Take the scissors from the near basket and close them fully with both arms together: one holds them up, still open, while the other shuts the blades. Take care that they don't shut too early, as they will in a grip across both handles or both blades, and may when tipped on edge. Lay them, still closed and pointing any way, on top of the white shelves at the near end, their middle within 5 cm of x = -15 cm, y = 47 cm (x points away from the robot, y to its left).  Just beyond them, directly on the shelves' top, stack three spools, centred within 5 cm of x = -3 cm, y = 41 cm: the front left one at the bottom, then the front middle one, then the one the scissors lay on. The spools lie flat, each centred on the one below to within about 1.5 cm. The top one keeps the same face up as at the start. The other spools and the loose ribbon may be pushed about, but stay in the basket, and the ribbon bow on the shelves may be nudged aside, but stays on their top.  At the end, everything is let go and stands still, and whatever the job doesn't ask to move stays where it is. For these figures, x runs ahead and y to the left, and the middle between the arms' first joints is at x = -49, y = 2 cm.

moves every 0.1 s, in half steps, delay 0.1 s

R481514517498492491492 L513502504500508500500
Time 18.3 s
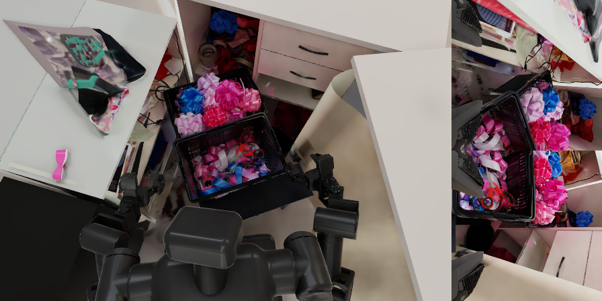C571 R566769336473559576595501532083e575754217 L422772324503561579600502495083e410756205

R459528534499484483492 L529504508498514501500
R448528537499480481493 L531506507498516501500
R448532537499480481488 L533502509498516501500e448486521
R447532541497480480491 L533504509498518501500e441482525
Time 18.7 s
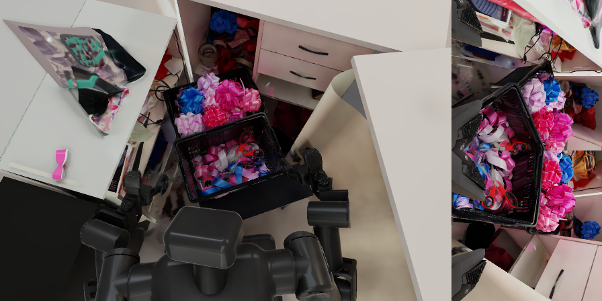C571 R558775344473563573590489543074e581753223 L428773324511563577599502484083e406755208

R450532536497482482494 L528504510498516501500
R450530538499482481489 L531504509498516501494
R449534540498480479491 L535504510498518501494e450480531
R450530536497480480493 L530504511498516501495e442474529
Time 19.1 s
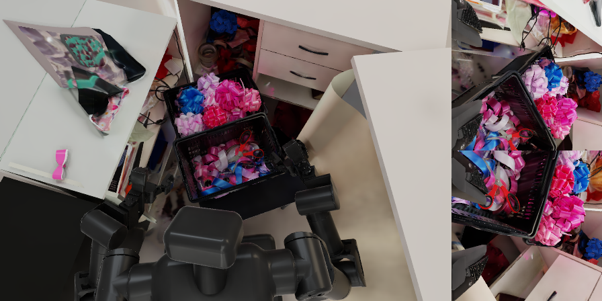C571 R548781352473568568581477554062e587751235 L435773326520564574596502472080e397752213

R452530536499480481489 L528506510497516503500
R449532540499480481491 L533504509497518503500
R454532539497482480493 L531502509498516501500e462478533
R454530539497482480489 L531502509499516502500e457472534
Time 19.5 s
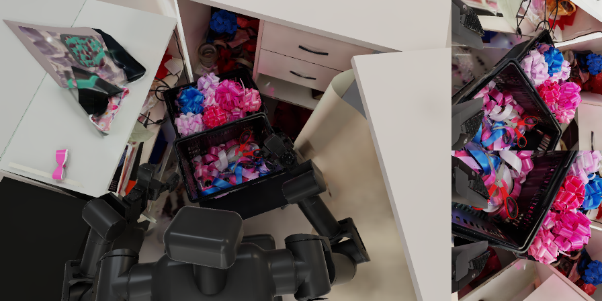C571 R540787358474572564570468564053e590749248 L441774328527566570592503462076e390749219

R451532540498480479491 L531506509498518501500
R454530537499482481493 L531506509498516501500
R457534534496480476491 L534504512498518501495
R458540532494476471493 L545506511497524503495e472474556
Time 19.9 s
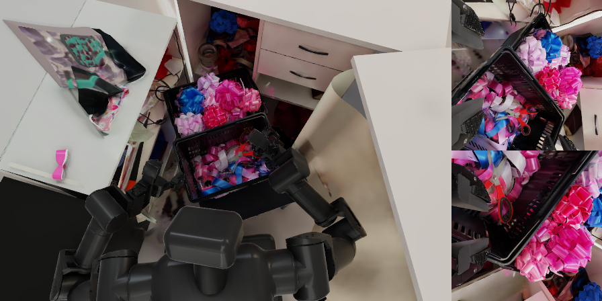C571 R530794367477577559554459574043e588745265 L449775329536568564586503449076e383745228

R470536517492474471491 L546504515497524503494e472472563
R485534500490476470493 L546504515497524503500
R503532482486476469493 L548504516498524501500
R511530470484476468495 L546504515497526503500
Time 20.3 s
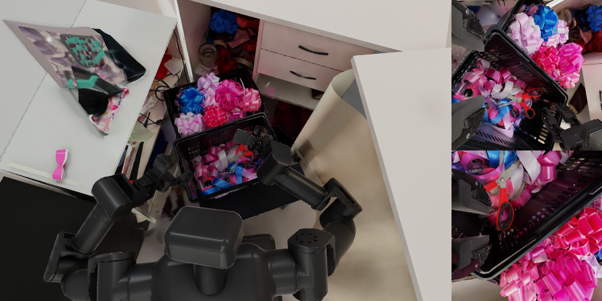C571 R525801367484586549530457585033e586738278 L458777332546570555576502435070e380741240

R521528469486478469494 L544504514497524503500
R518528466485478471500 L544504514499524504500
R521528464484480468495 L546506513497524503494e500476560
R520528466484480468500 L548504514498524501494
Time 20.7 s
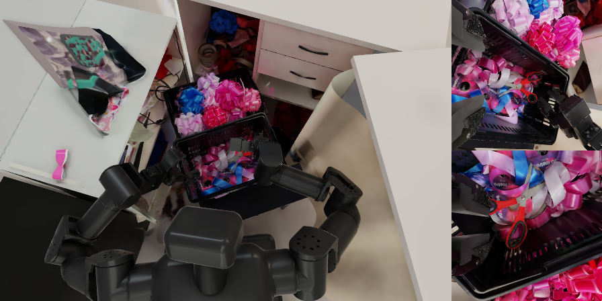C571 R529806361495592539510462592028e587732285 L467778333552572546564502423070e381739249

R509516482490486483500 L526502511499514502495
R507514483492488485500 L522502510499512502500
R512516479491486481500 L529502508498516501500
R510518478491486481500 L530502511499514502500
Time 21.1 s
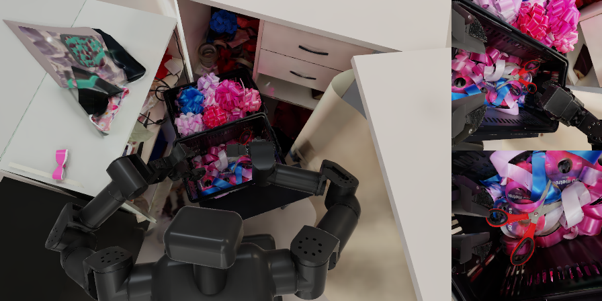C571 R532811355507595530493470595026e585727290 L474779335557573536553501415064e382735258

R505510489494492490500 L516500509499508502500
R502506492496494493494 L513500504500508500500
R505508489496494491494 L513500506500508500500
R503510488496492491500 L515502504499506502500
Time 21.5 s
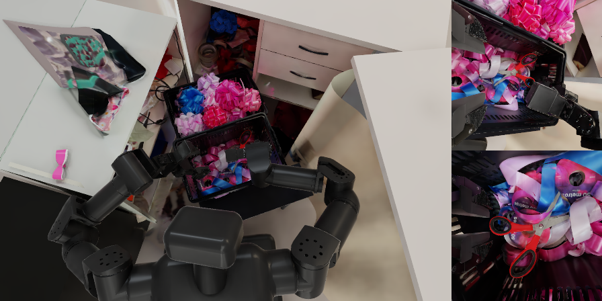C571 R533813352513595527486474596022e584725293 L477780336559574532547500412064e383734263

R503508488494494490500 L515500506499506502500
R505506491494494492500 L513502504498508499500
R502506492496494493500e493504502 L510502507500506500500
R504506493498494493500e494506500 L510500507500506500500
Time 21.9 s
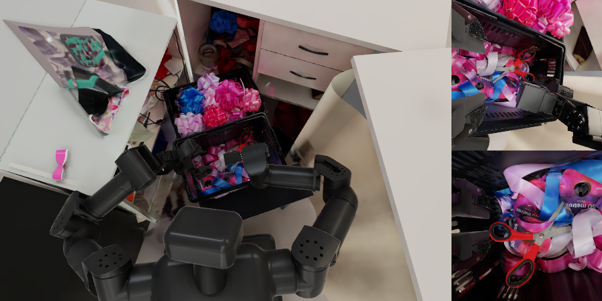C571 R534814351518595525480478596021e582724294 L480780337560574529544500410064e384733266

R500508492 L508498502
R499504496
hold
hold
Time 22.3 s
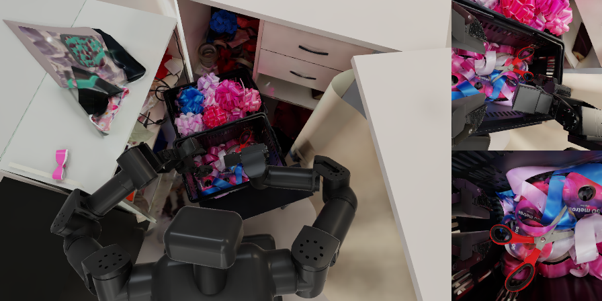C571 R534815350519595524479480596021e582725294 L481780337561574528542500409064e385733267

R502520507501500498500
R503536511501500496500
R506540510
R503524503
R503518503501500498500
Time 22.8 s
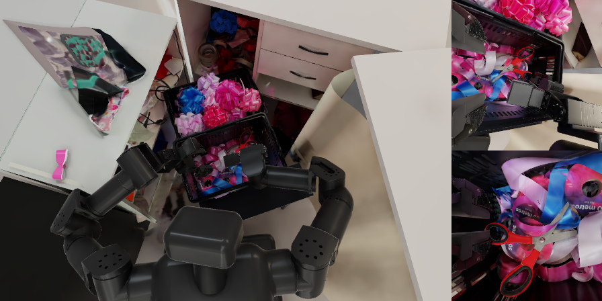C571 R536821352520595525478480595021e579728294 L481780337561574528542500409064e385733267

R500520506
R503520505
R504516501
R501512502
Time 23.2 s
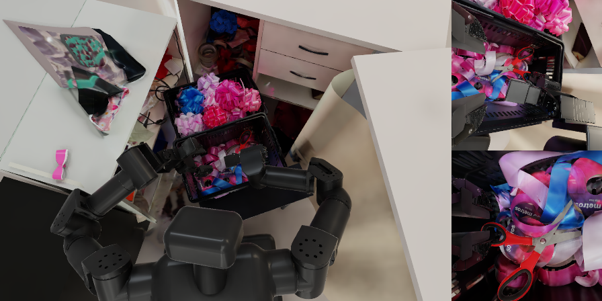C571 R536824353521594526478479595021e578729294 L481780337561574528542500409064e385733267

R499512502
R501512502
R502514501
R500512500
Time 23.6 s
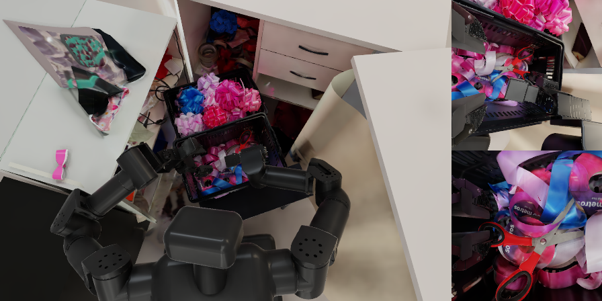C571 R537826354521594526477479595021e577730293 L481780337561574528542500409064e385732267

R498506499498500499480
R498502499500500500480
R500500500500500500487
R500500500500500500494
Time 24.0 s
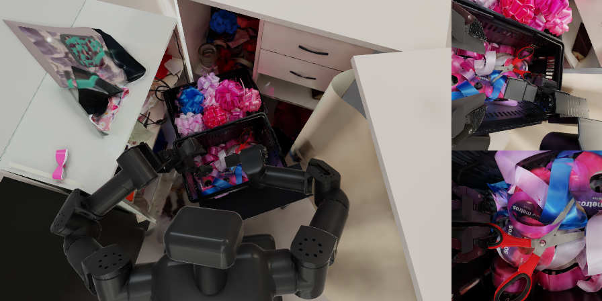C571 R536827354521594525477479595007e577730293 L481780337561574528542500409064e385732267

R498500499500500500494
R500500500500500500494
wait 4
R507478504
R515456506
R508442509497502503494
R493440502493502509494
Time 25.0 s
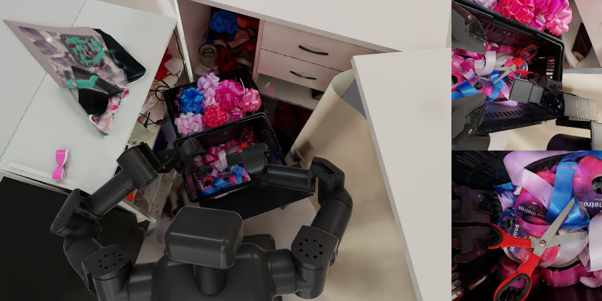C571 R538821354521595523478481596007e580727294 L481780337561574528542500409064e385732267

R465438490487502517494
R450434479481504522494
R434432475480504528494
R431432472477506529494
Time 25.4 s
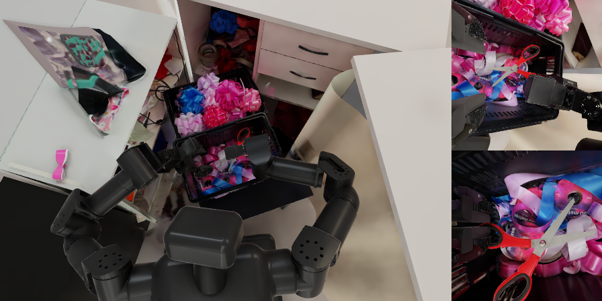C571 R529809348507599509483492598007e583722295 L481780337561574528542500409064e385732267

R433432473478506527494
R432432475480504528494
R447442481483504522494
R462452489487504517494
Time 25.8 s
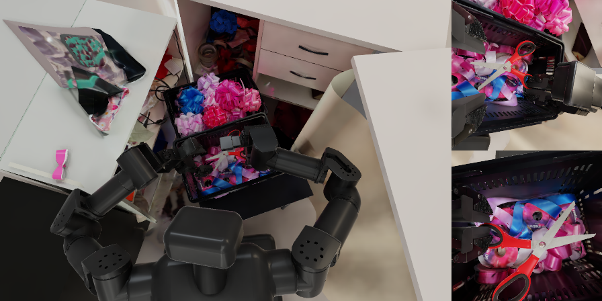C571 R518798342491599494487505599007e584720296 L481780337561574528542500409064e385732267

R481474495493502509495
R493490502
hold
hold
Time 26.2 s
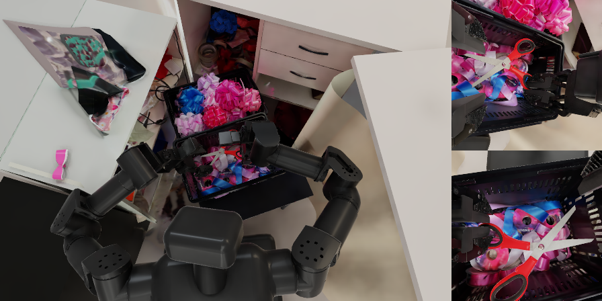C571 R514793341485598490488509599006e584719296 L481780337561574528542500409064e385733267

L514516510496502501500
L526532520491506502500
L533536522491510502500
L529536521493508502500
L525534515494506500500
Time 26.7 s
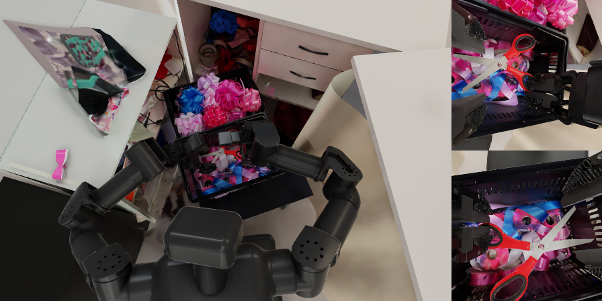C571 R514793341485598490487509599006e584719296 L486787341561576520537495407064e390733273

L520534510496504501500
L513532506
L510528501
L507518498
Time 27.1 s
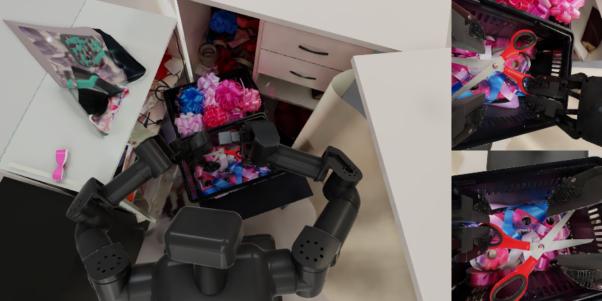C571 R514793341485598490487509599006e584719296 L489792343561577518536494407064e394733275

L498508499498500499483
L495498505498500499483
L495496505500500500486
L494494507500500500481
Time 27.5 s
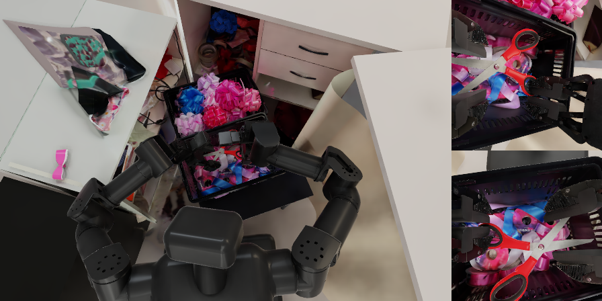C571 R514793341485598490487508599006e584719296 L488793343561577518536493407050e394734276

L493496509500500500485
L493496509500500500489
L493498509500500500483
L493498510500500500486
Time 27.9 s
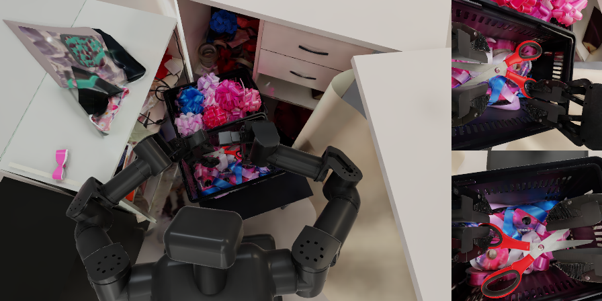C571 R514793341485598490487508599006e584719296 L487793345562577517535493407031e394733276

L495498509500500500490
L499498504500500500487
L500498500500500500490
L500500500500500500481
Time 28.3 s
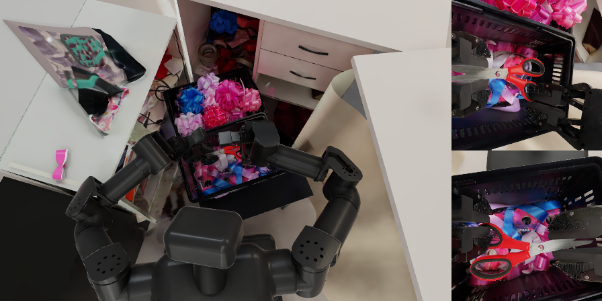C571 R514793341485598489487509599006e584719296 L486792346561577518536493407016e394732277

L502500499500500500484
L502500499500500500485
L502500499500500500485
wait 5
R500500500500500500514
R500500500500500500512
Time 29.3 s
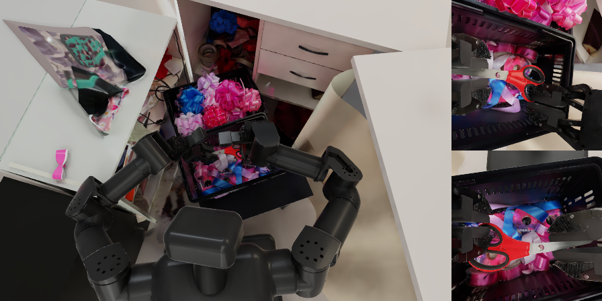C571 R514793341485598490488509599007e584719296 L486792346561577518536493407016e394732277

R500500500500500500509
L496500501
L496500501
hold
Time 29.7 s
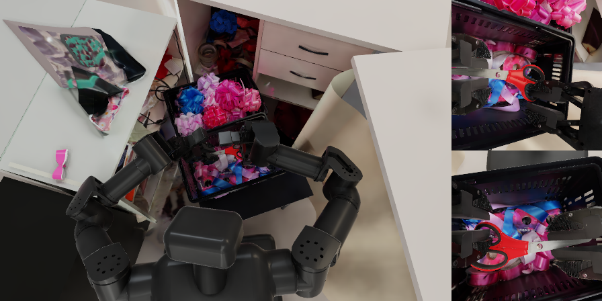C571 R514793341485598490488508599016e584719297 L486792346561577518535493407016e394732277

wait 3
R505478504
R509456507
R511466512502500499500 L475482499501504502490
R509486513 L453464497501508504490
R508498509502500499500 L439452503503508505490
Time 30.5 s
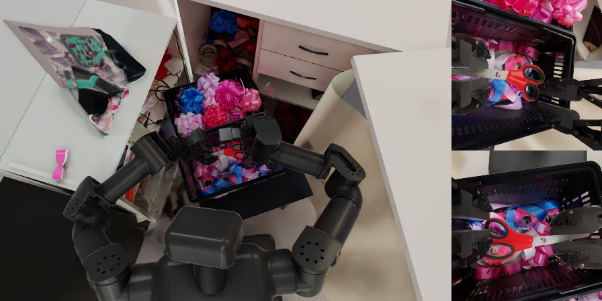C571 R515787343485598491487508599016e584716297 L483790345561578516533493406016e392730276

R509498507 L460466503503504503490
R509500507502500499500 L460468501503504505490
R508500509503500497500 L453460497501508504490
R509500511 L439450503503508505490
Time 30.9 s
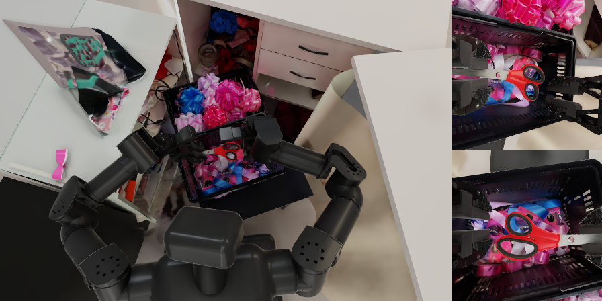C571 R516787344486599492486506599016e585716297 L474783344560579513529494405016e385724275

R508500509502500499500 L457466504503504505490
R506502508502500499506 L460466501503504505490
R508502509502500499506 L454460495501508504490
R509502511503500497505 L439452501503508505490
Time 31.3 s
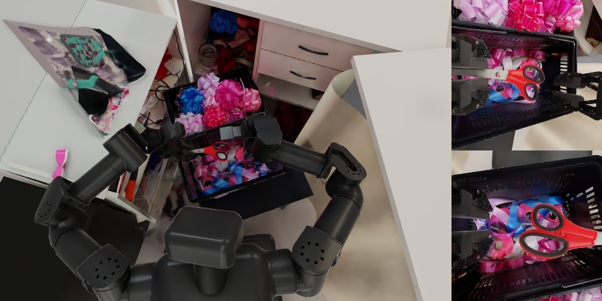C571 R516786346487599494486504599020e585715298 L462775343557581510524495403016e378717273

R510500509 L460466503503504503490
R509500507 L460468503503504505490
R508500509502500499500 L451458497501508504490
R509502511 L441450504503508505490
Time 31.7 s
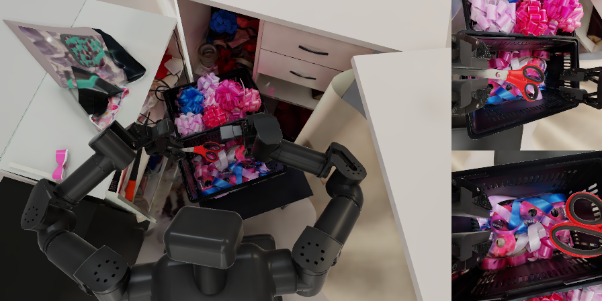C571 R517786348488599496486503599022e585715298 L453767343556583508520496402016e374711270

R508502509502500499500 L460466503503504505490
R510502509503500497500 L460468501503504505490
R510500509 L449462496501508504490
R509500511503500497500 L437454501503506505490
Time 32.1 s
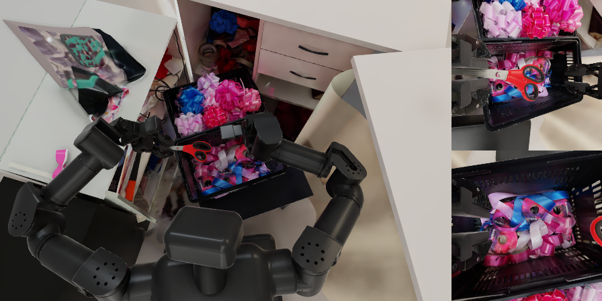C571 R518786349489599497485501599022e585715298 L445761342554584506516497401016e370706267

R508500509 L458468503
R509502507502500499505 L459472499503502503490
R509502511502500499505 L446468491501504502490
R511502512502500499500 L435462494503504503490
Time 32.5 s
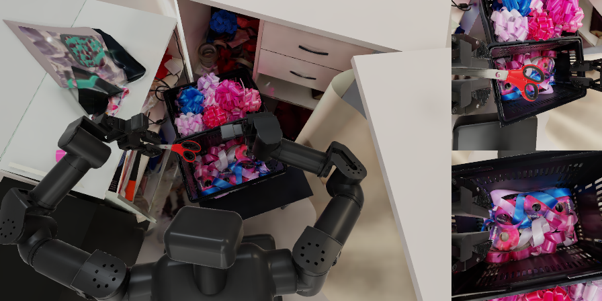C571 R519786351490599499484499599025e585714298 L433753340552585505512498401016e366701262

R511500512505500497500 L434464492
R511500513 L433468487
R509500511503500497500 L437474486
R509500513 L440478483503496497490
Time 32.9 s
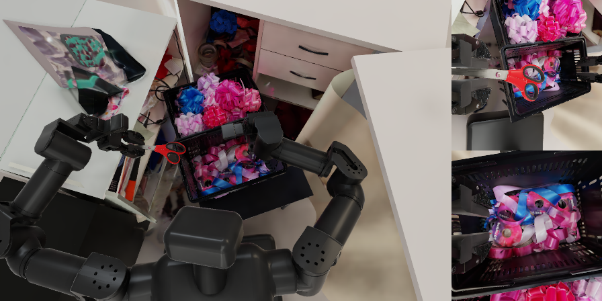C571 R520786353491600502484497599026e585714298 L422748338551586505511500401016e363697255

R509502511502500499500 L436482478503494497490
R509502511504500499500 L436488478502494499490
R509500511505500497506 L441494473501494496490
R509500511503500497506 L438498468502492492490
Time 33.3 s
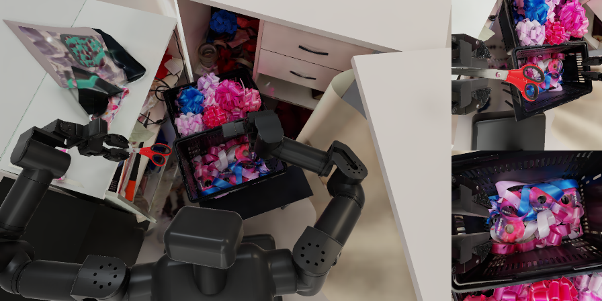C571 R522786356492600505484494598027e585713298 L408744332553584509514502401016e359693244

R507502510 L438500470502490494490
R509502511502500499500 L438504470502488494490
R509500511505500497500 L440504469502488492490
R509500511 L437508466502488494490
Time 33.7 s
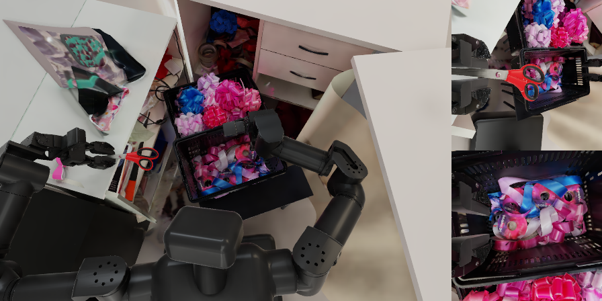C571 R522786358493600507483492598031e585713298 L398744327556581514520503402016e358689233

R509500511503500497500 L439508464502490494490
R511500513 L438508464502488492490
R509502511502500499500 L437508466500488492490
R509502511505500497505 L438508464500488494490
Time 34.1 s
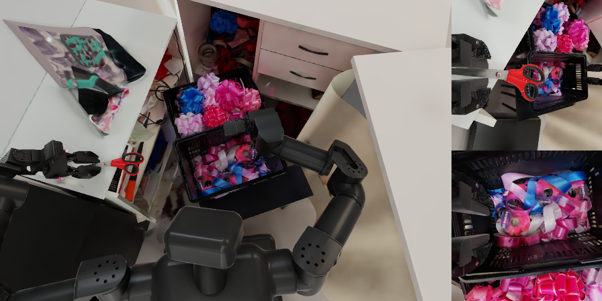C571 R524785360495599509482490598031e585713299 L384745319559578521529504404016e358683222

R509500511503500497505 L439508464502488494490e506470471
R508500509502500499500 L443508467502490494490e506472479
R508500509 L462508479499494496490
R507502506 L471506484499494496490
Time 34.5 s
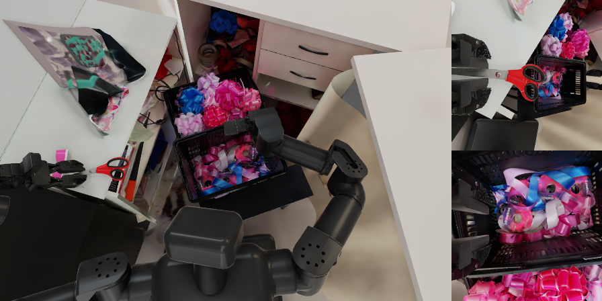C571 R524785362496599511482488598035e585712299 L374746314561575525534504406016e359679218

R509502507501500498500 L472504482501494496490
R507502506 L470504481501494498490
R505500504 L477502485501496498490
R505500504502500499500 L480502488501496496490
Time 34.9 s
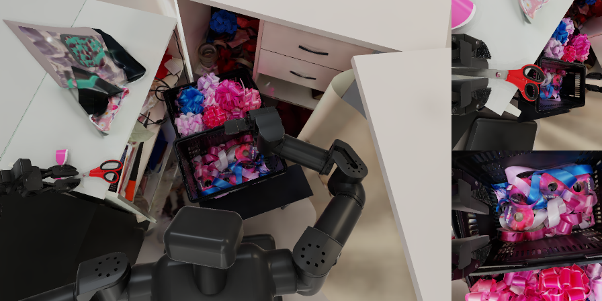C571 R525785363496599512482488597036e585712299 L369746311562574528538504407016e359678216

R505500504 L484502491
R504502501 L486502492
R506502502 L488502492
R506502502 L487502494501498498490
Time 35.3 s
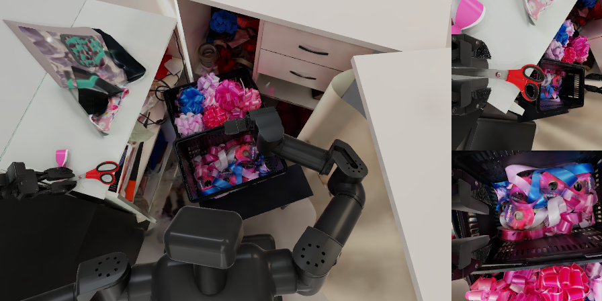C571 R525785364496599513481487597036e585712299 L366747309562573529539503408016e360678215

R506502502 L487502494
R506502502 L491500495499498498490
R506502502 L497500497
hold
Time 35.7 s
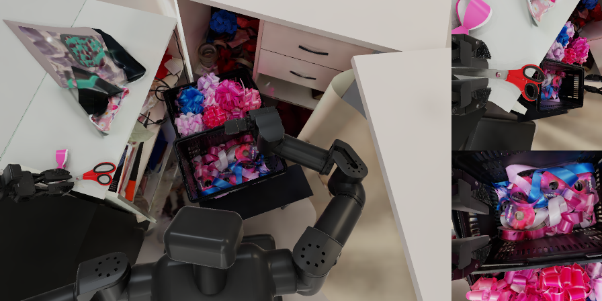C571 R526785364496599513481487597036e585712299 L364747308563572529540503408016e360678215

hold
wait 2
L500510500
L498518499
L500522500
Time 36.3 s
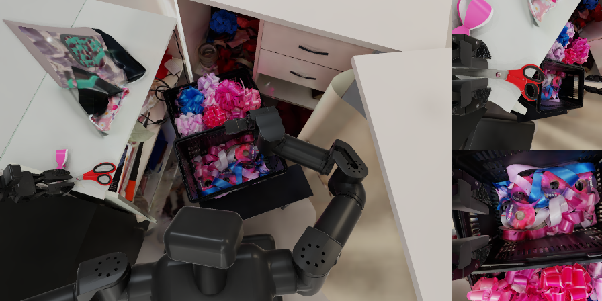C571 R526785364497599513481487597036e585712299 L364748308563572530540502408016e359678216

L499518502
L499514502
L498514499
L498514499
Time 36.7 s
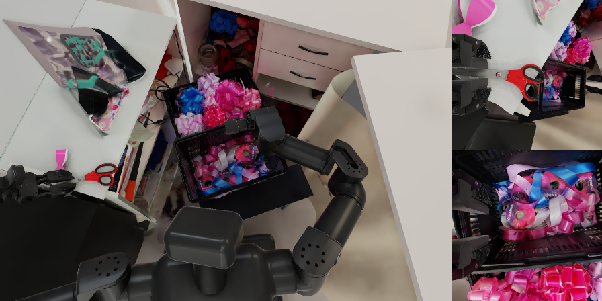C571 R526785364497599513481487597036e585712299 L364751308563572530540502408016e359679216

L500516500
L500510500
L500506500499500502514
L500504500499498502512
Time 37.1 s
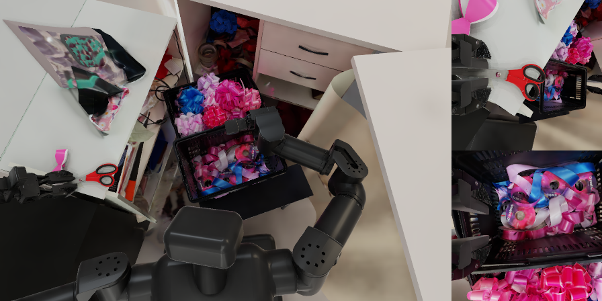C571 R526785364497599513481487597036e585712299 L364753308563572530540503408016e359680217

L500502500500500500509
hold
hold
hold
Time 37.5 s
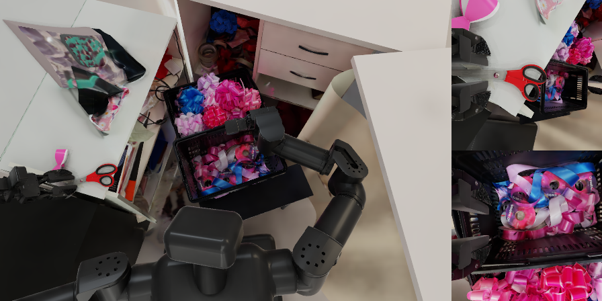C571 R526785364497599513481487597036e585712299 L364753308563572530540503409025e359680217

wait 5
L497480497
L491462495
L510454507
L537458517
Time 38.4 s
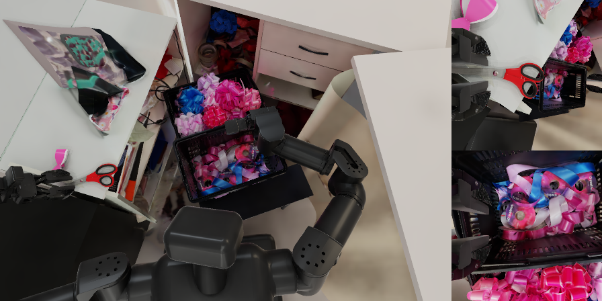C571 R526785364497599513481487597036e585712299 L364749307563572529540502409025e359679216

L556472528501500502500
L558486537
L558492537501502502500
L558494537501502504506
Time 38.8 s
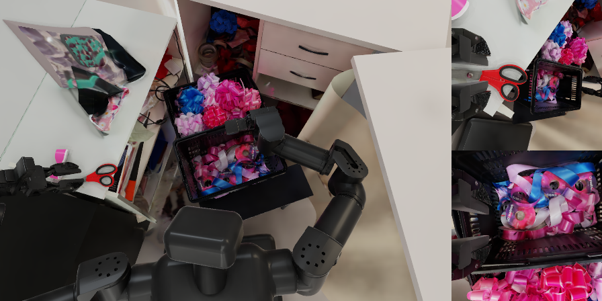C571 R526785364497599513481487597036e585712299 L376746314562573529540502409025e360677216

L559492540501502504506
L559492540
L559492540499502502500
L559492540
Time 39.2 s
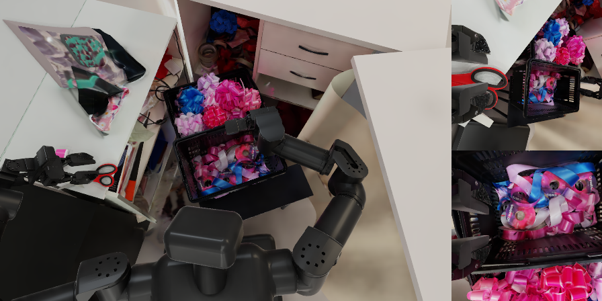C571 R526785364497599513481487597036e585712299 L386745320560575528540502408031e359680219

L559490540501502502500
L558494537501502504505
L562496538501502504505
L557494535
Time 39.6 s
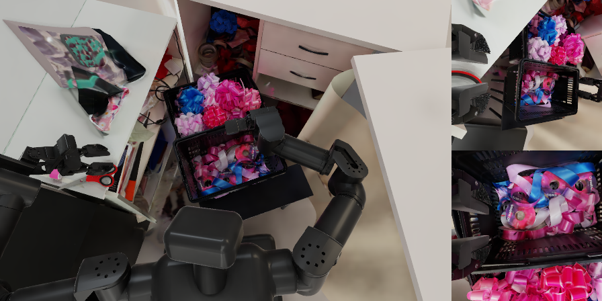C571 R526785364497599513481487597036e585712299 L400746328559576526539502408034e358685228

L558502531501502504500
L560512530500502506500
L556510522
L551516517498502506500
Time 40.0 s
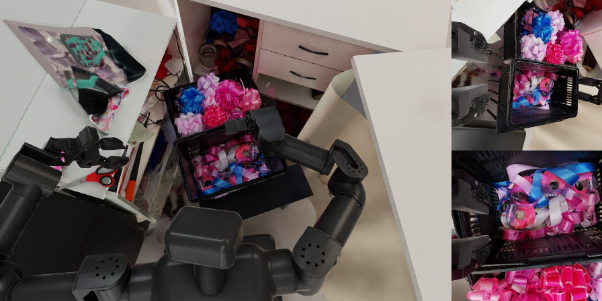C571 R526785364497599513481487597036e585712299 L412748334557578525538502407036e358691236

L552528515497502510500
L553524511500504506500
L546530505498504506500
L548542501497504510500e514542539
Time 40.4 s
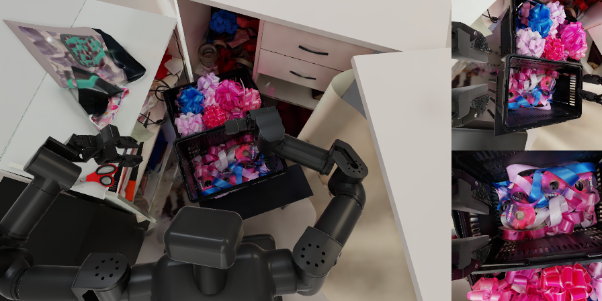C571 R526785364497599513481487597036e585712299 L421754336553582523536503407036e360697244

L550542500497504510500e516544540
L549544497496502507500
L547548497495502509500
L548550493495504509500
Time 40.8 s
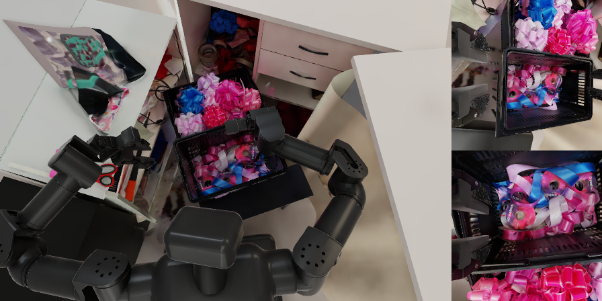C571 R526785364497599513481487597036e585712299 L431764335547586519534502406036e363705252

L549546495497504510500
L549548497497504510500
L549546495497504510500
L547546497497504510500
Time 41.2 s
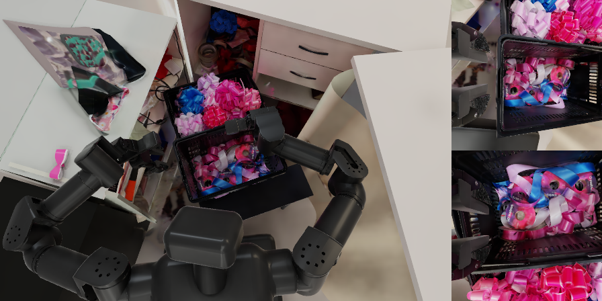C571 R526785364497599513481487597036e585712299 L440775334542590516532502405036e369712261

L549548497497504510500
L547548497495502509500
L545546496495502511500
L546548499497504512500
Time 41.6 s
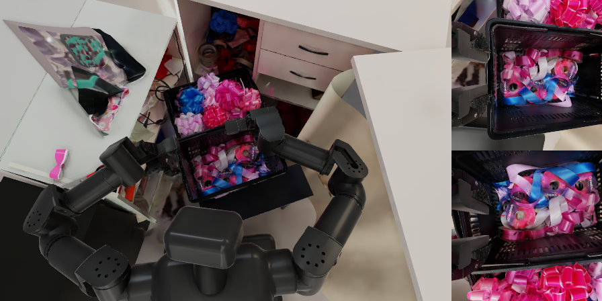C571 R526785364497599513481487597036e585712299 L449784333536592513530501405036e375717268

L546546499497504510500
L542550497495502509500
L542552499497502512500
L540550499497502512500
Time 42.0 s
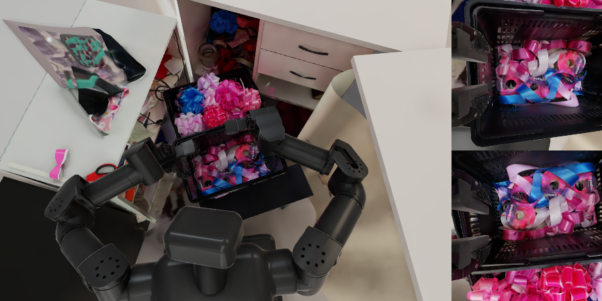C571 R526785364497599513481487597036e585712299 L459796332529595509528501404036e386724277

L535554500495498511500
L528560504497494512500
L525558501497496510500
L517562499495494511500e547516517
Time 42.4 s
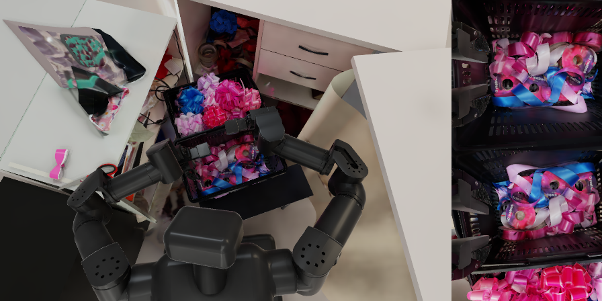C571 R526785364497599513481487597036e585712299 L466807332522597507529500404036e397729282

L512566503494492513500e551516519
L509560505495492511500
L505534505498494508500
L502530501496494505500
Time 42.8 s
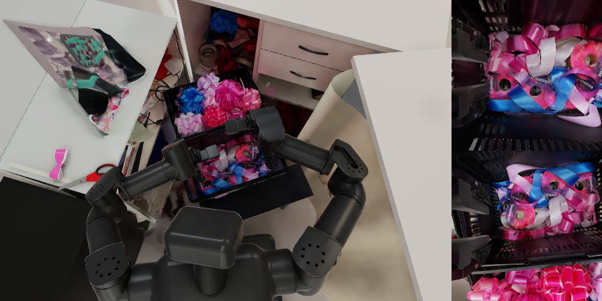C571 R526785364497599513481487597036e585712299 L468818333514599505534499406036e406733284

L503532505498494506500
L503532503498496506500
L504526501498496506500
L501520502
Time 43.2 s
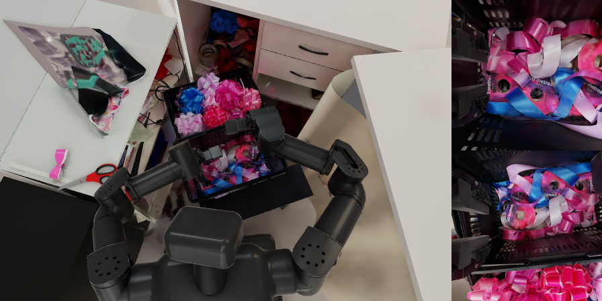C571 R526785364497599513481487597036e585712299 L469824334511599504537500407036e411734285

L502516501499498504500e512494510
L499514502e509492511
L500510506499498502500
L498510508
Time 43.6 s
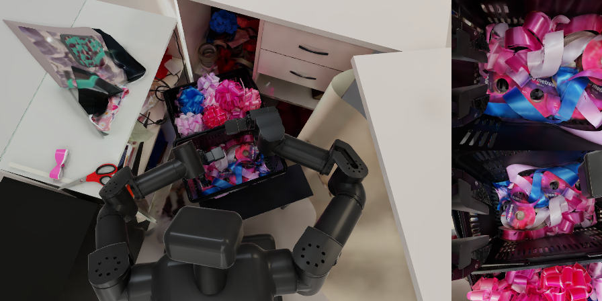C571 R526785364497599513481487597036e585712299 L470827333509600503538499408036e414735286

L501512504499496502500
L499508504
hold
Le498492506
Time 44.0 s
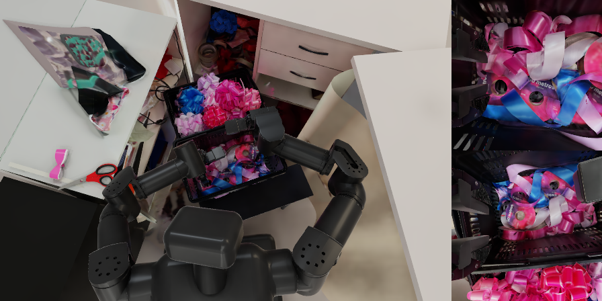C571 R526785364497599513481487597036e585712299 L470829334508600503540499408036e416735286

Le498492506
L496496505
L497498503
hold
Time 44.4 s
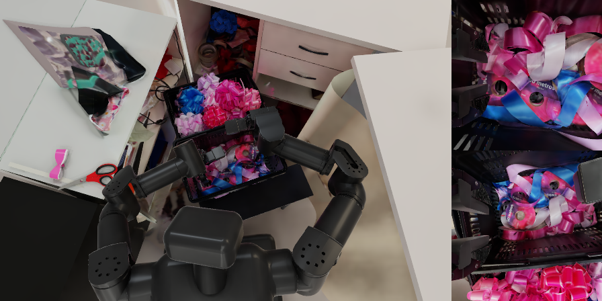C571 R526785364497599513481487597036e585712299 L470829334508600503540500408036e416734287

hold
hold
hold
hold
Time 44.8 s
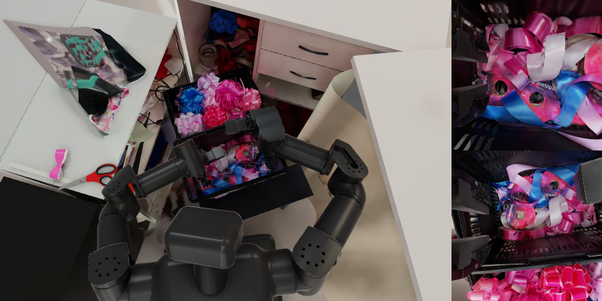C571 R526785364497599513481487597036e585712299 L470829334508600503540499408036e416734287

L502526499498498506500
L505550497497494510500
L508538494496496505500
L507536491497496503500
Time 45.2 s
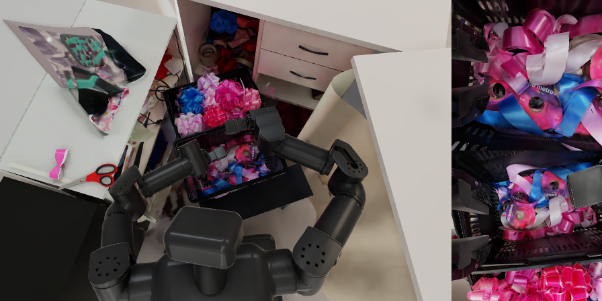C571 R526785364497599513481487597036e585712299 L470835334504600502542500409036e422736287

L505538497499496504500
L509536492497498503500
L504530493e526498505
L502526494498498501500
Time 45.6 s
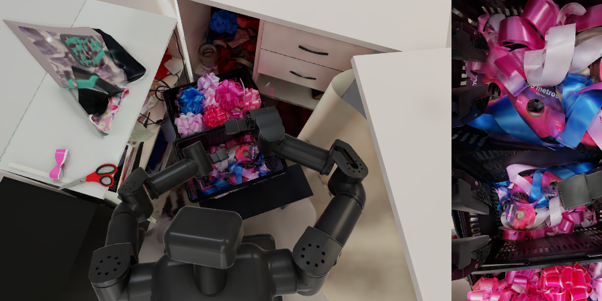C571 R526785364497599513481487597036e585712299 L471842333502600501544500410036e427737287

L500520500
L504514501
L503512497
L501514496
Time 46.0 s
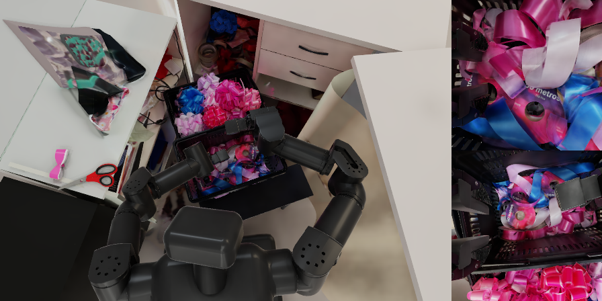C571 R526785364497599513481487597036e585712299 L471844334501600501545501411036e429737287

L504518495
L504518495
L504512493
L502506494499500502464
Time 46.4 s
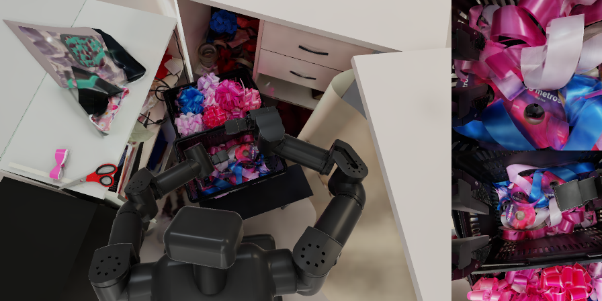C571 R526785364497599513481487597036e585712299 L471847334501600501545500411036e430737287

L504502495499500502464
L501502496500500500474
L501502496498500499475
L501502496498500499475
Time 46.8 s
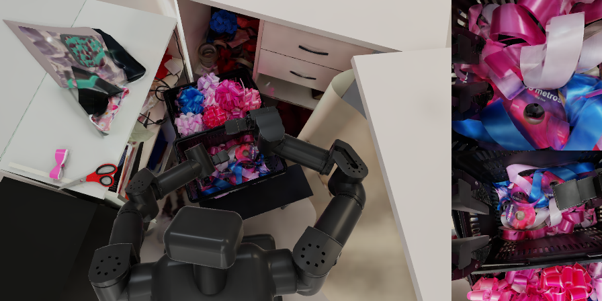C571 R526785364497599513481487597036e585712299 L471847334500600501545500411026e431738286

L501502496500500500475
hold
hold
hold
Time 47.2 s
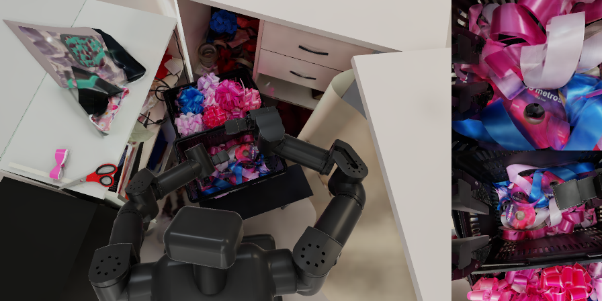C571 R526785364497599513481487597036e585712299 L471847334500600501545501411026e429737287

hold
L504454501502506494490
L505406504503514488490
L503378520508516486490
L501374525511514484490
L503376518508516486490
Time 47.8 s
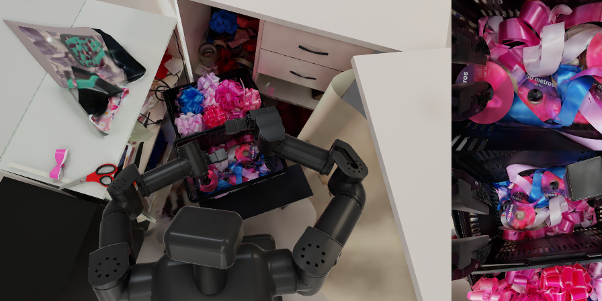C571 R526785364497599513481487597036e585712299 L472827333510599502536498407026e415731288

L503376518510516486490
L502376521510514486490
L499378518508514486490e442428513
L484382520509510490490e445422511
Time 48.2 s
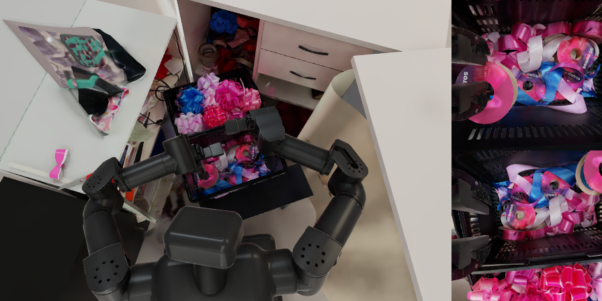C571 R526785364497599513481487597036e585712299 L473804334521598504525498403026e402721290

L471386523508506494490
L450398523
L437406524504498501490
L420412525503492505490
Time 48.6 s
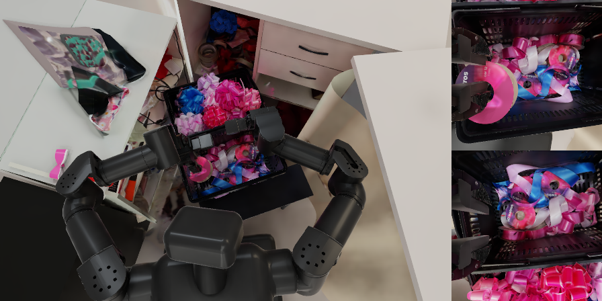C571 R526785364497599513481487597036e585712299 L464784336524597505523500403026e392707289

L412416523502490507490
L406418523502488507490
L407420521500488506490
L407420521500488508490e464416473
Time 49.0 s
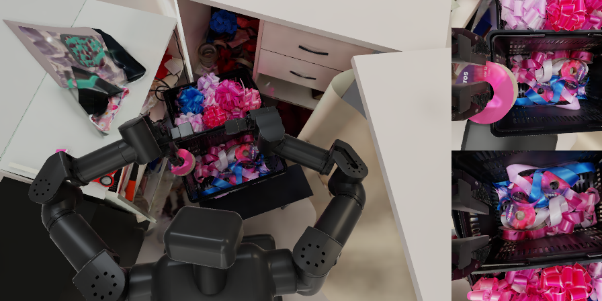C571 R526785364497599513481487597036e585712299 L447769339519598505530498405026e383694285

L408420524502488509490e470416473
L406418523502488509490
L404420523502488509490
L415436522500490506490
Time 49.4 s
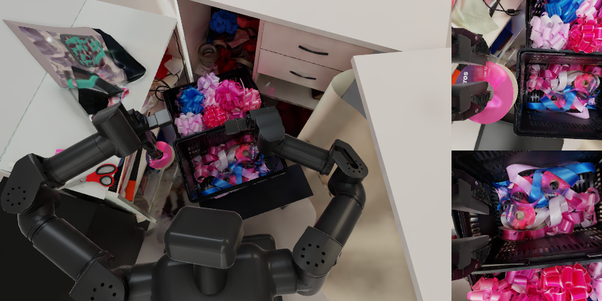C571 R526785364497599513481487597036e585712299 L431757341514599504537498407026e378682280

L426452519501490504490
L434462512500492506490
L432468512502492507490
L428474513502490507490
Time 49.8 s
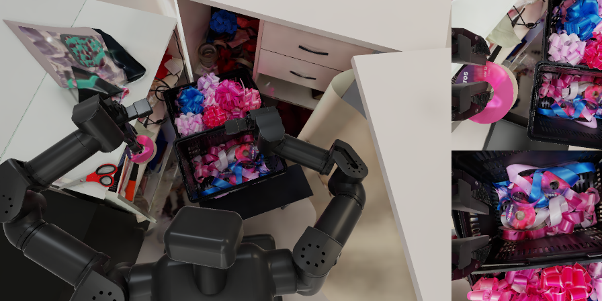C571 R526785364497599513481487597036e585712299 L416748343510599503542499409026e375675275

L433478510501490504490
L433484510501492504490
L428490511500492506490
L431494509498492506490
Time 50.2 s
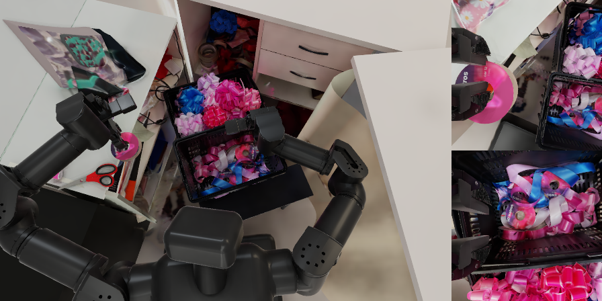C571 R526785364497599513481487597036e585712299 L400746345506600503548500412026e372673271

L433496508499492504490
L429498509501490504490
L433498508501490504490
L461496506501496504490
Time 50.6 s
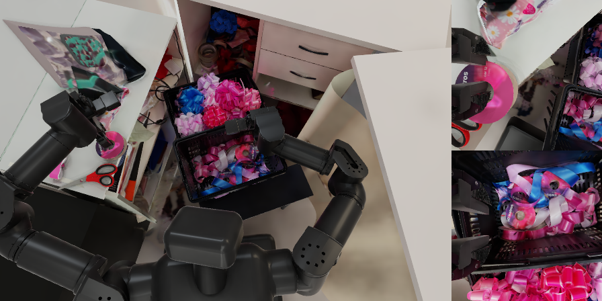C571 R526785364497599513481487597036e585712299 L389747346504600502552500415026e371673269

L467494505501496502490
L467494505499496502490
L465494505
L474494505501496502490
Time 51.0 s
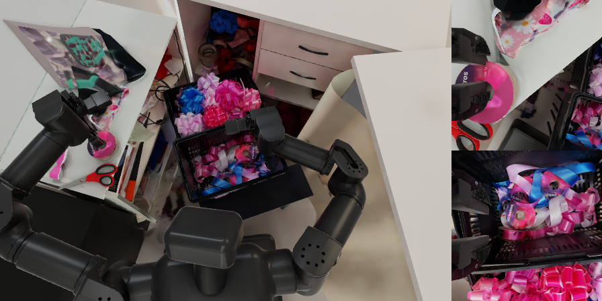C571 R526785364497599513481487597036e585712299 L381747346502600500555499416026e370673268

L477494506
L482494505
L484494504501498502490
L484494504
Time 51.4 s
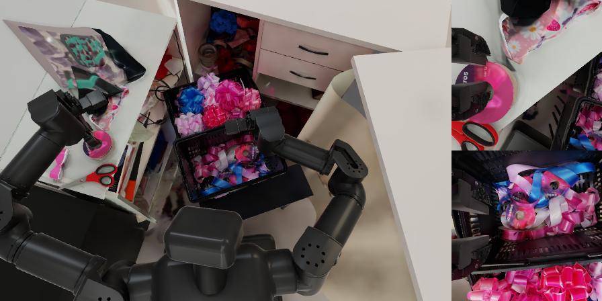C571 R526785364497599513481487597036e585712299 L378747347501600501556500417026e370674268

L484494504
L484492504501498502490
L489492503
L496492505
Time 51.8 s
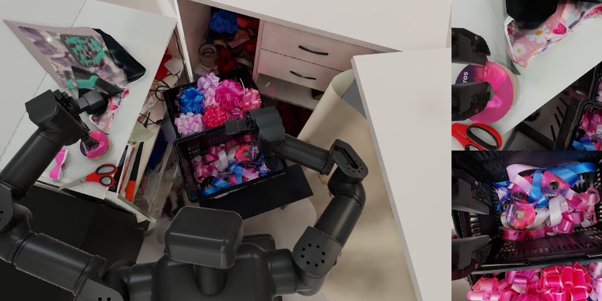C571 R526785364497599513481487597036e585712299 L375747347500600500557500418026e370674268

L499492504
L499492504
L499494504
L499494504
L499494504
L499496502
hold
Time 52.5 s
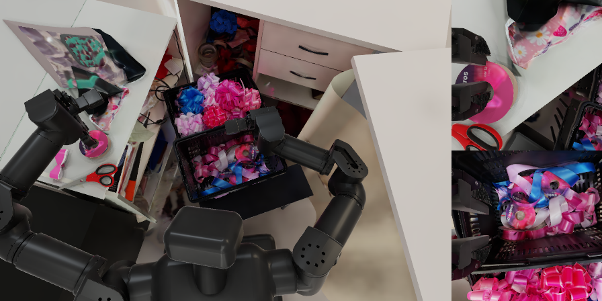C571 R526785364497599513481487597036e585712299 L375747347499600501557501418026e370673268

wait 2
L500506500
L500512500
L501518498
L503520497496500499490
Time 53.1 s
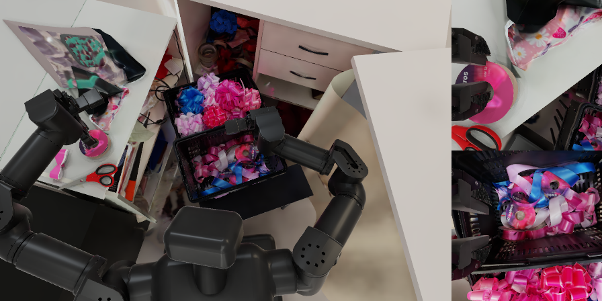C571 R526785364497599513481487597036e585712299 L375748347499600502557502418026e370674268

L503518497
L502518499
L501516498498500501490
L501510498498500501514
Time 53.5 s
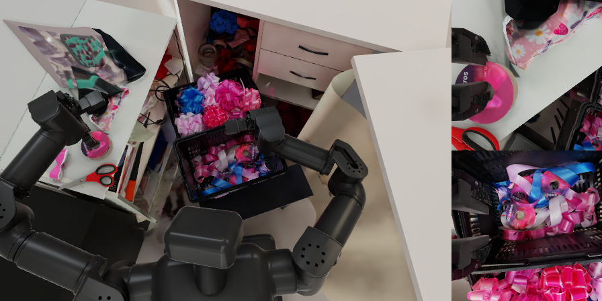C571 R526785364497599513481487597036e585712299 L375751347499600500557501418026e370675269

L501504498499500502513
L499504498500500500511
L501504498500500500505
L499504498
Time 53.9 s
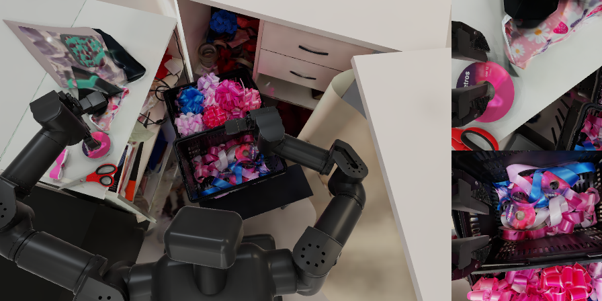C571 R526785364497599513481487597036e585712299 L375751347498600500557501418037e370675269

hold
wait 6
L500480500
L500460500
L522452504
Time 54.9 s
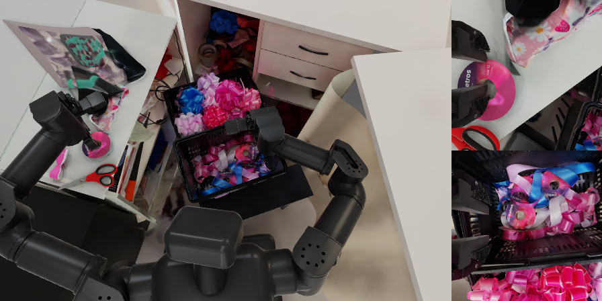C571 R526785364497599513481487597036e585712299 L375748346499600499557500418037e371674269

L543458504
L565476500501504498500
L570490495501506496500
L566498494503506497500
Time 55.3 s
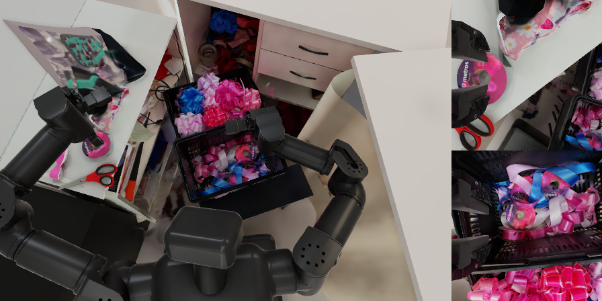C571 R526785364497599513481487597036e585712299 L386743346500600500556500417037e372671271

L567502492
L573502492501504496500
L569504492501506496500
L564510493501504496500
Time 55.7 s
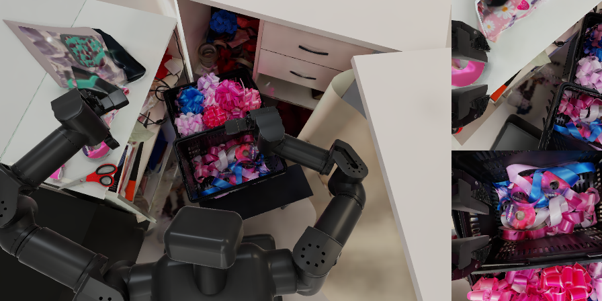C571 R526785364497599513481487597036e585712299 L399744344502600501554500416037e374672273

L569518492502504494500
L562518493502506494500
L560524492501506496500
L562532493502506494500
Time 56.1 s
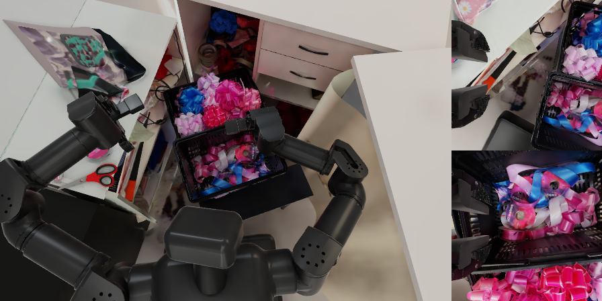C571 R526785364497599513481487597036e585712299 L411748343504600503552500415037e376676277

L559532492502506494500
L552538492502506494500
L556544493502508494500
L552546492500506494500e512522516
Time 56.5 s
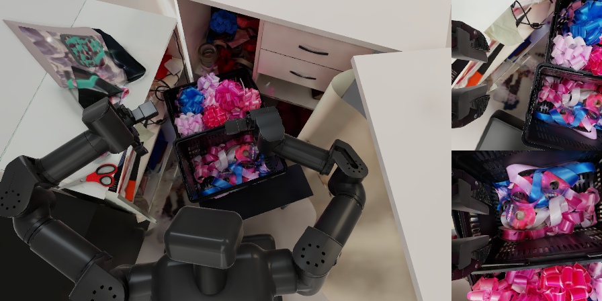C571 R526785364497599513481487597036e585712299 L422756342508600504548500413037e377682280

L552546492502506494500e513520514
L552546494502506494500
L554546492500506494500
L554546492502506492500
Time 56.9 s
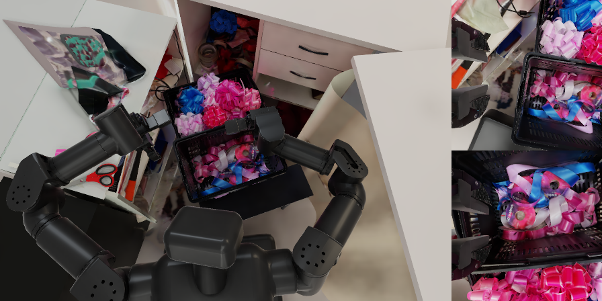C571 R526785364497599513481487597036e585712299 L432765340512599505545499411037e380688283

L556548493502506492500
L552546492500506494500e515518513
L554546492502508494500e515510513
L549546495504506495500
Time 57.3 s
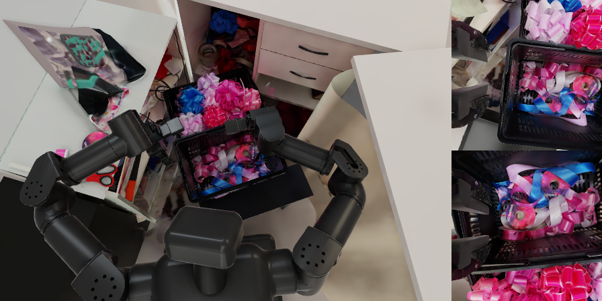C571 R526785364497599513481487597036e585712299 L443775339516598507541499409037e383695285

L550546493502506494500
L550548491500506494500
L554548494502506492500
L552546494502506494500e520518512
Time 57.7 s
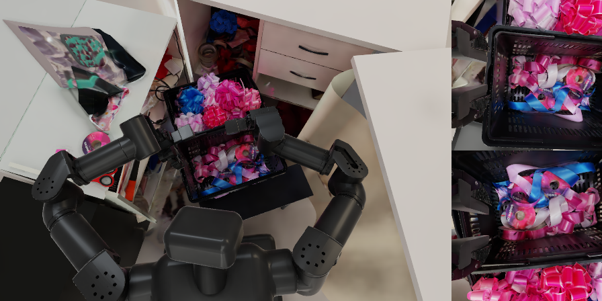C571 R526785364497599513481487597036e585712299 L453785338521598508537499407037e386700287

L550548491502506494500e521516512
L549548495502506494500
L548546493502506494500
L550548491502506494500
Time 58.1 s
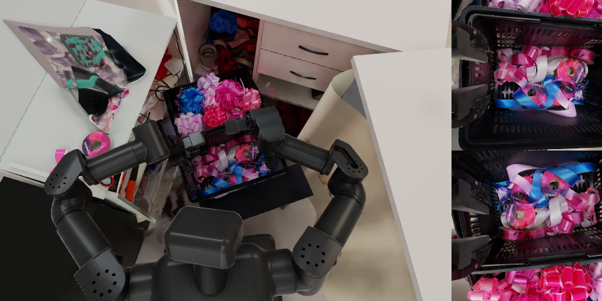C571 R526785364497599513481487597036e585712299 L462793337525597508534499406037e390704289

L552550494502506494500
L550548493501506496500
L550548491501506496500
L552550492502506494500
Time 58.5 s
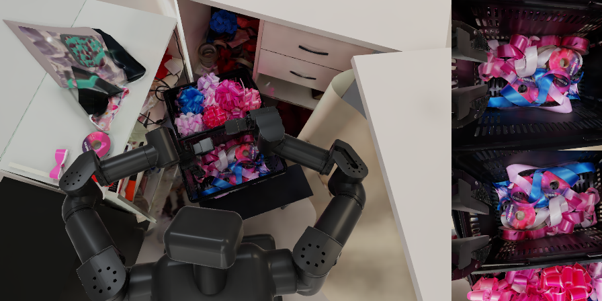C571 R526785364497599513481487597036e585712299 L472802336528595508530500405037e395711291

L548550493502504494500
L543554496501500496500
L540556497500496500500
L535554493500494500500
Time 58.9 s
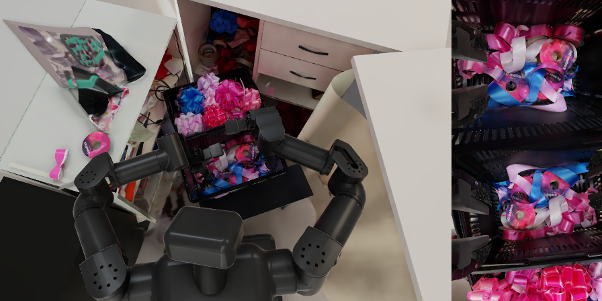C571 R526785364497599513481487597036e585712299 L481813336531595510529500404037e401717291

L522532496
L515526500498494501500
L513526506499492502500
L517528499499494502500
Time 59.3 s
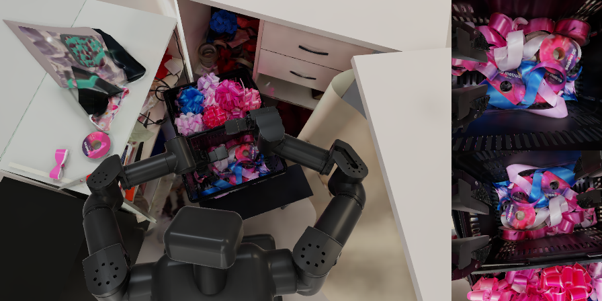C571 R526785364497599513481487597036e585712299 L486821335530595511533500406037e408723291

L511524499499494502500
L510518501498494501500
L508514502
L508512502500496500500e512518493
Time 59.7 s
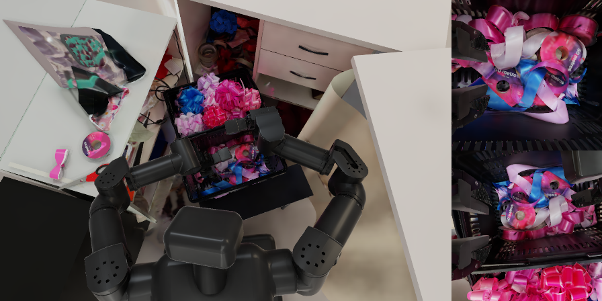C571 R526785364497599513481487597036e585712299 L487825335528595511537500407037e411726291

L508512502e510518493
L507514498500496500500
L508512500
L506506500
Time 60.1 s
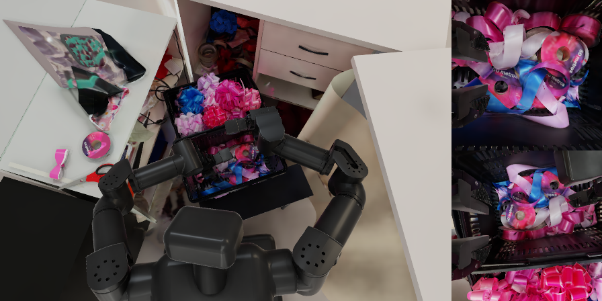C571 R526785364497599513481487597036e585712299 L488827335528595512539500408037e413728290

hold
hold
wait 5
L509524505499496502500
L517548507499492504500
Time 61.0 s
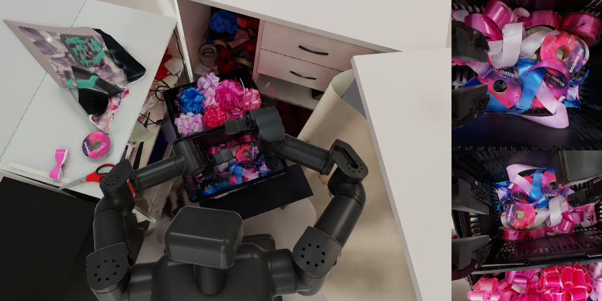C571 R526785364497599513481487597036e585712299 L489829336527595512540500408037e414729290

L513538498
L509534496498496501500
L509536505
L511534499498496501500
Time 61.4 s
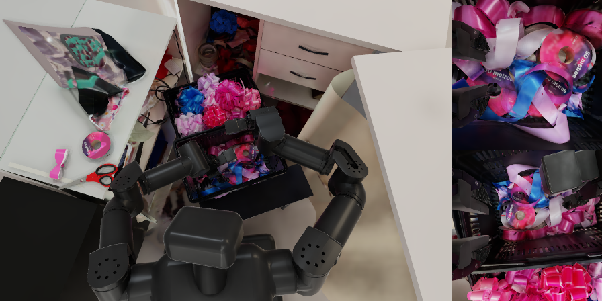C571 R526785364497599513481487597036e585712299 L492836337526596513543500410037e421732289

L509530498
L508524500
L505522497
L503518497
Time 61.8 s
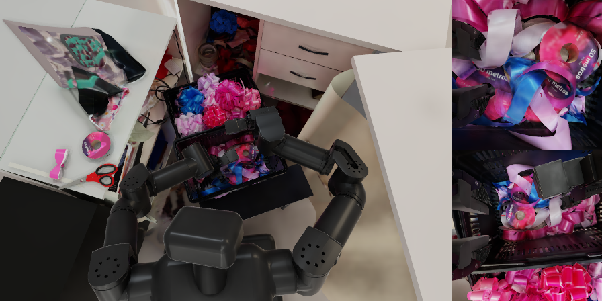C571 R526785364497599513481487597036e585712299 L494842338525596513545500411037e426734289

L502516499
L502514499
L502514499
L502514499
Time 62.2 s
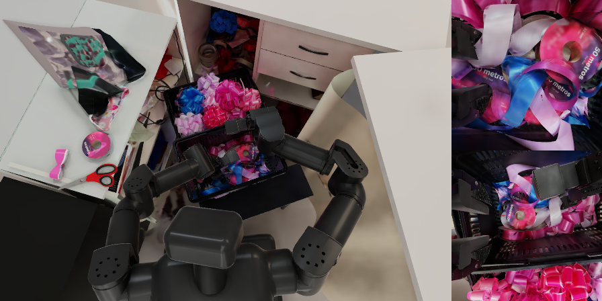C571 R526785364497599513481487597036e585712299 L494844338525596512545500411038e428735288

L500500500
L500500500
L495492496
L496492499
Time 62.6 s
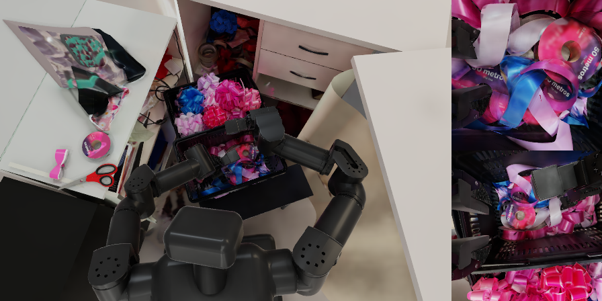C571 R526785364497599513481487597036e585712299 L495844338525596512545500411039e429735289

L498494501
L497496503
hold
L497498503
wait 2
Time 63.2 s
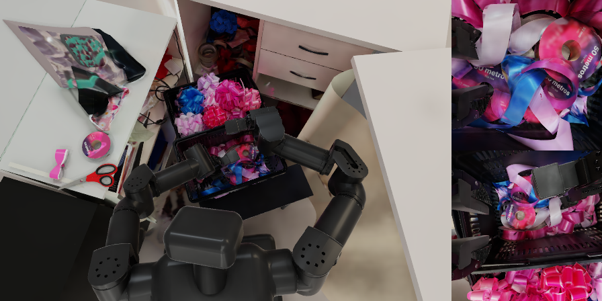C571 R526785364497599513481487597036e585712299 L495844338525596512545500410038e428735289

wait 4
L499500496500496500500
L498500493500490500500
L500506492501494498500
L503512490
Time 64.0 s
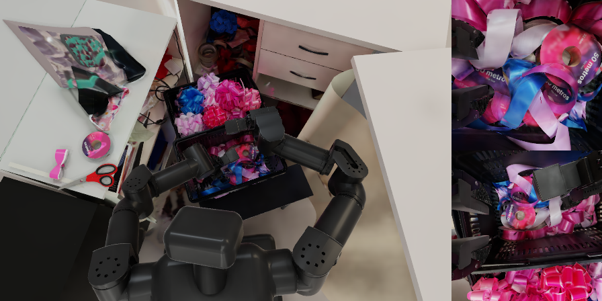C571 R526785364497599513481487597036e585712299 L494843338524596514548500412038e427735288

L502514494
L502514494
L504510495498500499462
L504506495498500499462
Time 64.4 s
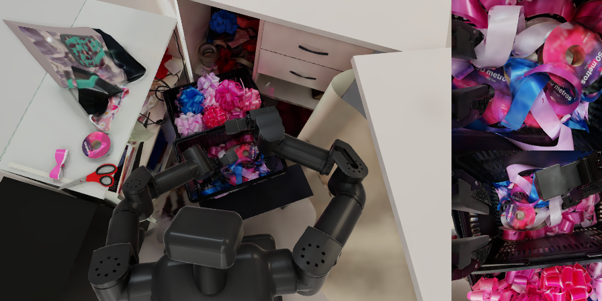C571 R526785364497599513481487597036e585712299 L494845338525596514548500412034e427736288

L503504497500500500472
L503504497500500500474
L503504497500500500474
L501502496500500500474
L501502496
L501504496
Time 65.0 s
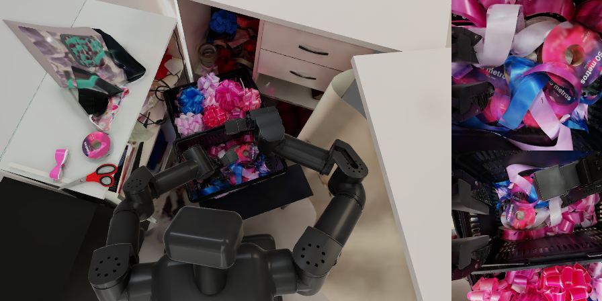C571 R526785364497599513481487597036e585712299 L494845338525596514549500413027e428736287

L501504496
L501502496
L501502496
L501502496
L501502496
L501502496
L501502496
L501502496
L501502496
L499502496
L499502496
L501502496
L501502496
L493476496500504500490
L486450498500508500490
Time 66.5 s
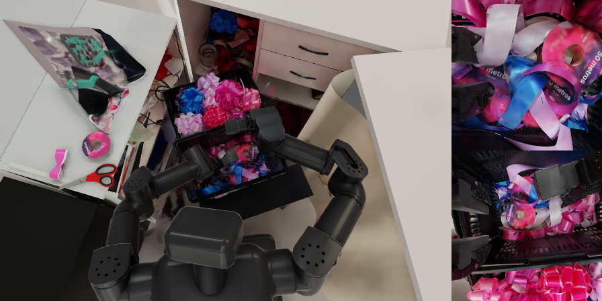C571 R526785364497599513481487597036e585712299 L494844336525596513547499412027e426735288

L480430511502508499490
L481424517503508497490
L482426513503508497490
L482426513503508497490
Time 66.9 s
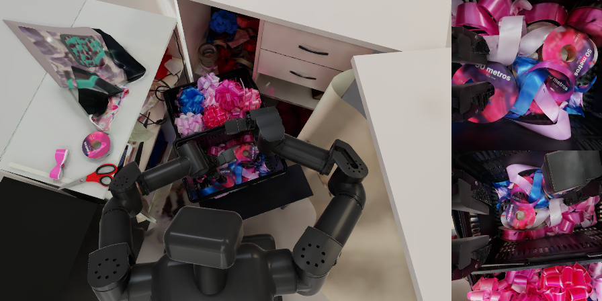C571 R526785364497599513481487597036e585712299 L490833336526596511543499410027e418732289

L490452512
L496478513
L500492506
L500494506
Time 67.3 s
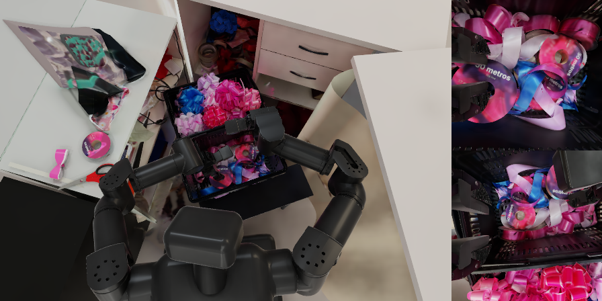C571 R526785364497599513481487597036e585712299 L488826336528595511540499408027e414728291

L500494506
L500494506
L500496506
L501496504
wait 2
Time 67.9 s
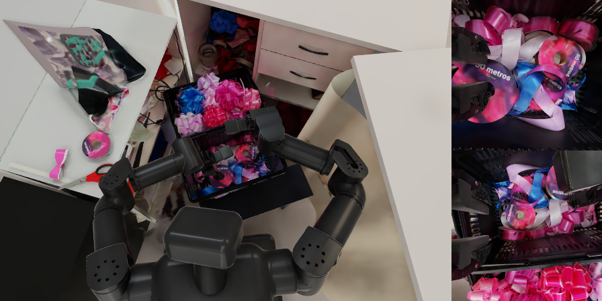C571 R526785364497599513481487597036e585712299 L488826337528595512540499408027e412727291

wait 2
L487454501500506500490
L475408501501512498490
L468386512503512497490
L462390510503510497490
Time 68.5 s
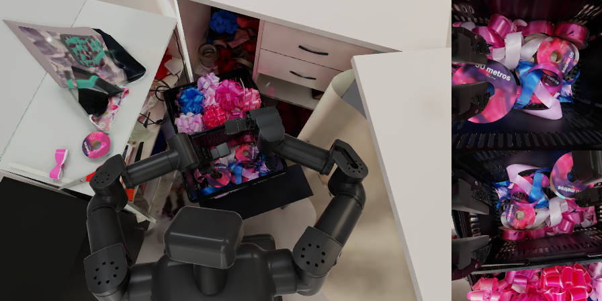C571 R526785364497599513481487597036e585712299 L484811337530595509534499406027e406720292

L452398509502508499490
L443402511
L432408514502498501490
L423414514502496499490
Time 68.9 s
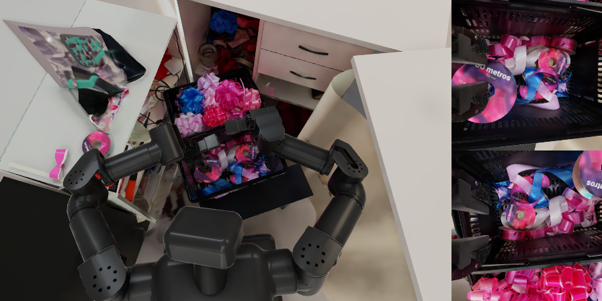C571 R526785364497599513481487597036e585712299 L474792338531595508531498405027e395708291

L417418514502494501490
L416420511501492502490
L417418514502492501490
L415418513502492501490
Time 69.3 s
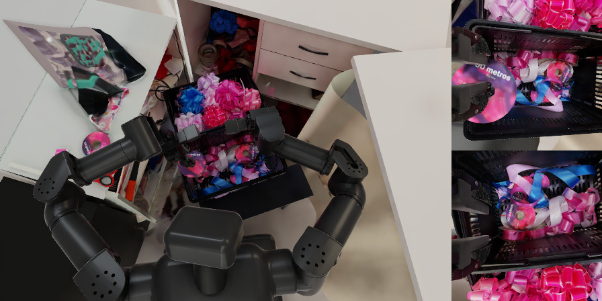C571 R526785364497599513481487597036e585712299 L457775339530595509535498406028e383697285

L415418515501492502490
L415420513501494502490
L415420515501492502490
L415420515502492501490
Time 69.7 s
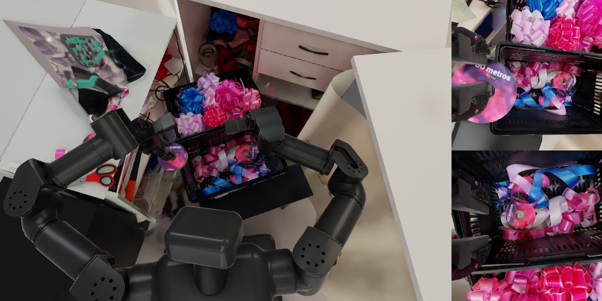C571 R526785364497599513481487597036e585712299 L442761341529595510539498408028e376688278

L415422513502492501490
L411424514503492503490
L411434514503492503490
L411442514501492502490
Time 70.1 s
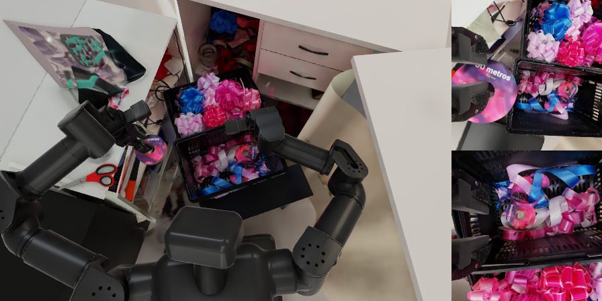C571 R526785364497599513481487597036e585712299 L425745343528595512543499410028e370680270

L416462509499492502490
L423476509502492501490
L436486505500492500490
L436494505499492502490
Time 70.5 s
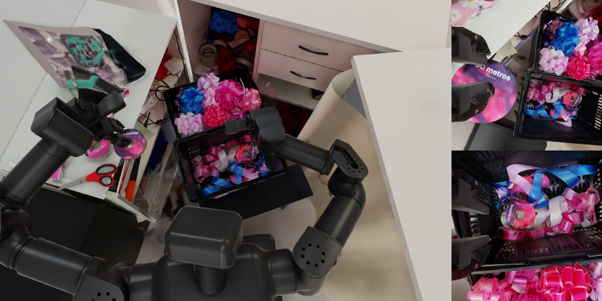C571 R526785364497599513481487597036e585712299 L409738345527595514548499412028e367677263

L432500506499494502490
L432502506500494500490
L432504506500494500490
L431506503499494502490
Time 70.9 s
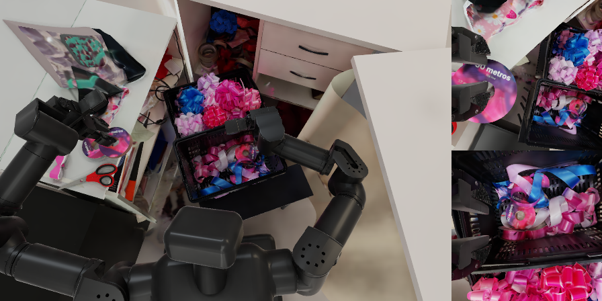C571 R526785364497599513481487597036e585712299 L394737346526596515552499414028e365678259

L435506502499492502490
L462504502
L468504501
L468504501500498500490
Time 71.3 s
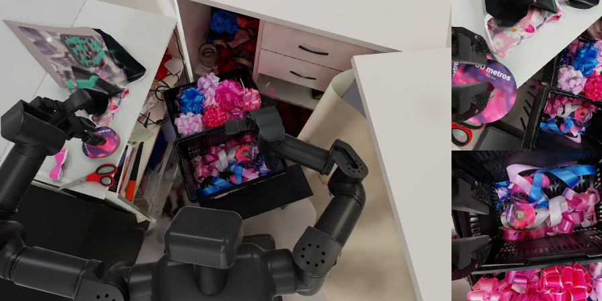C571 R526785364497599513481487597036e585712299 L385738347524596515554500416028e364678257

L464504502
L473504501500496500490
L477504500
L482504499
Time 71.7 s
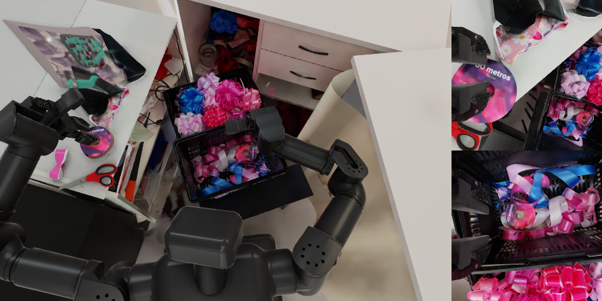C571 R526785364497599513481487597036e585712299 L379738347524596516556500417028e363679256

L484504499
L484506499
L484506499499498502490
L486506498
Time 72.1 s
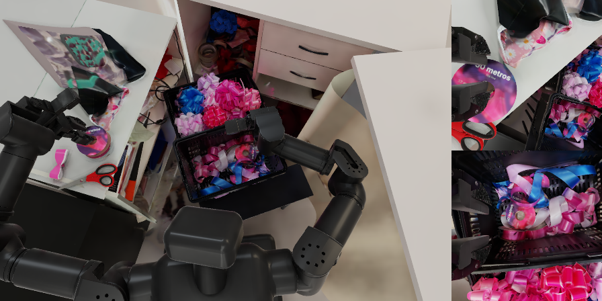C571 R526785364497599513481487597036e585712299 L376738348523596517556501417028e363679256

L492504498
L494504498
L498504499
L499504498
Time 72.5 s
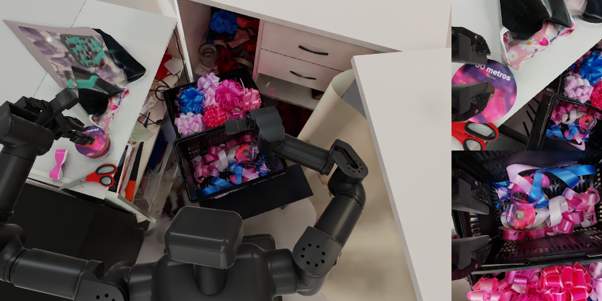C571 R526785364497599513481487597036e585712299 L375738347523596517557501418028e363679256

L499504498
L499504498
hold
R492516500499486498500 L498506499
R485534500499470496500 L500508500
R484544499498466493500 L500508500
R484544499498466493500 L500508500
R482544499497466495500 L500508500
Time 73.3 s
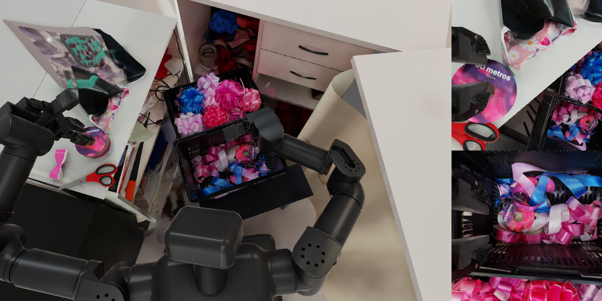C571 R523792364497599511462489592036e584713299 L375740347523596516557501418028e363680256

R485544502497466495500 L500510500498500499490
R485544502497466495500 L500510500
R483542501498466493500 L502508501
R483542501498466493500 L502508501
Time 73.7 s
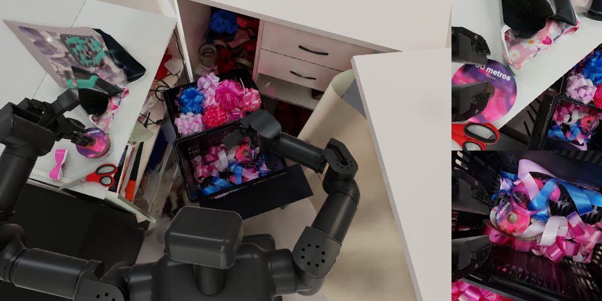C571 R519802364499600509437493577036e580714301 L375741347523596516557500418028e363680256

R483542501497466495500 L502508501
R495526503497480497500 L502506501
R495522503499484496500 L502504501
R489524503499480496500 L502506501
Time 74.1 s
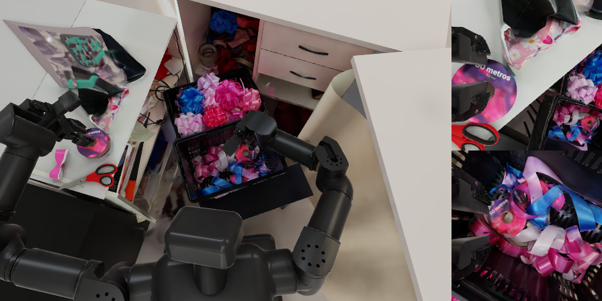C571 R517808364500600507424495565036e575715303 L375743347523596516557500418028e363680256

R486526498497478497500 L502506501
R496514501499488498500
R499510504501492498500 L500502500498500501490
R493512502501488498500 L500502500
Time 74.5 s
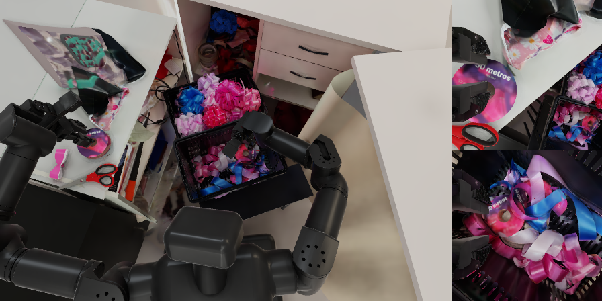C571 R516812364501600506417498556036e572716304 L375743347523596515557500418028e363680256

R492512500501488498500 L502502501
R494512500501490498500
R494512500499490498500 L500502500
R493512502498490499500 L500504500
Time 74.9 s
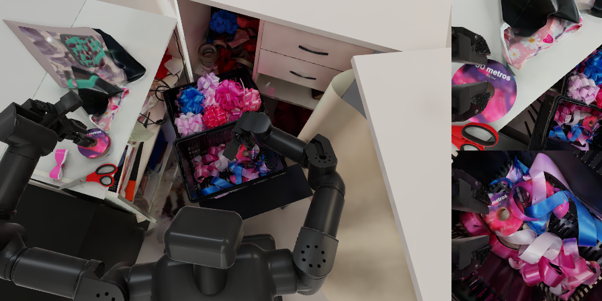C571 R514815363502600506413499550036e569716305 L375744347522596515557499418028e363680257

R495508503500492500500
R499504502 L500502500500500500514
L500502500500500500512
L500502500500500500509
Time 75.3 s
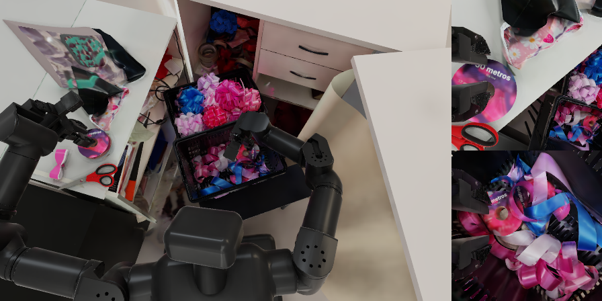C571 R514816364502600505411499546036e567716306 L375744347522596515557499418034e363680257

hold
hold
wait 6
R501522502 L498480499
R501544504 L497460497
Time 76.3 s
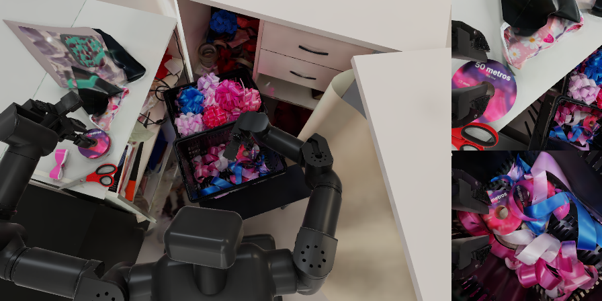C571 R513817365501600506411498545036e566717306 L375744347523596514557498418037e363680257

R502554499 L518454501
R505554497 L541460503
R504544499 L563480497
R506536500 L570496495502504499500
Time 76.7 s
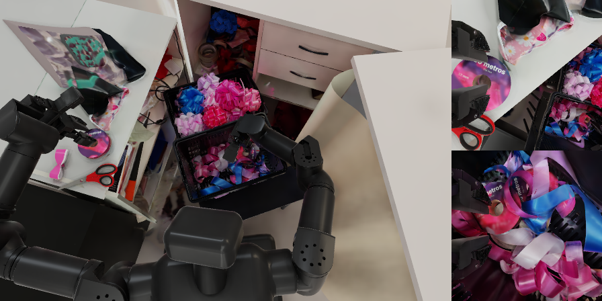C571 R513826365501600506411499545036e561720305 L380737347522596514558499418037e364678258

R504528501 L565504491
R504526499 L565506491500504500500
R502524499 L567508492
R504520499 L563506491500506500500
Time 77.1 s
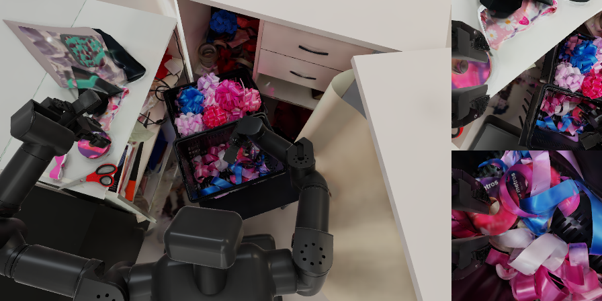C571 R513831365501600506411499545036e557723305 L394738345523596515556499417037e364678259

R502514499 L537504494
R503510497 L530502496
R501510496 L532504497
R501510498 L535502495
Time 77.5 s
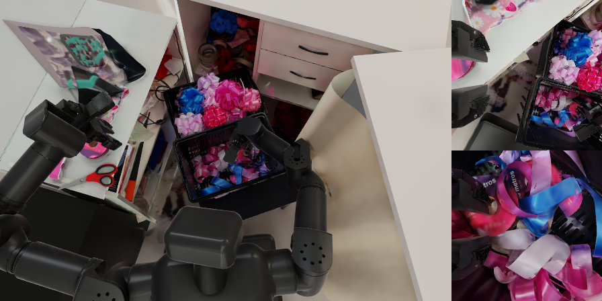C571 R513834365502600506411499546036e555724305 L402739344523596514554499416037e366678261

R502508499 L526502497
R502508499 L520502497500502500500
R503506497 L517502499
R501506496 L515500498
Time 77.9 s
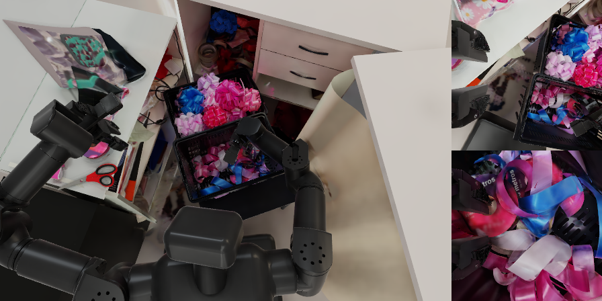C571 R513835366502600506411499546036e553724305 L407740343523596514554499416037e366678263

R501506498 L515500498
R501506498 L513500498
R501506498 L513502498
R501504496 L509500498500502500500
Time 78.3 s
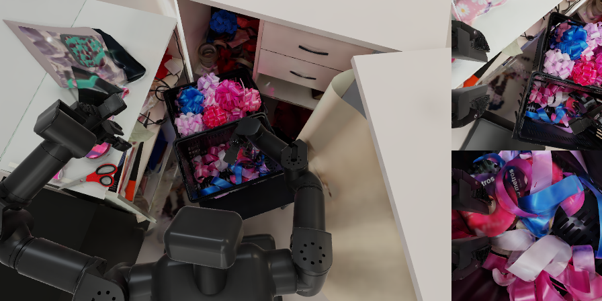C571 R514835366502600506411499546036e553725305 L410740343523596514554499416037e367678264

R501504496500500500464 L504500499
R499504496498500499464
R497504495500500500470
R498504493500500500473
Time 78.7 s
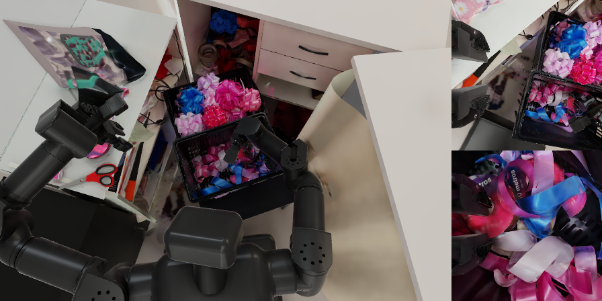C571 R514835366503600506411500546028e552725305 L410740343524596514553499415037e367678265

R496504493498500501473
R499504496498500501473
R501504496
R499504496
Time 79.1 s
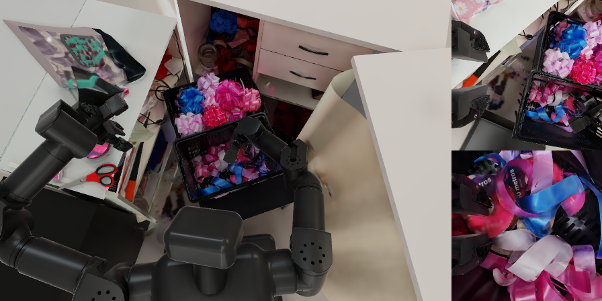C571 R514835366502600505411499546028e554724305 L410740343524596514553499415037e367678265

R499504496
R499504496
R499504496
R501504496
R501504496
R499504496
R499504496
R499504496
R499504496
R499504496
R499504496
R500470492
R500436485
R493424490502506501490
R480432488504510501490
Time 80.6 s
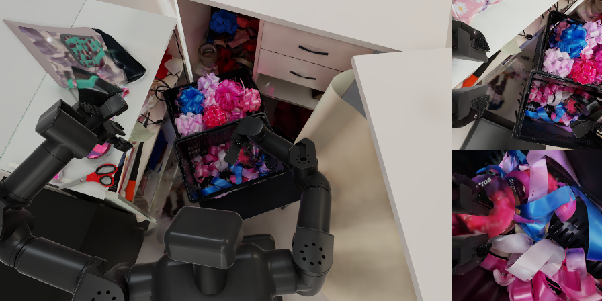C571 R515827363503600505412500548028e561722305 L410740343524596514553499415037e367678265

R467460470501518502490
R465478461499528502490
R462492452499534502490
R460498451500536500490
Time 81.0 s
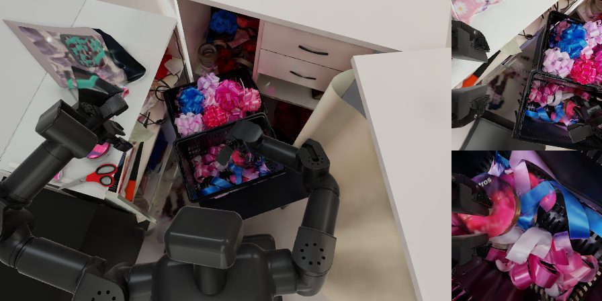C571 R508822356503600505423499564028e566723303 L410740343524596514553499415037e367678265

R458500451500536500490
R454498450499536502490e482538482
R456498450499536502490e476540481
R458500451499538502490
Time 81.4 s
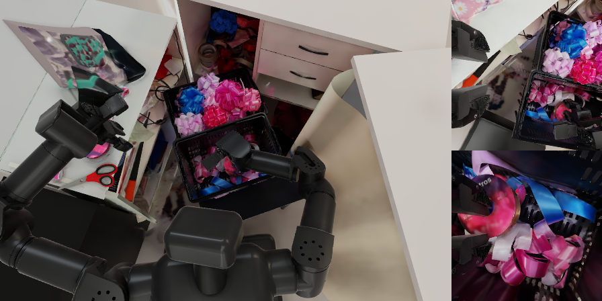C571 R501822348505600504440499580028e563728300 L410740343524596514553499415037e367678265

R459504453499536502490
R463506456499532502490
R472522465500524500490
R478534475500518500490
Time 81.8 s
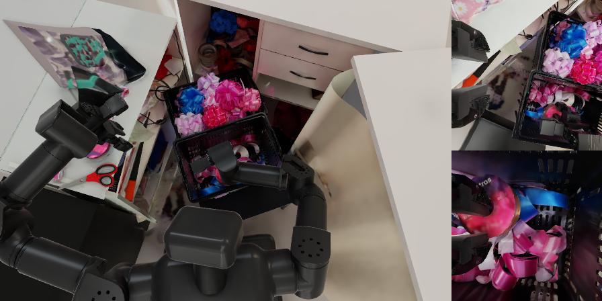C571 R494824339505600503461499592028e557735297 L410740343524596514553499415037e367678265

R493550488500512500490
R501552496
R507542498
R502532501
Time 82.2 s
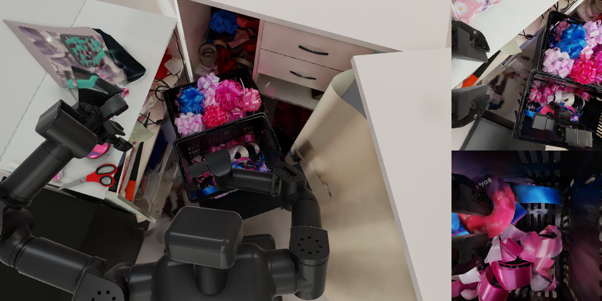C571 R492835336505600503467499594028e551740294 L410740343524596514553499415037e367678265

R501526502
R502522501
R502518501
R499510502
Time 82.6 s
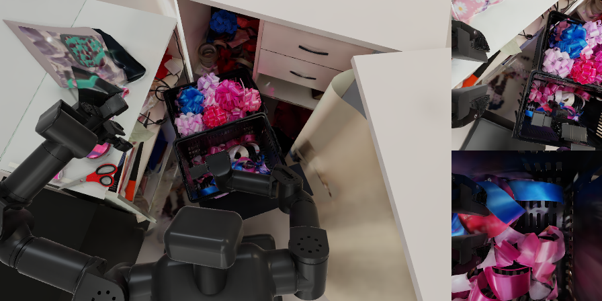C571 R492840336505600503467499594028e549742292 L410740343524596514553499415037e367678265

R501508502
R501510502
R500512500
R500510500
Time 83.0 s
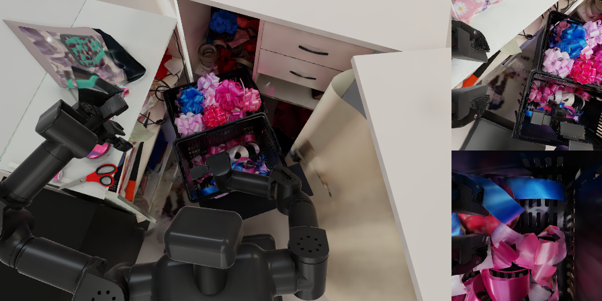C571 R492842336505600503467499594028e548742291 L410740343524596514553499415037e367678265

R500510500
R501506502
R502502501500502500514
R504500501501502498507
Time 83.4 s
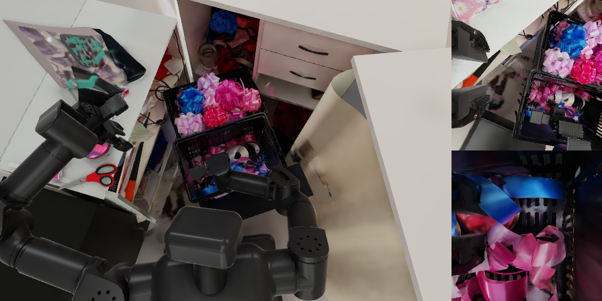C571 R491843336505600503467499594028e547743291 L410740343524596514553499415037e367678265

R504500501501502498505
hold
R503498503
R501498502
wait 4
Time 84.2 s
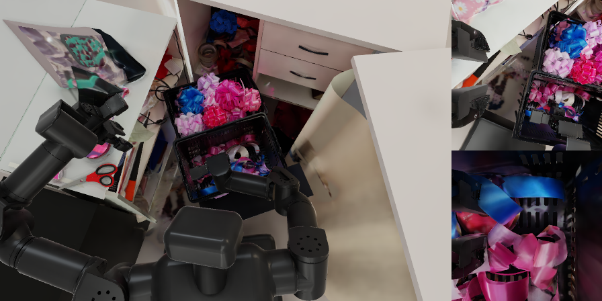C571 R492844336506600503468499595034e547743291 L410740343524596514553499415037e367679265

R500482500 L521520498500502500500
R500468500 L543542496501506498500
R499464504 L551552489499508498500
R511456512 L549552489
R521446522499502502500 L551552489498506499500
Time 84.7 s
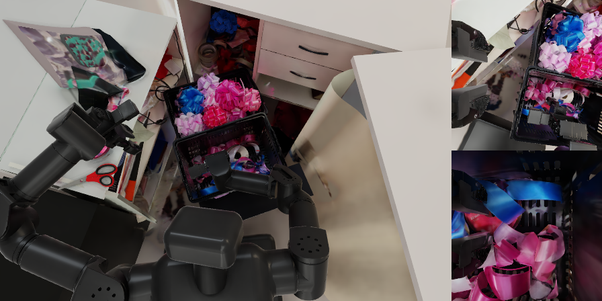C571 R492836336506600502468500595034e550740293 L419749342524596514550500413037e369682268

R523446527 L549550489498506499500
R527450530503508503500 L548550491500506500500
R534452535503510503500 L551552489498506499500
R538456536503512503500 L549552487498506499500
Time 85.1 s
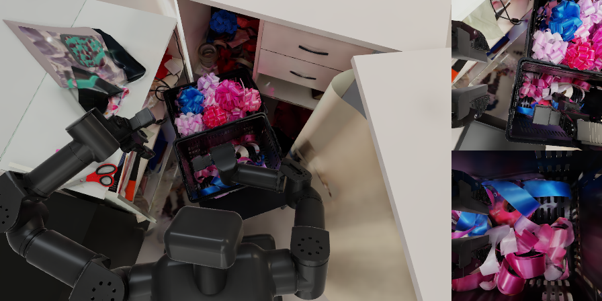C571 R499826343505600503473498596034e557736296 L430759341525596513546500411037e371686272

R537456538505512505500 L549552489499506498500e515516521
R540456534503514505500 L551552489499506498500e517514521
R543458537503514505500 L546550490498506499500
R539458538505514505500 L548550491
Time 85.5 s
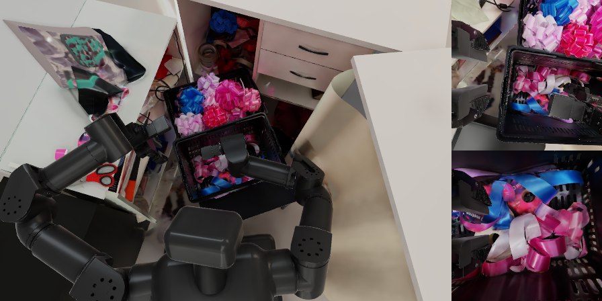C571 R507817350502600506482495598034e565732297 L440768340527596513542500409037e375691277

R542456537503514503500 L549554489498504499500
R540458536503512503500 L547552488498506499500
R539458538505512505500 L549552489498506499500
R542458537503514505500 L551554489498506499500
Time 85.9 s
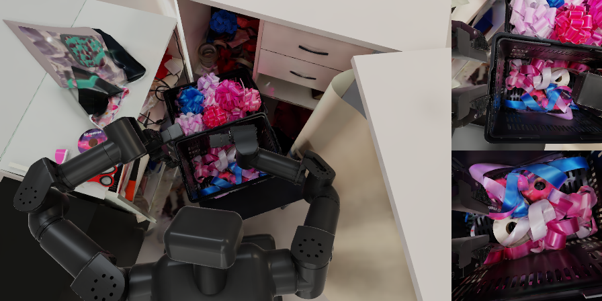C571 R515809358500600508491492599034e570729298 L450778339527596512538501408037e380696282

R540460536503514503500 L549552487498506499500
R536462533503512503500 L547552488498506499500
R535466529503512503500 L548554491498506499500
R534468528503512503500 L546552490500504500500
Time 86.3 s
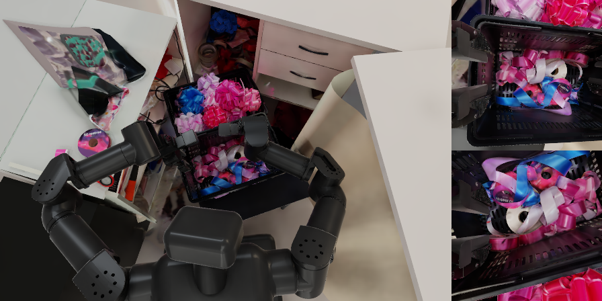C571 R523801364499599511501489599034e575725298 L460788337528595510534500406037e386702286

R525472522501510502500 L547552488500504500500
R524476519501508502500 L549554487499506498500
R522480517501506502500 L547552488498506499500
R519486514501506502500 L544554490498504499500
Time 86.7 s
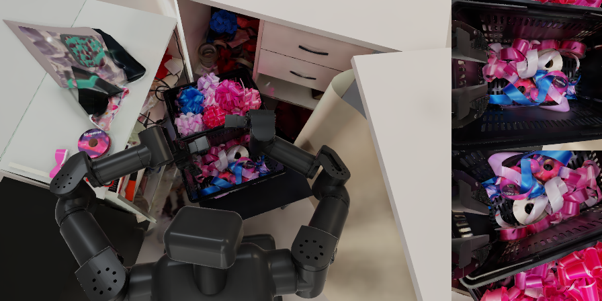C571 R528796368498599512507488599034e577723298 L470798335529595509530500405037e393709290

R514488510 L550554491500506500500
R512490508500504500500 L544554490
R512488508500506500500 L540558491
R510488507 L535562495498500501500
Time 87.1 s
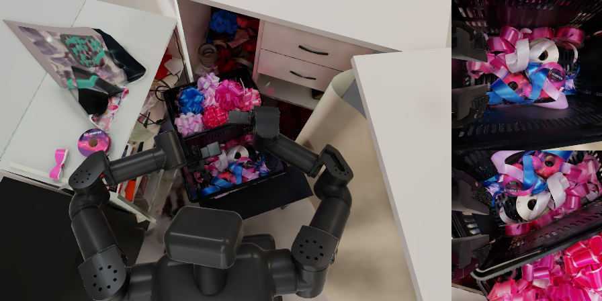C571 R530794370497599512509488599034e578722298 L479807335529595509528501404037e400714292

R510490507502504501500 L531558494
R509496505 L518534495
R505496504 L509532496499498504500
R505496504499502502500 L508534502
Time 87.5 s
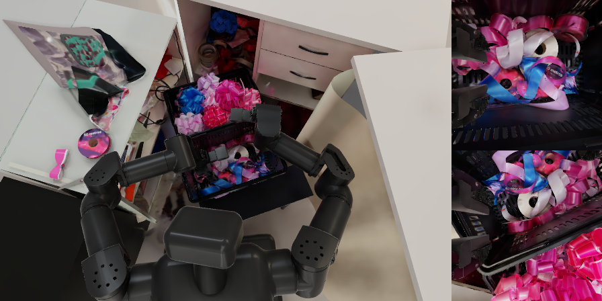C571 R531793371497599513512487598034e578721298 L484816334528596508528500404037e406719293

R507494504 L509534496497498503500
R507496504 L505528497
R506498502500502500500 L504522499
R504498501 L503520497499498502500
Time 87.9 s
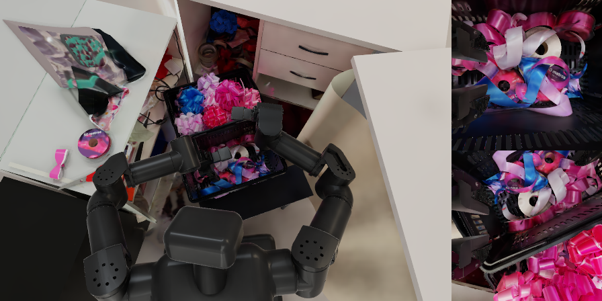C571 R532792372497599513513487598034e579721298 L486822335527596508529500404037e411722293

R504498501 L503518497
R504498501 L503516497
R504498501 L502516501498498501500
R504496501 L502516499
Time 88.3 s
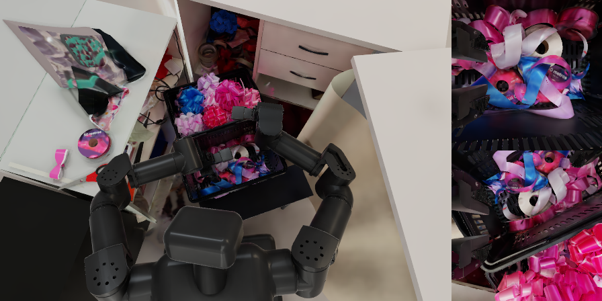C571 R532791372497599513513487598034e579721298 L486824335526596508530500404037e413723293

R504498501 L503512497
L499508496
L499504498
hold
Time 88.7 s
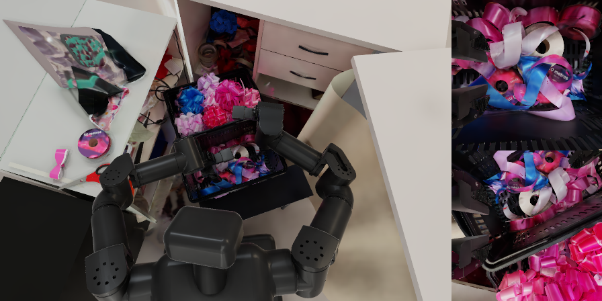C571 R533791372497599513513487598034e579721298 L487826335525596508530500405037e415724293

hold
L508526500499498502500
L518550501
L514538496
L509534496499498502500
L511536505
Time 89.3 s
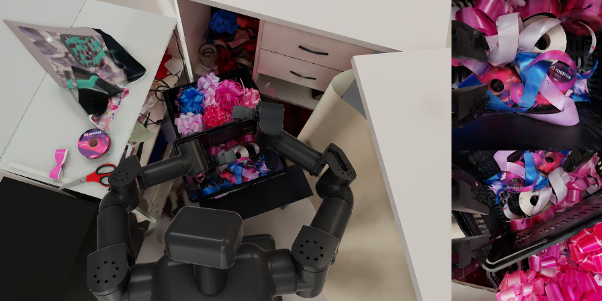C571 R533791372497599513513487598034e579721298 L489833336524597508531500405037e420727293

L513534498
L509528498499498502500
L506524502
L506522500
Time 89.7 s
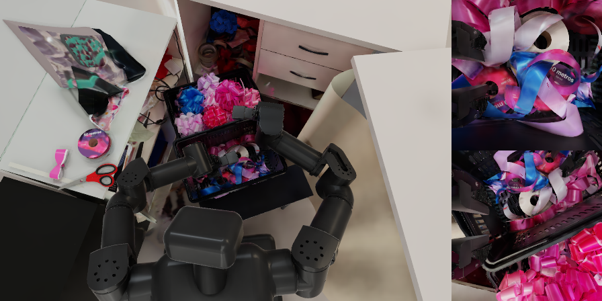C571 R533791372497599513513487598034e579721298 L492839336523597509532501405037e424730292

L502518499
L502514499
L504514501
L504514501
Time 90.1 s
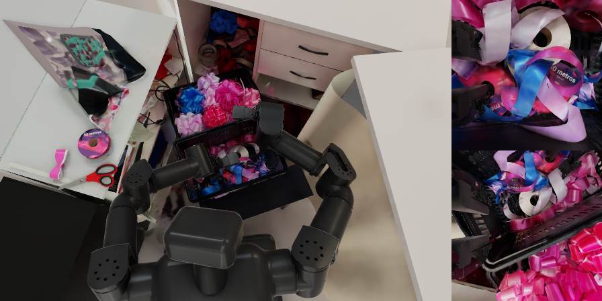C571 R533791372497599513513487598034e579721298 L493843336523597509532501405037e427732291

L502514499e511516491
L501510498e507514490
L501504496498498499463
L501502498498498499463
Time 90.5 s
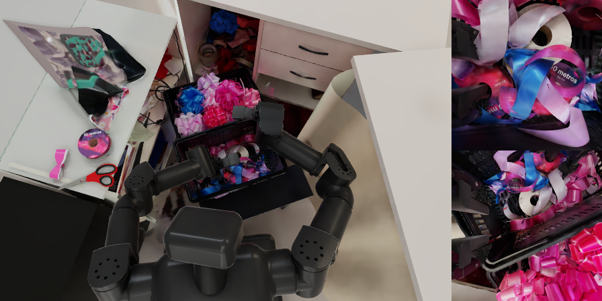C571 R533791372497599513513487598034e579721298 L493844336523597509532501405029e428733290

L500500500500500500472
L500500500500500500473
L500500500500500500473
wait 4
L487456501
L475410501501502498490
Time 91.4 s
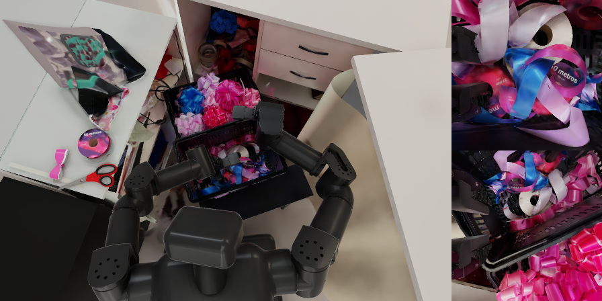C571 R533791372497599513513487598034e579721298 L493843335523597508532500405028e427732290

L471382515
L470380517503502497490
L472384511
L468384512502502499490
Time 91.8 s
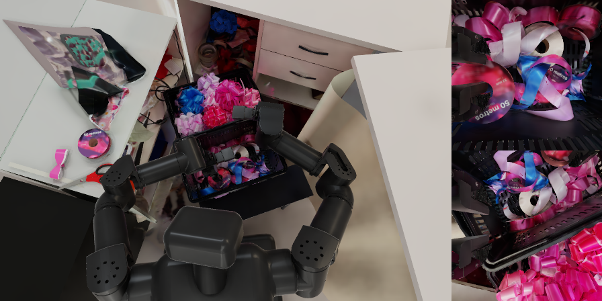C571 R533791372497599513513487598034e579721298 L487823335525597507531499405028e414724293

L463386514
L458390515
L448394514501498498490e445450495
L444398513
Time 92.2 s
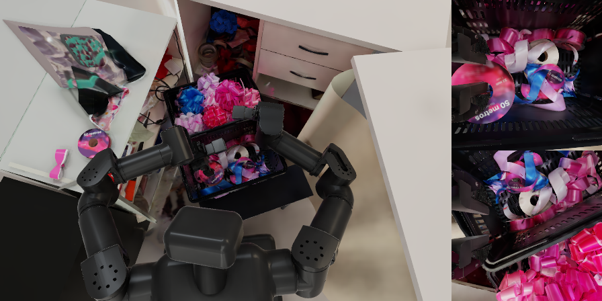C571 R533791372497599513513487598034e579721298 L477798336526596506530498405028e401712293

L435402517502496499490
L431406516504494499490
L425408516504494501490
L423410516502494501490e446422476
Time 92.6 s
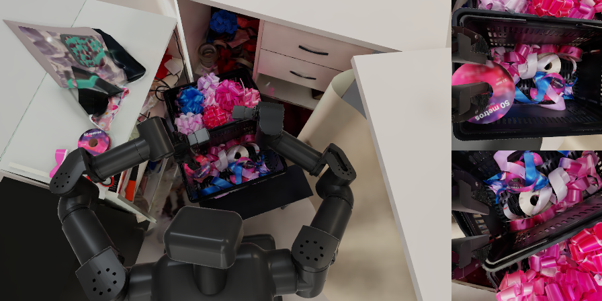C571 R533791372497599513513487598034e579721298 L465783337526596507533498406028e392703290

L420410517502494501490e449418473
L416412518503492503490
L418412516503492503490
L419412514502494501490
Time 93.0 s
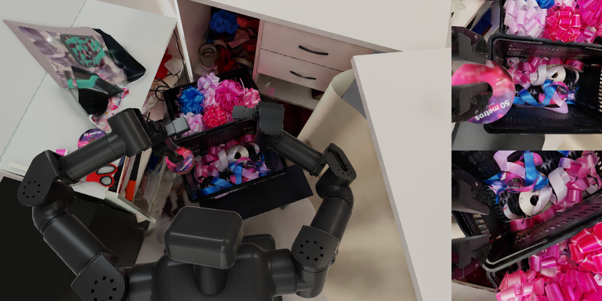C571 R533791372497599513513487598034e579721298 L447763340525596508538498408028e381688283

L418412516504494501490
L418412516503492503490
L421414515503492503490
L418414516504492501490
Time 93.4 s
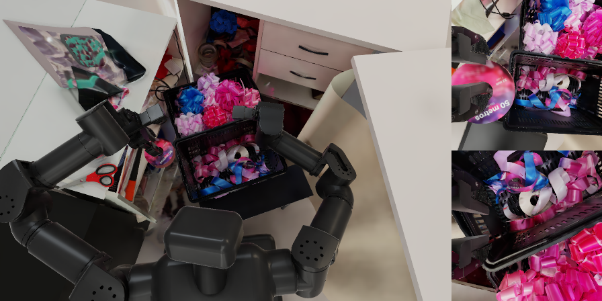C571 R533791372497599513513487598034e579721298 L431746342524597509542498409028e374678275

L415424515502492501490e478454454
L412434517504492501490
L417454514503492503490
L424470510502492501490
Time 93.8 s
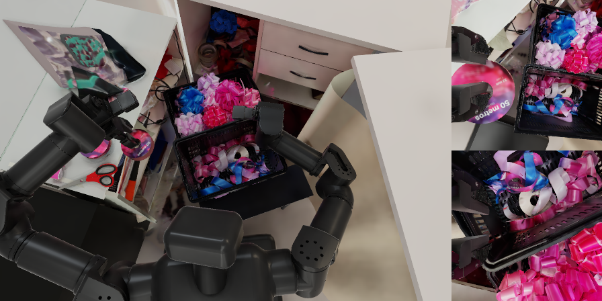C571 R533791372497599513513487598034e579721298 L414734344523597512547500412028e370671267

L440480506500494500490
L436488507502492501490
L431494508502494501490
L434496506500494500490
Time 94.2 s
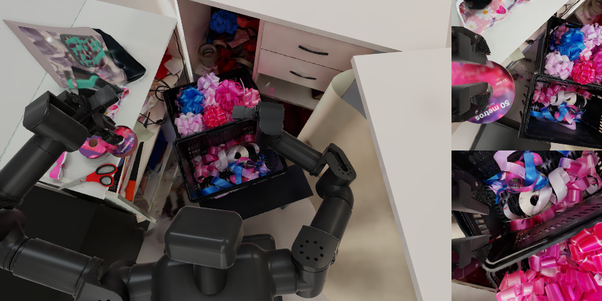C571 R533791372497599513513487598034e579721298 L403732345522597512550500413028e368671263

L434498506499492502490
L434500506501492502490
L438502505502494501490
L462500502
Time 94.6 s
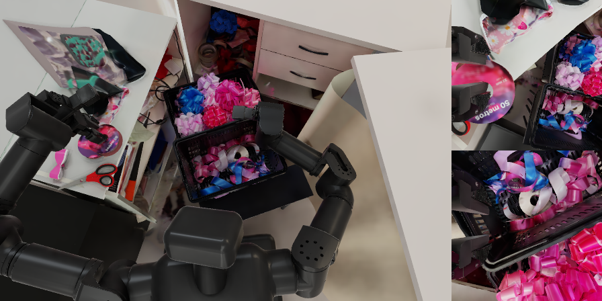C571 R533791372497599513513487598034e579721298 L388732346521597514554500416028e366672259

L468498501500496500490
L470498504
L468498503
L475498501500496500490
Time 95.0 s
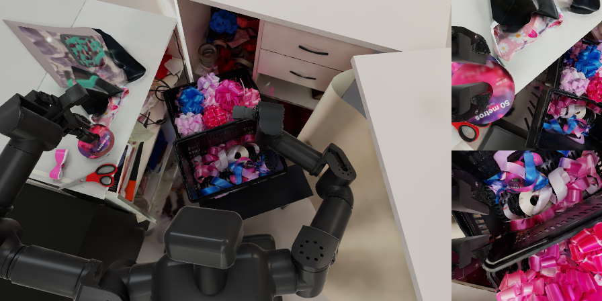C571 R533791372497599513513487598034e579721298 L382733347521597514555500416028e365673258

L479498502
L482498503
L485498502
L485498500
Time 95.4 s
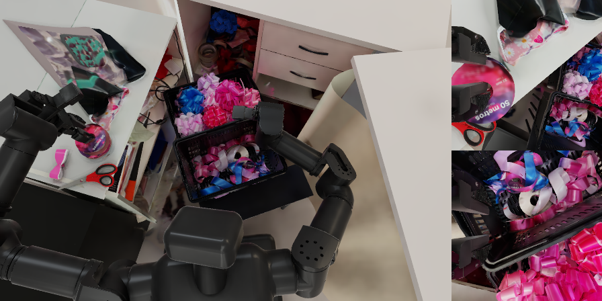C571 R533791372497599513513487598034e579721298 L378733347520597514556500417028e365673258

L485498500
L485498502500498500490
L491498502
Le498510499
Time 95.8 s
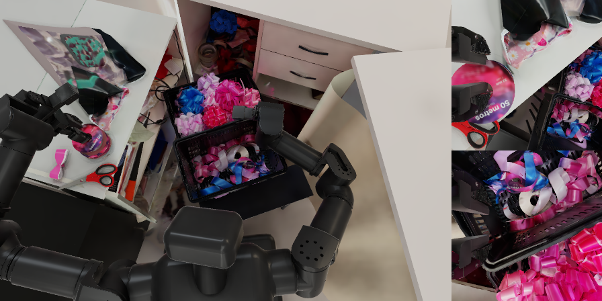C571 R533791372497599513513487598034e579721298 L376733347520597514557500418028e365674258

Le498510499
hold
hold
hold
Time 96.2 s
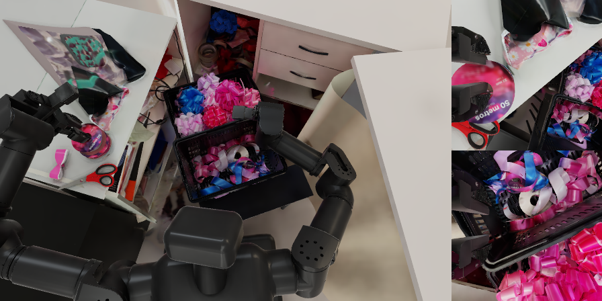C571 R533791372497599513513487598034e579721298 L376733347520597514557500418028e364675258

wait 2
L500506500
L500514500
L498518499
L498516499
L500516500
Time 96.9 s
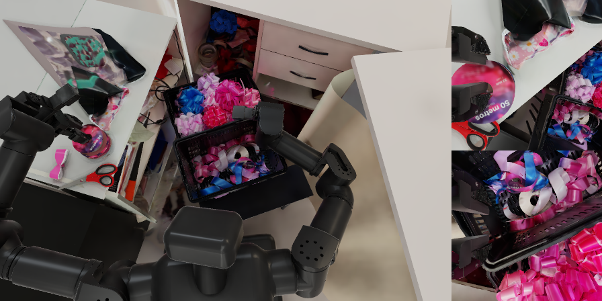C571 R533791372497599513513487598034e579721298 L376735347520597514557500418028e364676258

L500516500
L500514500
L500508500499500502514
L500504500499500502509
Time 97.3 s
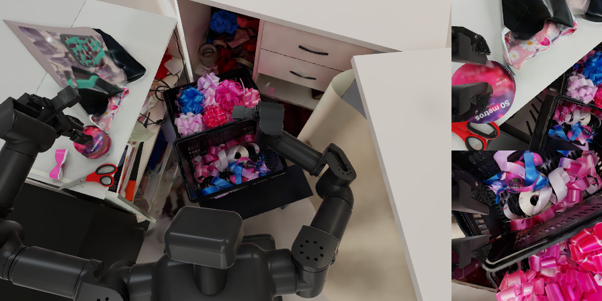C571 R533791372497599513513487598034e579721298 L376737347520597514557500418029e364676258

L500502500500500500507
hold
hold
hold
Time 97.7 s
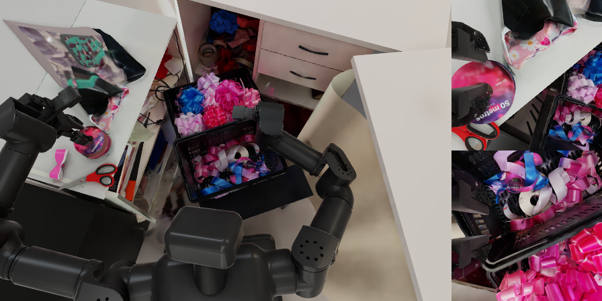C571 R533791372497599513513487598034e579721298 L376737347520597514557500418036e364676257

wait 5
L497480497
L491462493
L485434494
L481418493
L481410495
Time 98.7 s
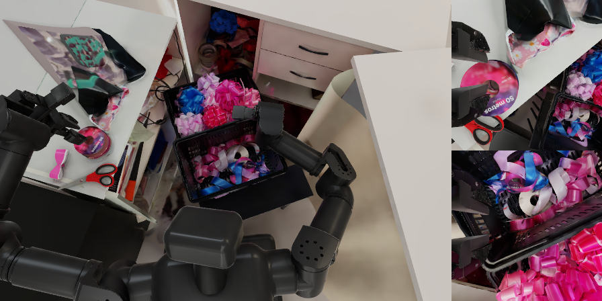C571 R533791372497599513513487598034e579721298 L373727345520597513557499418036e364674257

L483412493
L490446497
L498480501
hold
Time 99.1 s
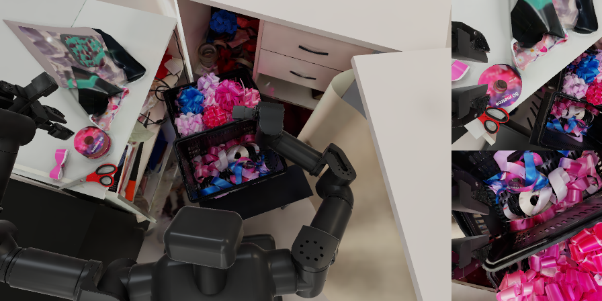C571 R533791372497599513513487598034e579721298 L371716344520597514557500418036e365670256

hold
hold
hold
hold
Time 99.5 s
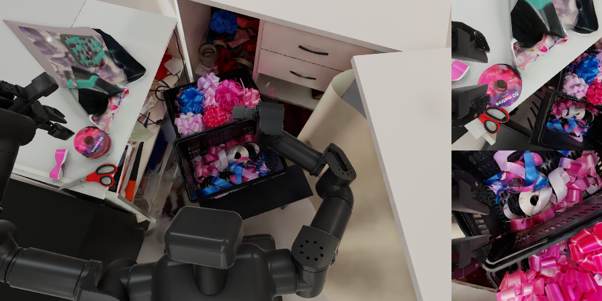C571 R533791372497599513513487598034e579721298 L371716344520597514557500418036e365670256

hold
hold
hold
hold
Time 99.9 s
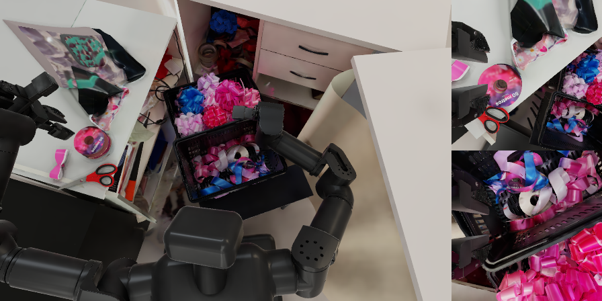C571 R533791372497599513513487598034e579721298 L371716344520597514557500418036e365670256

hold
hold
hold
hold
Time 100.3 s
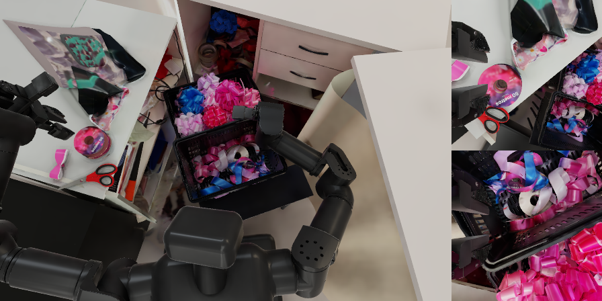C571 R533791372497599513513487598034e579721298 L371716344520597514557500418036e365670256

done
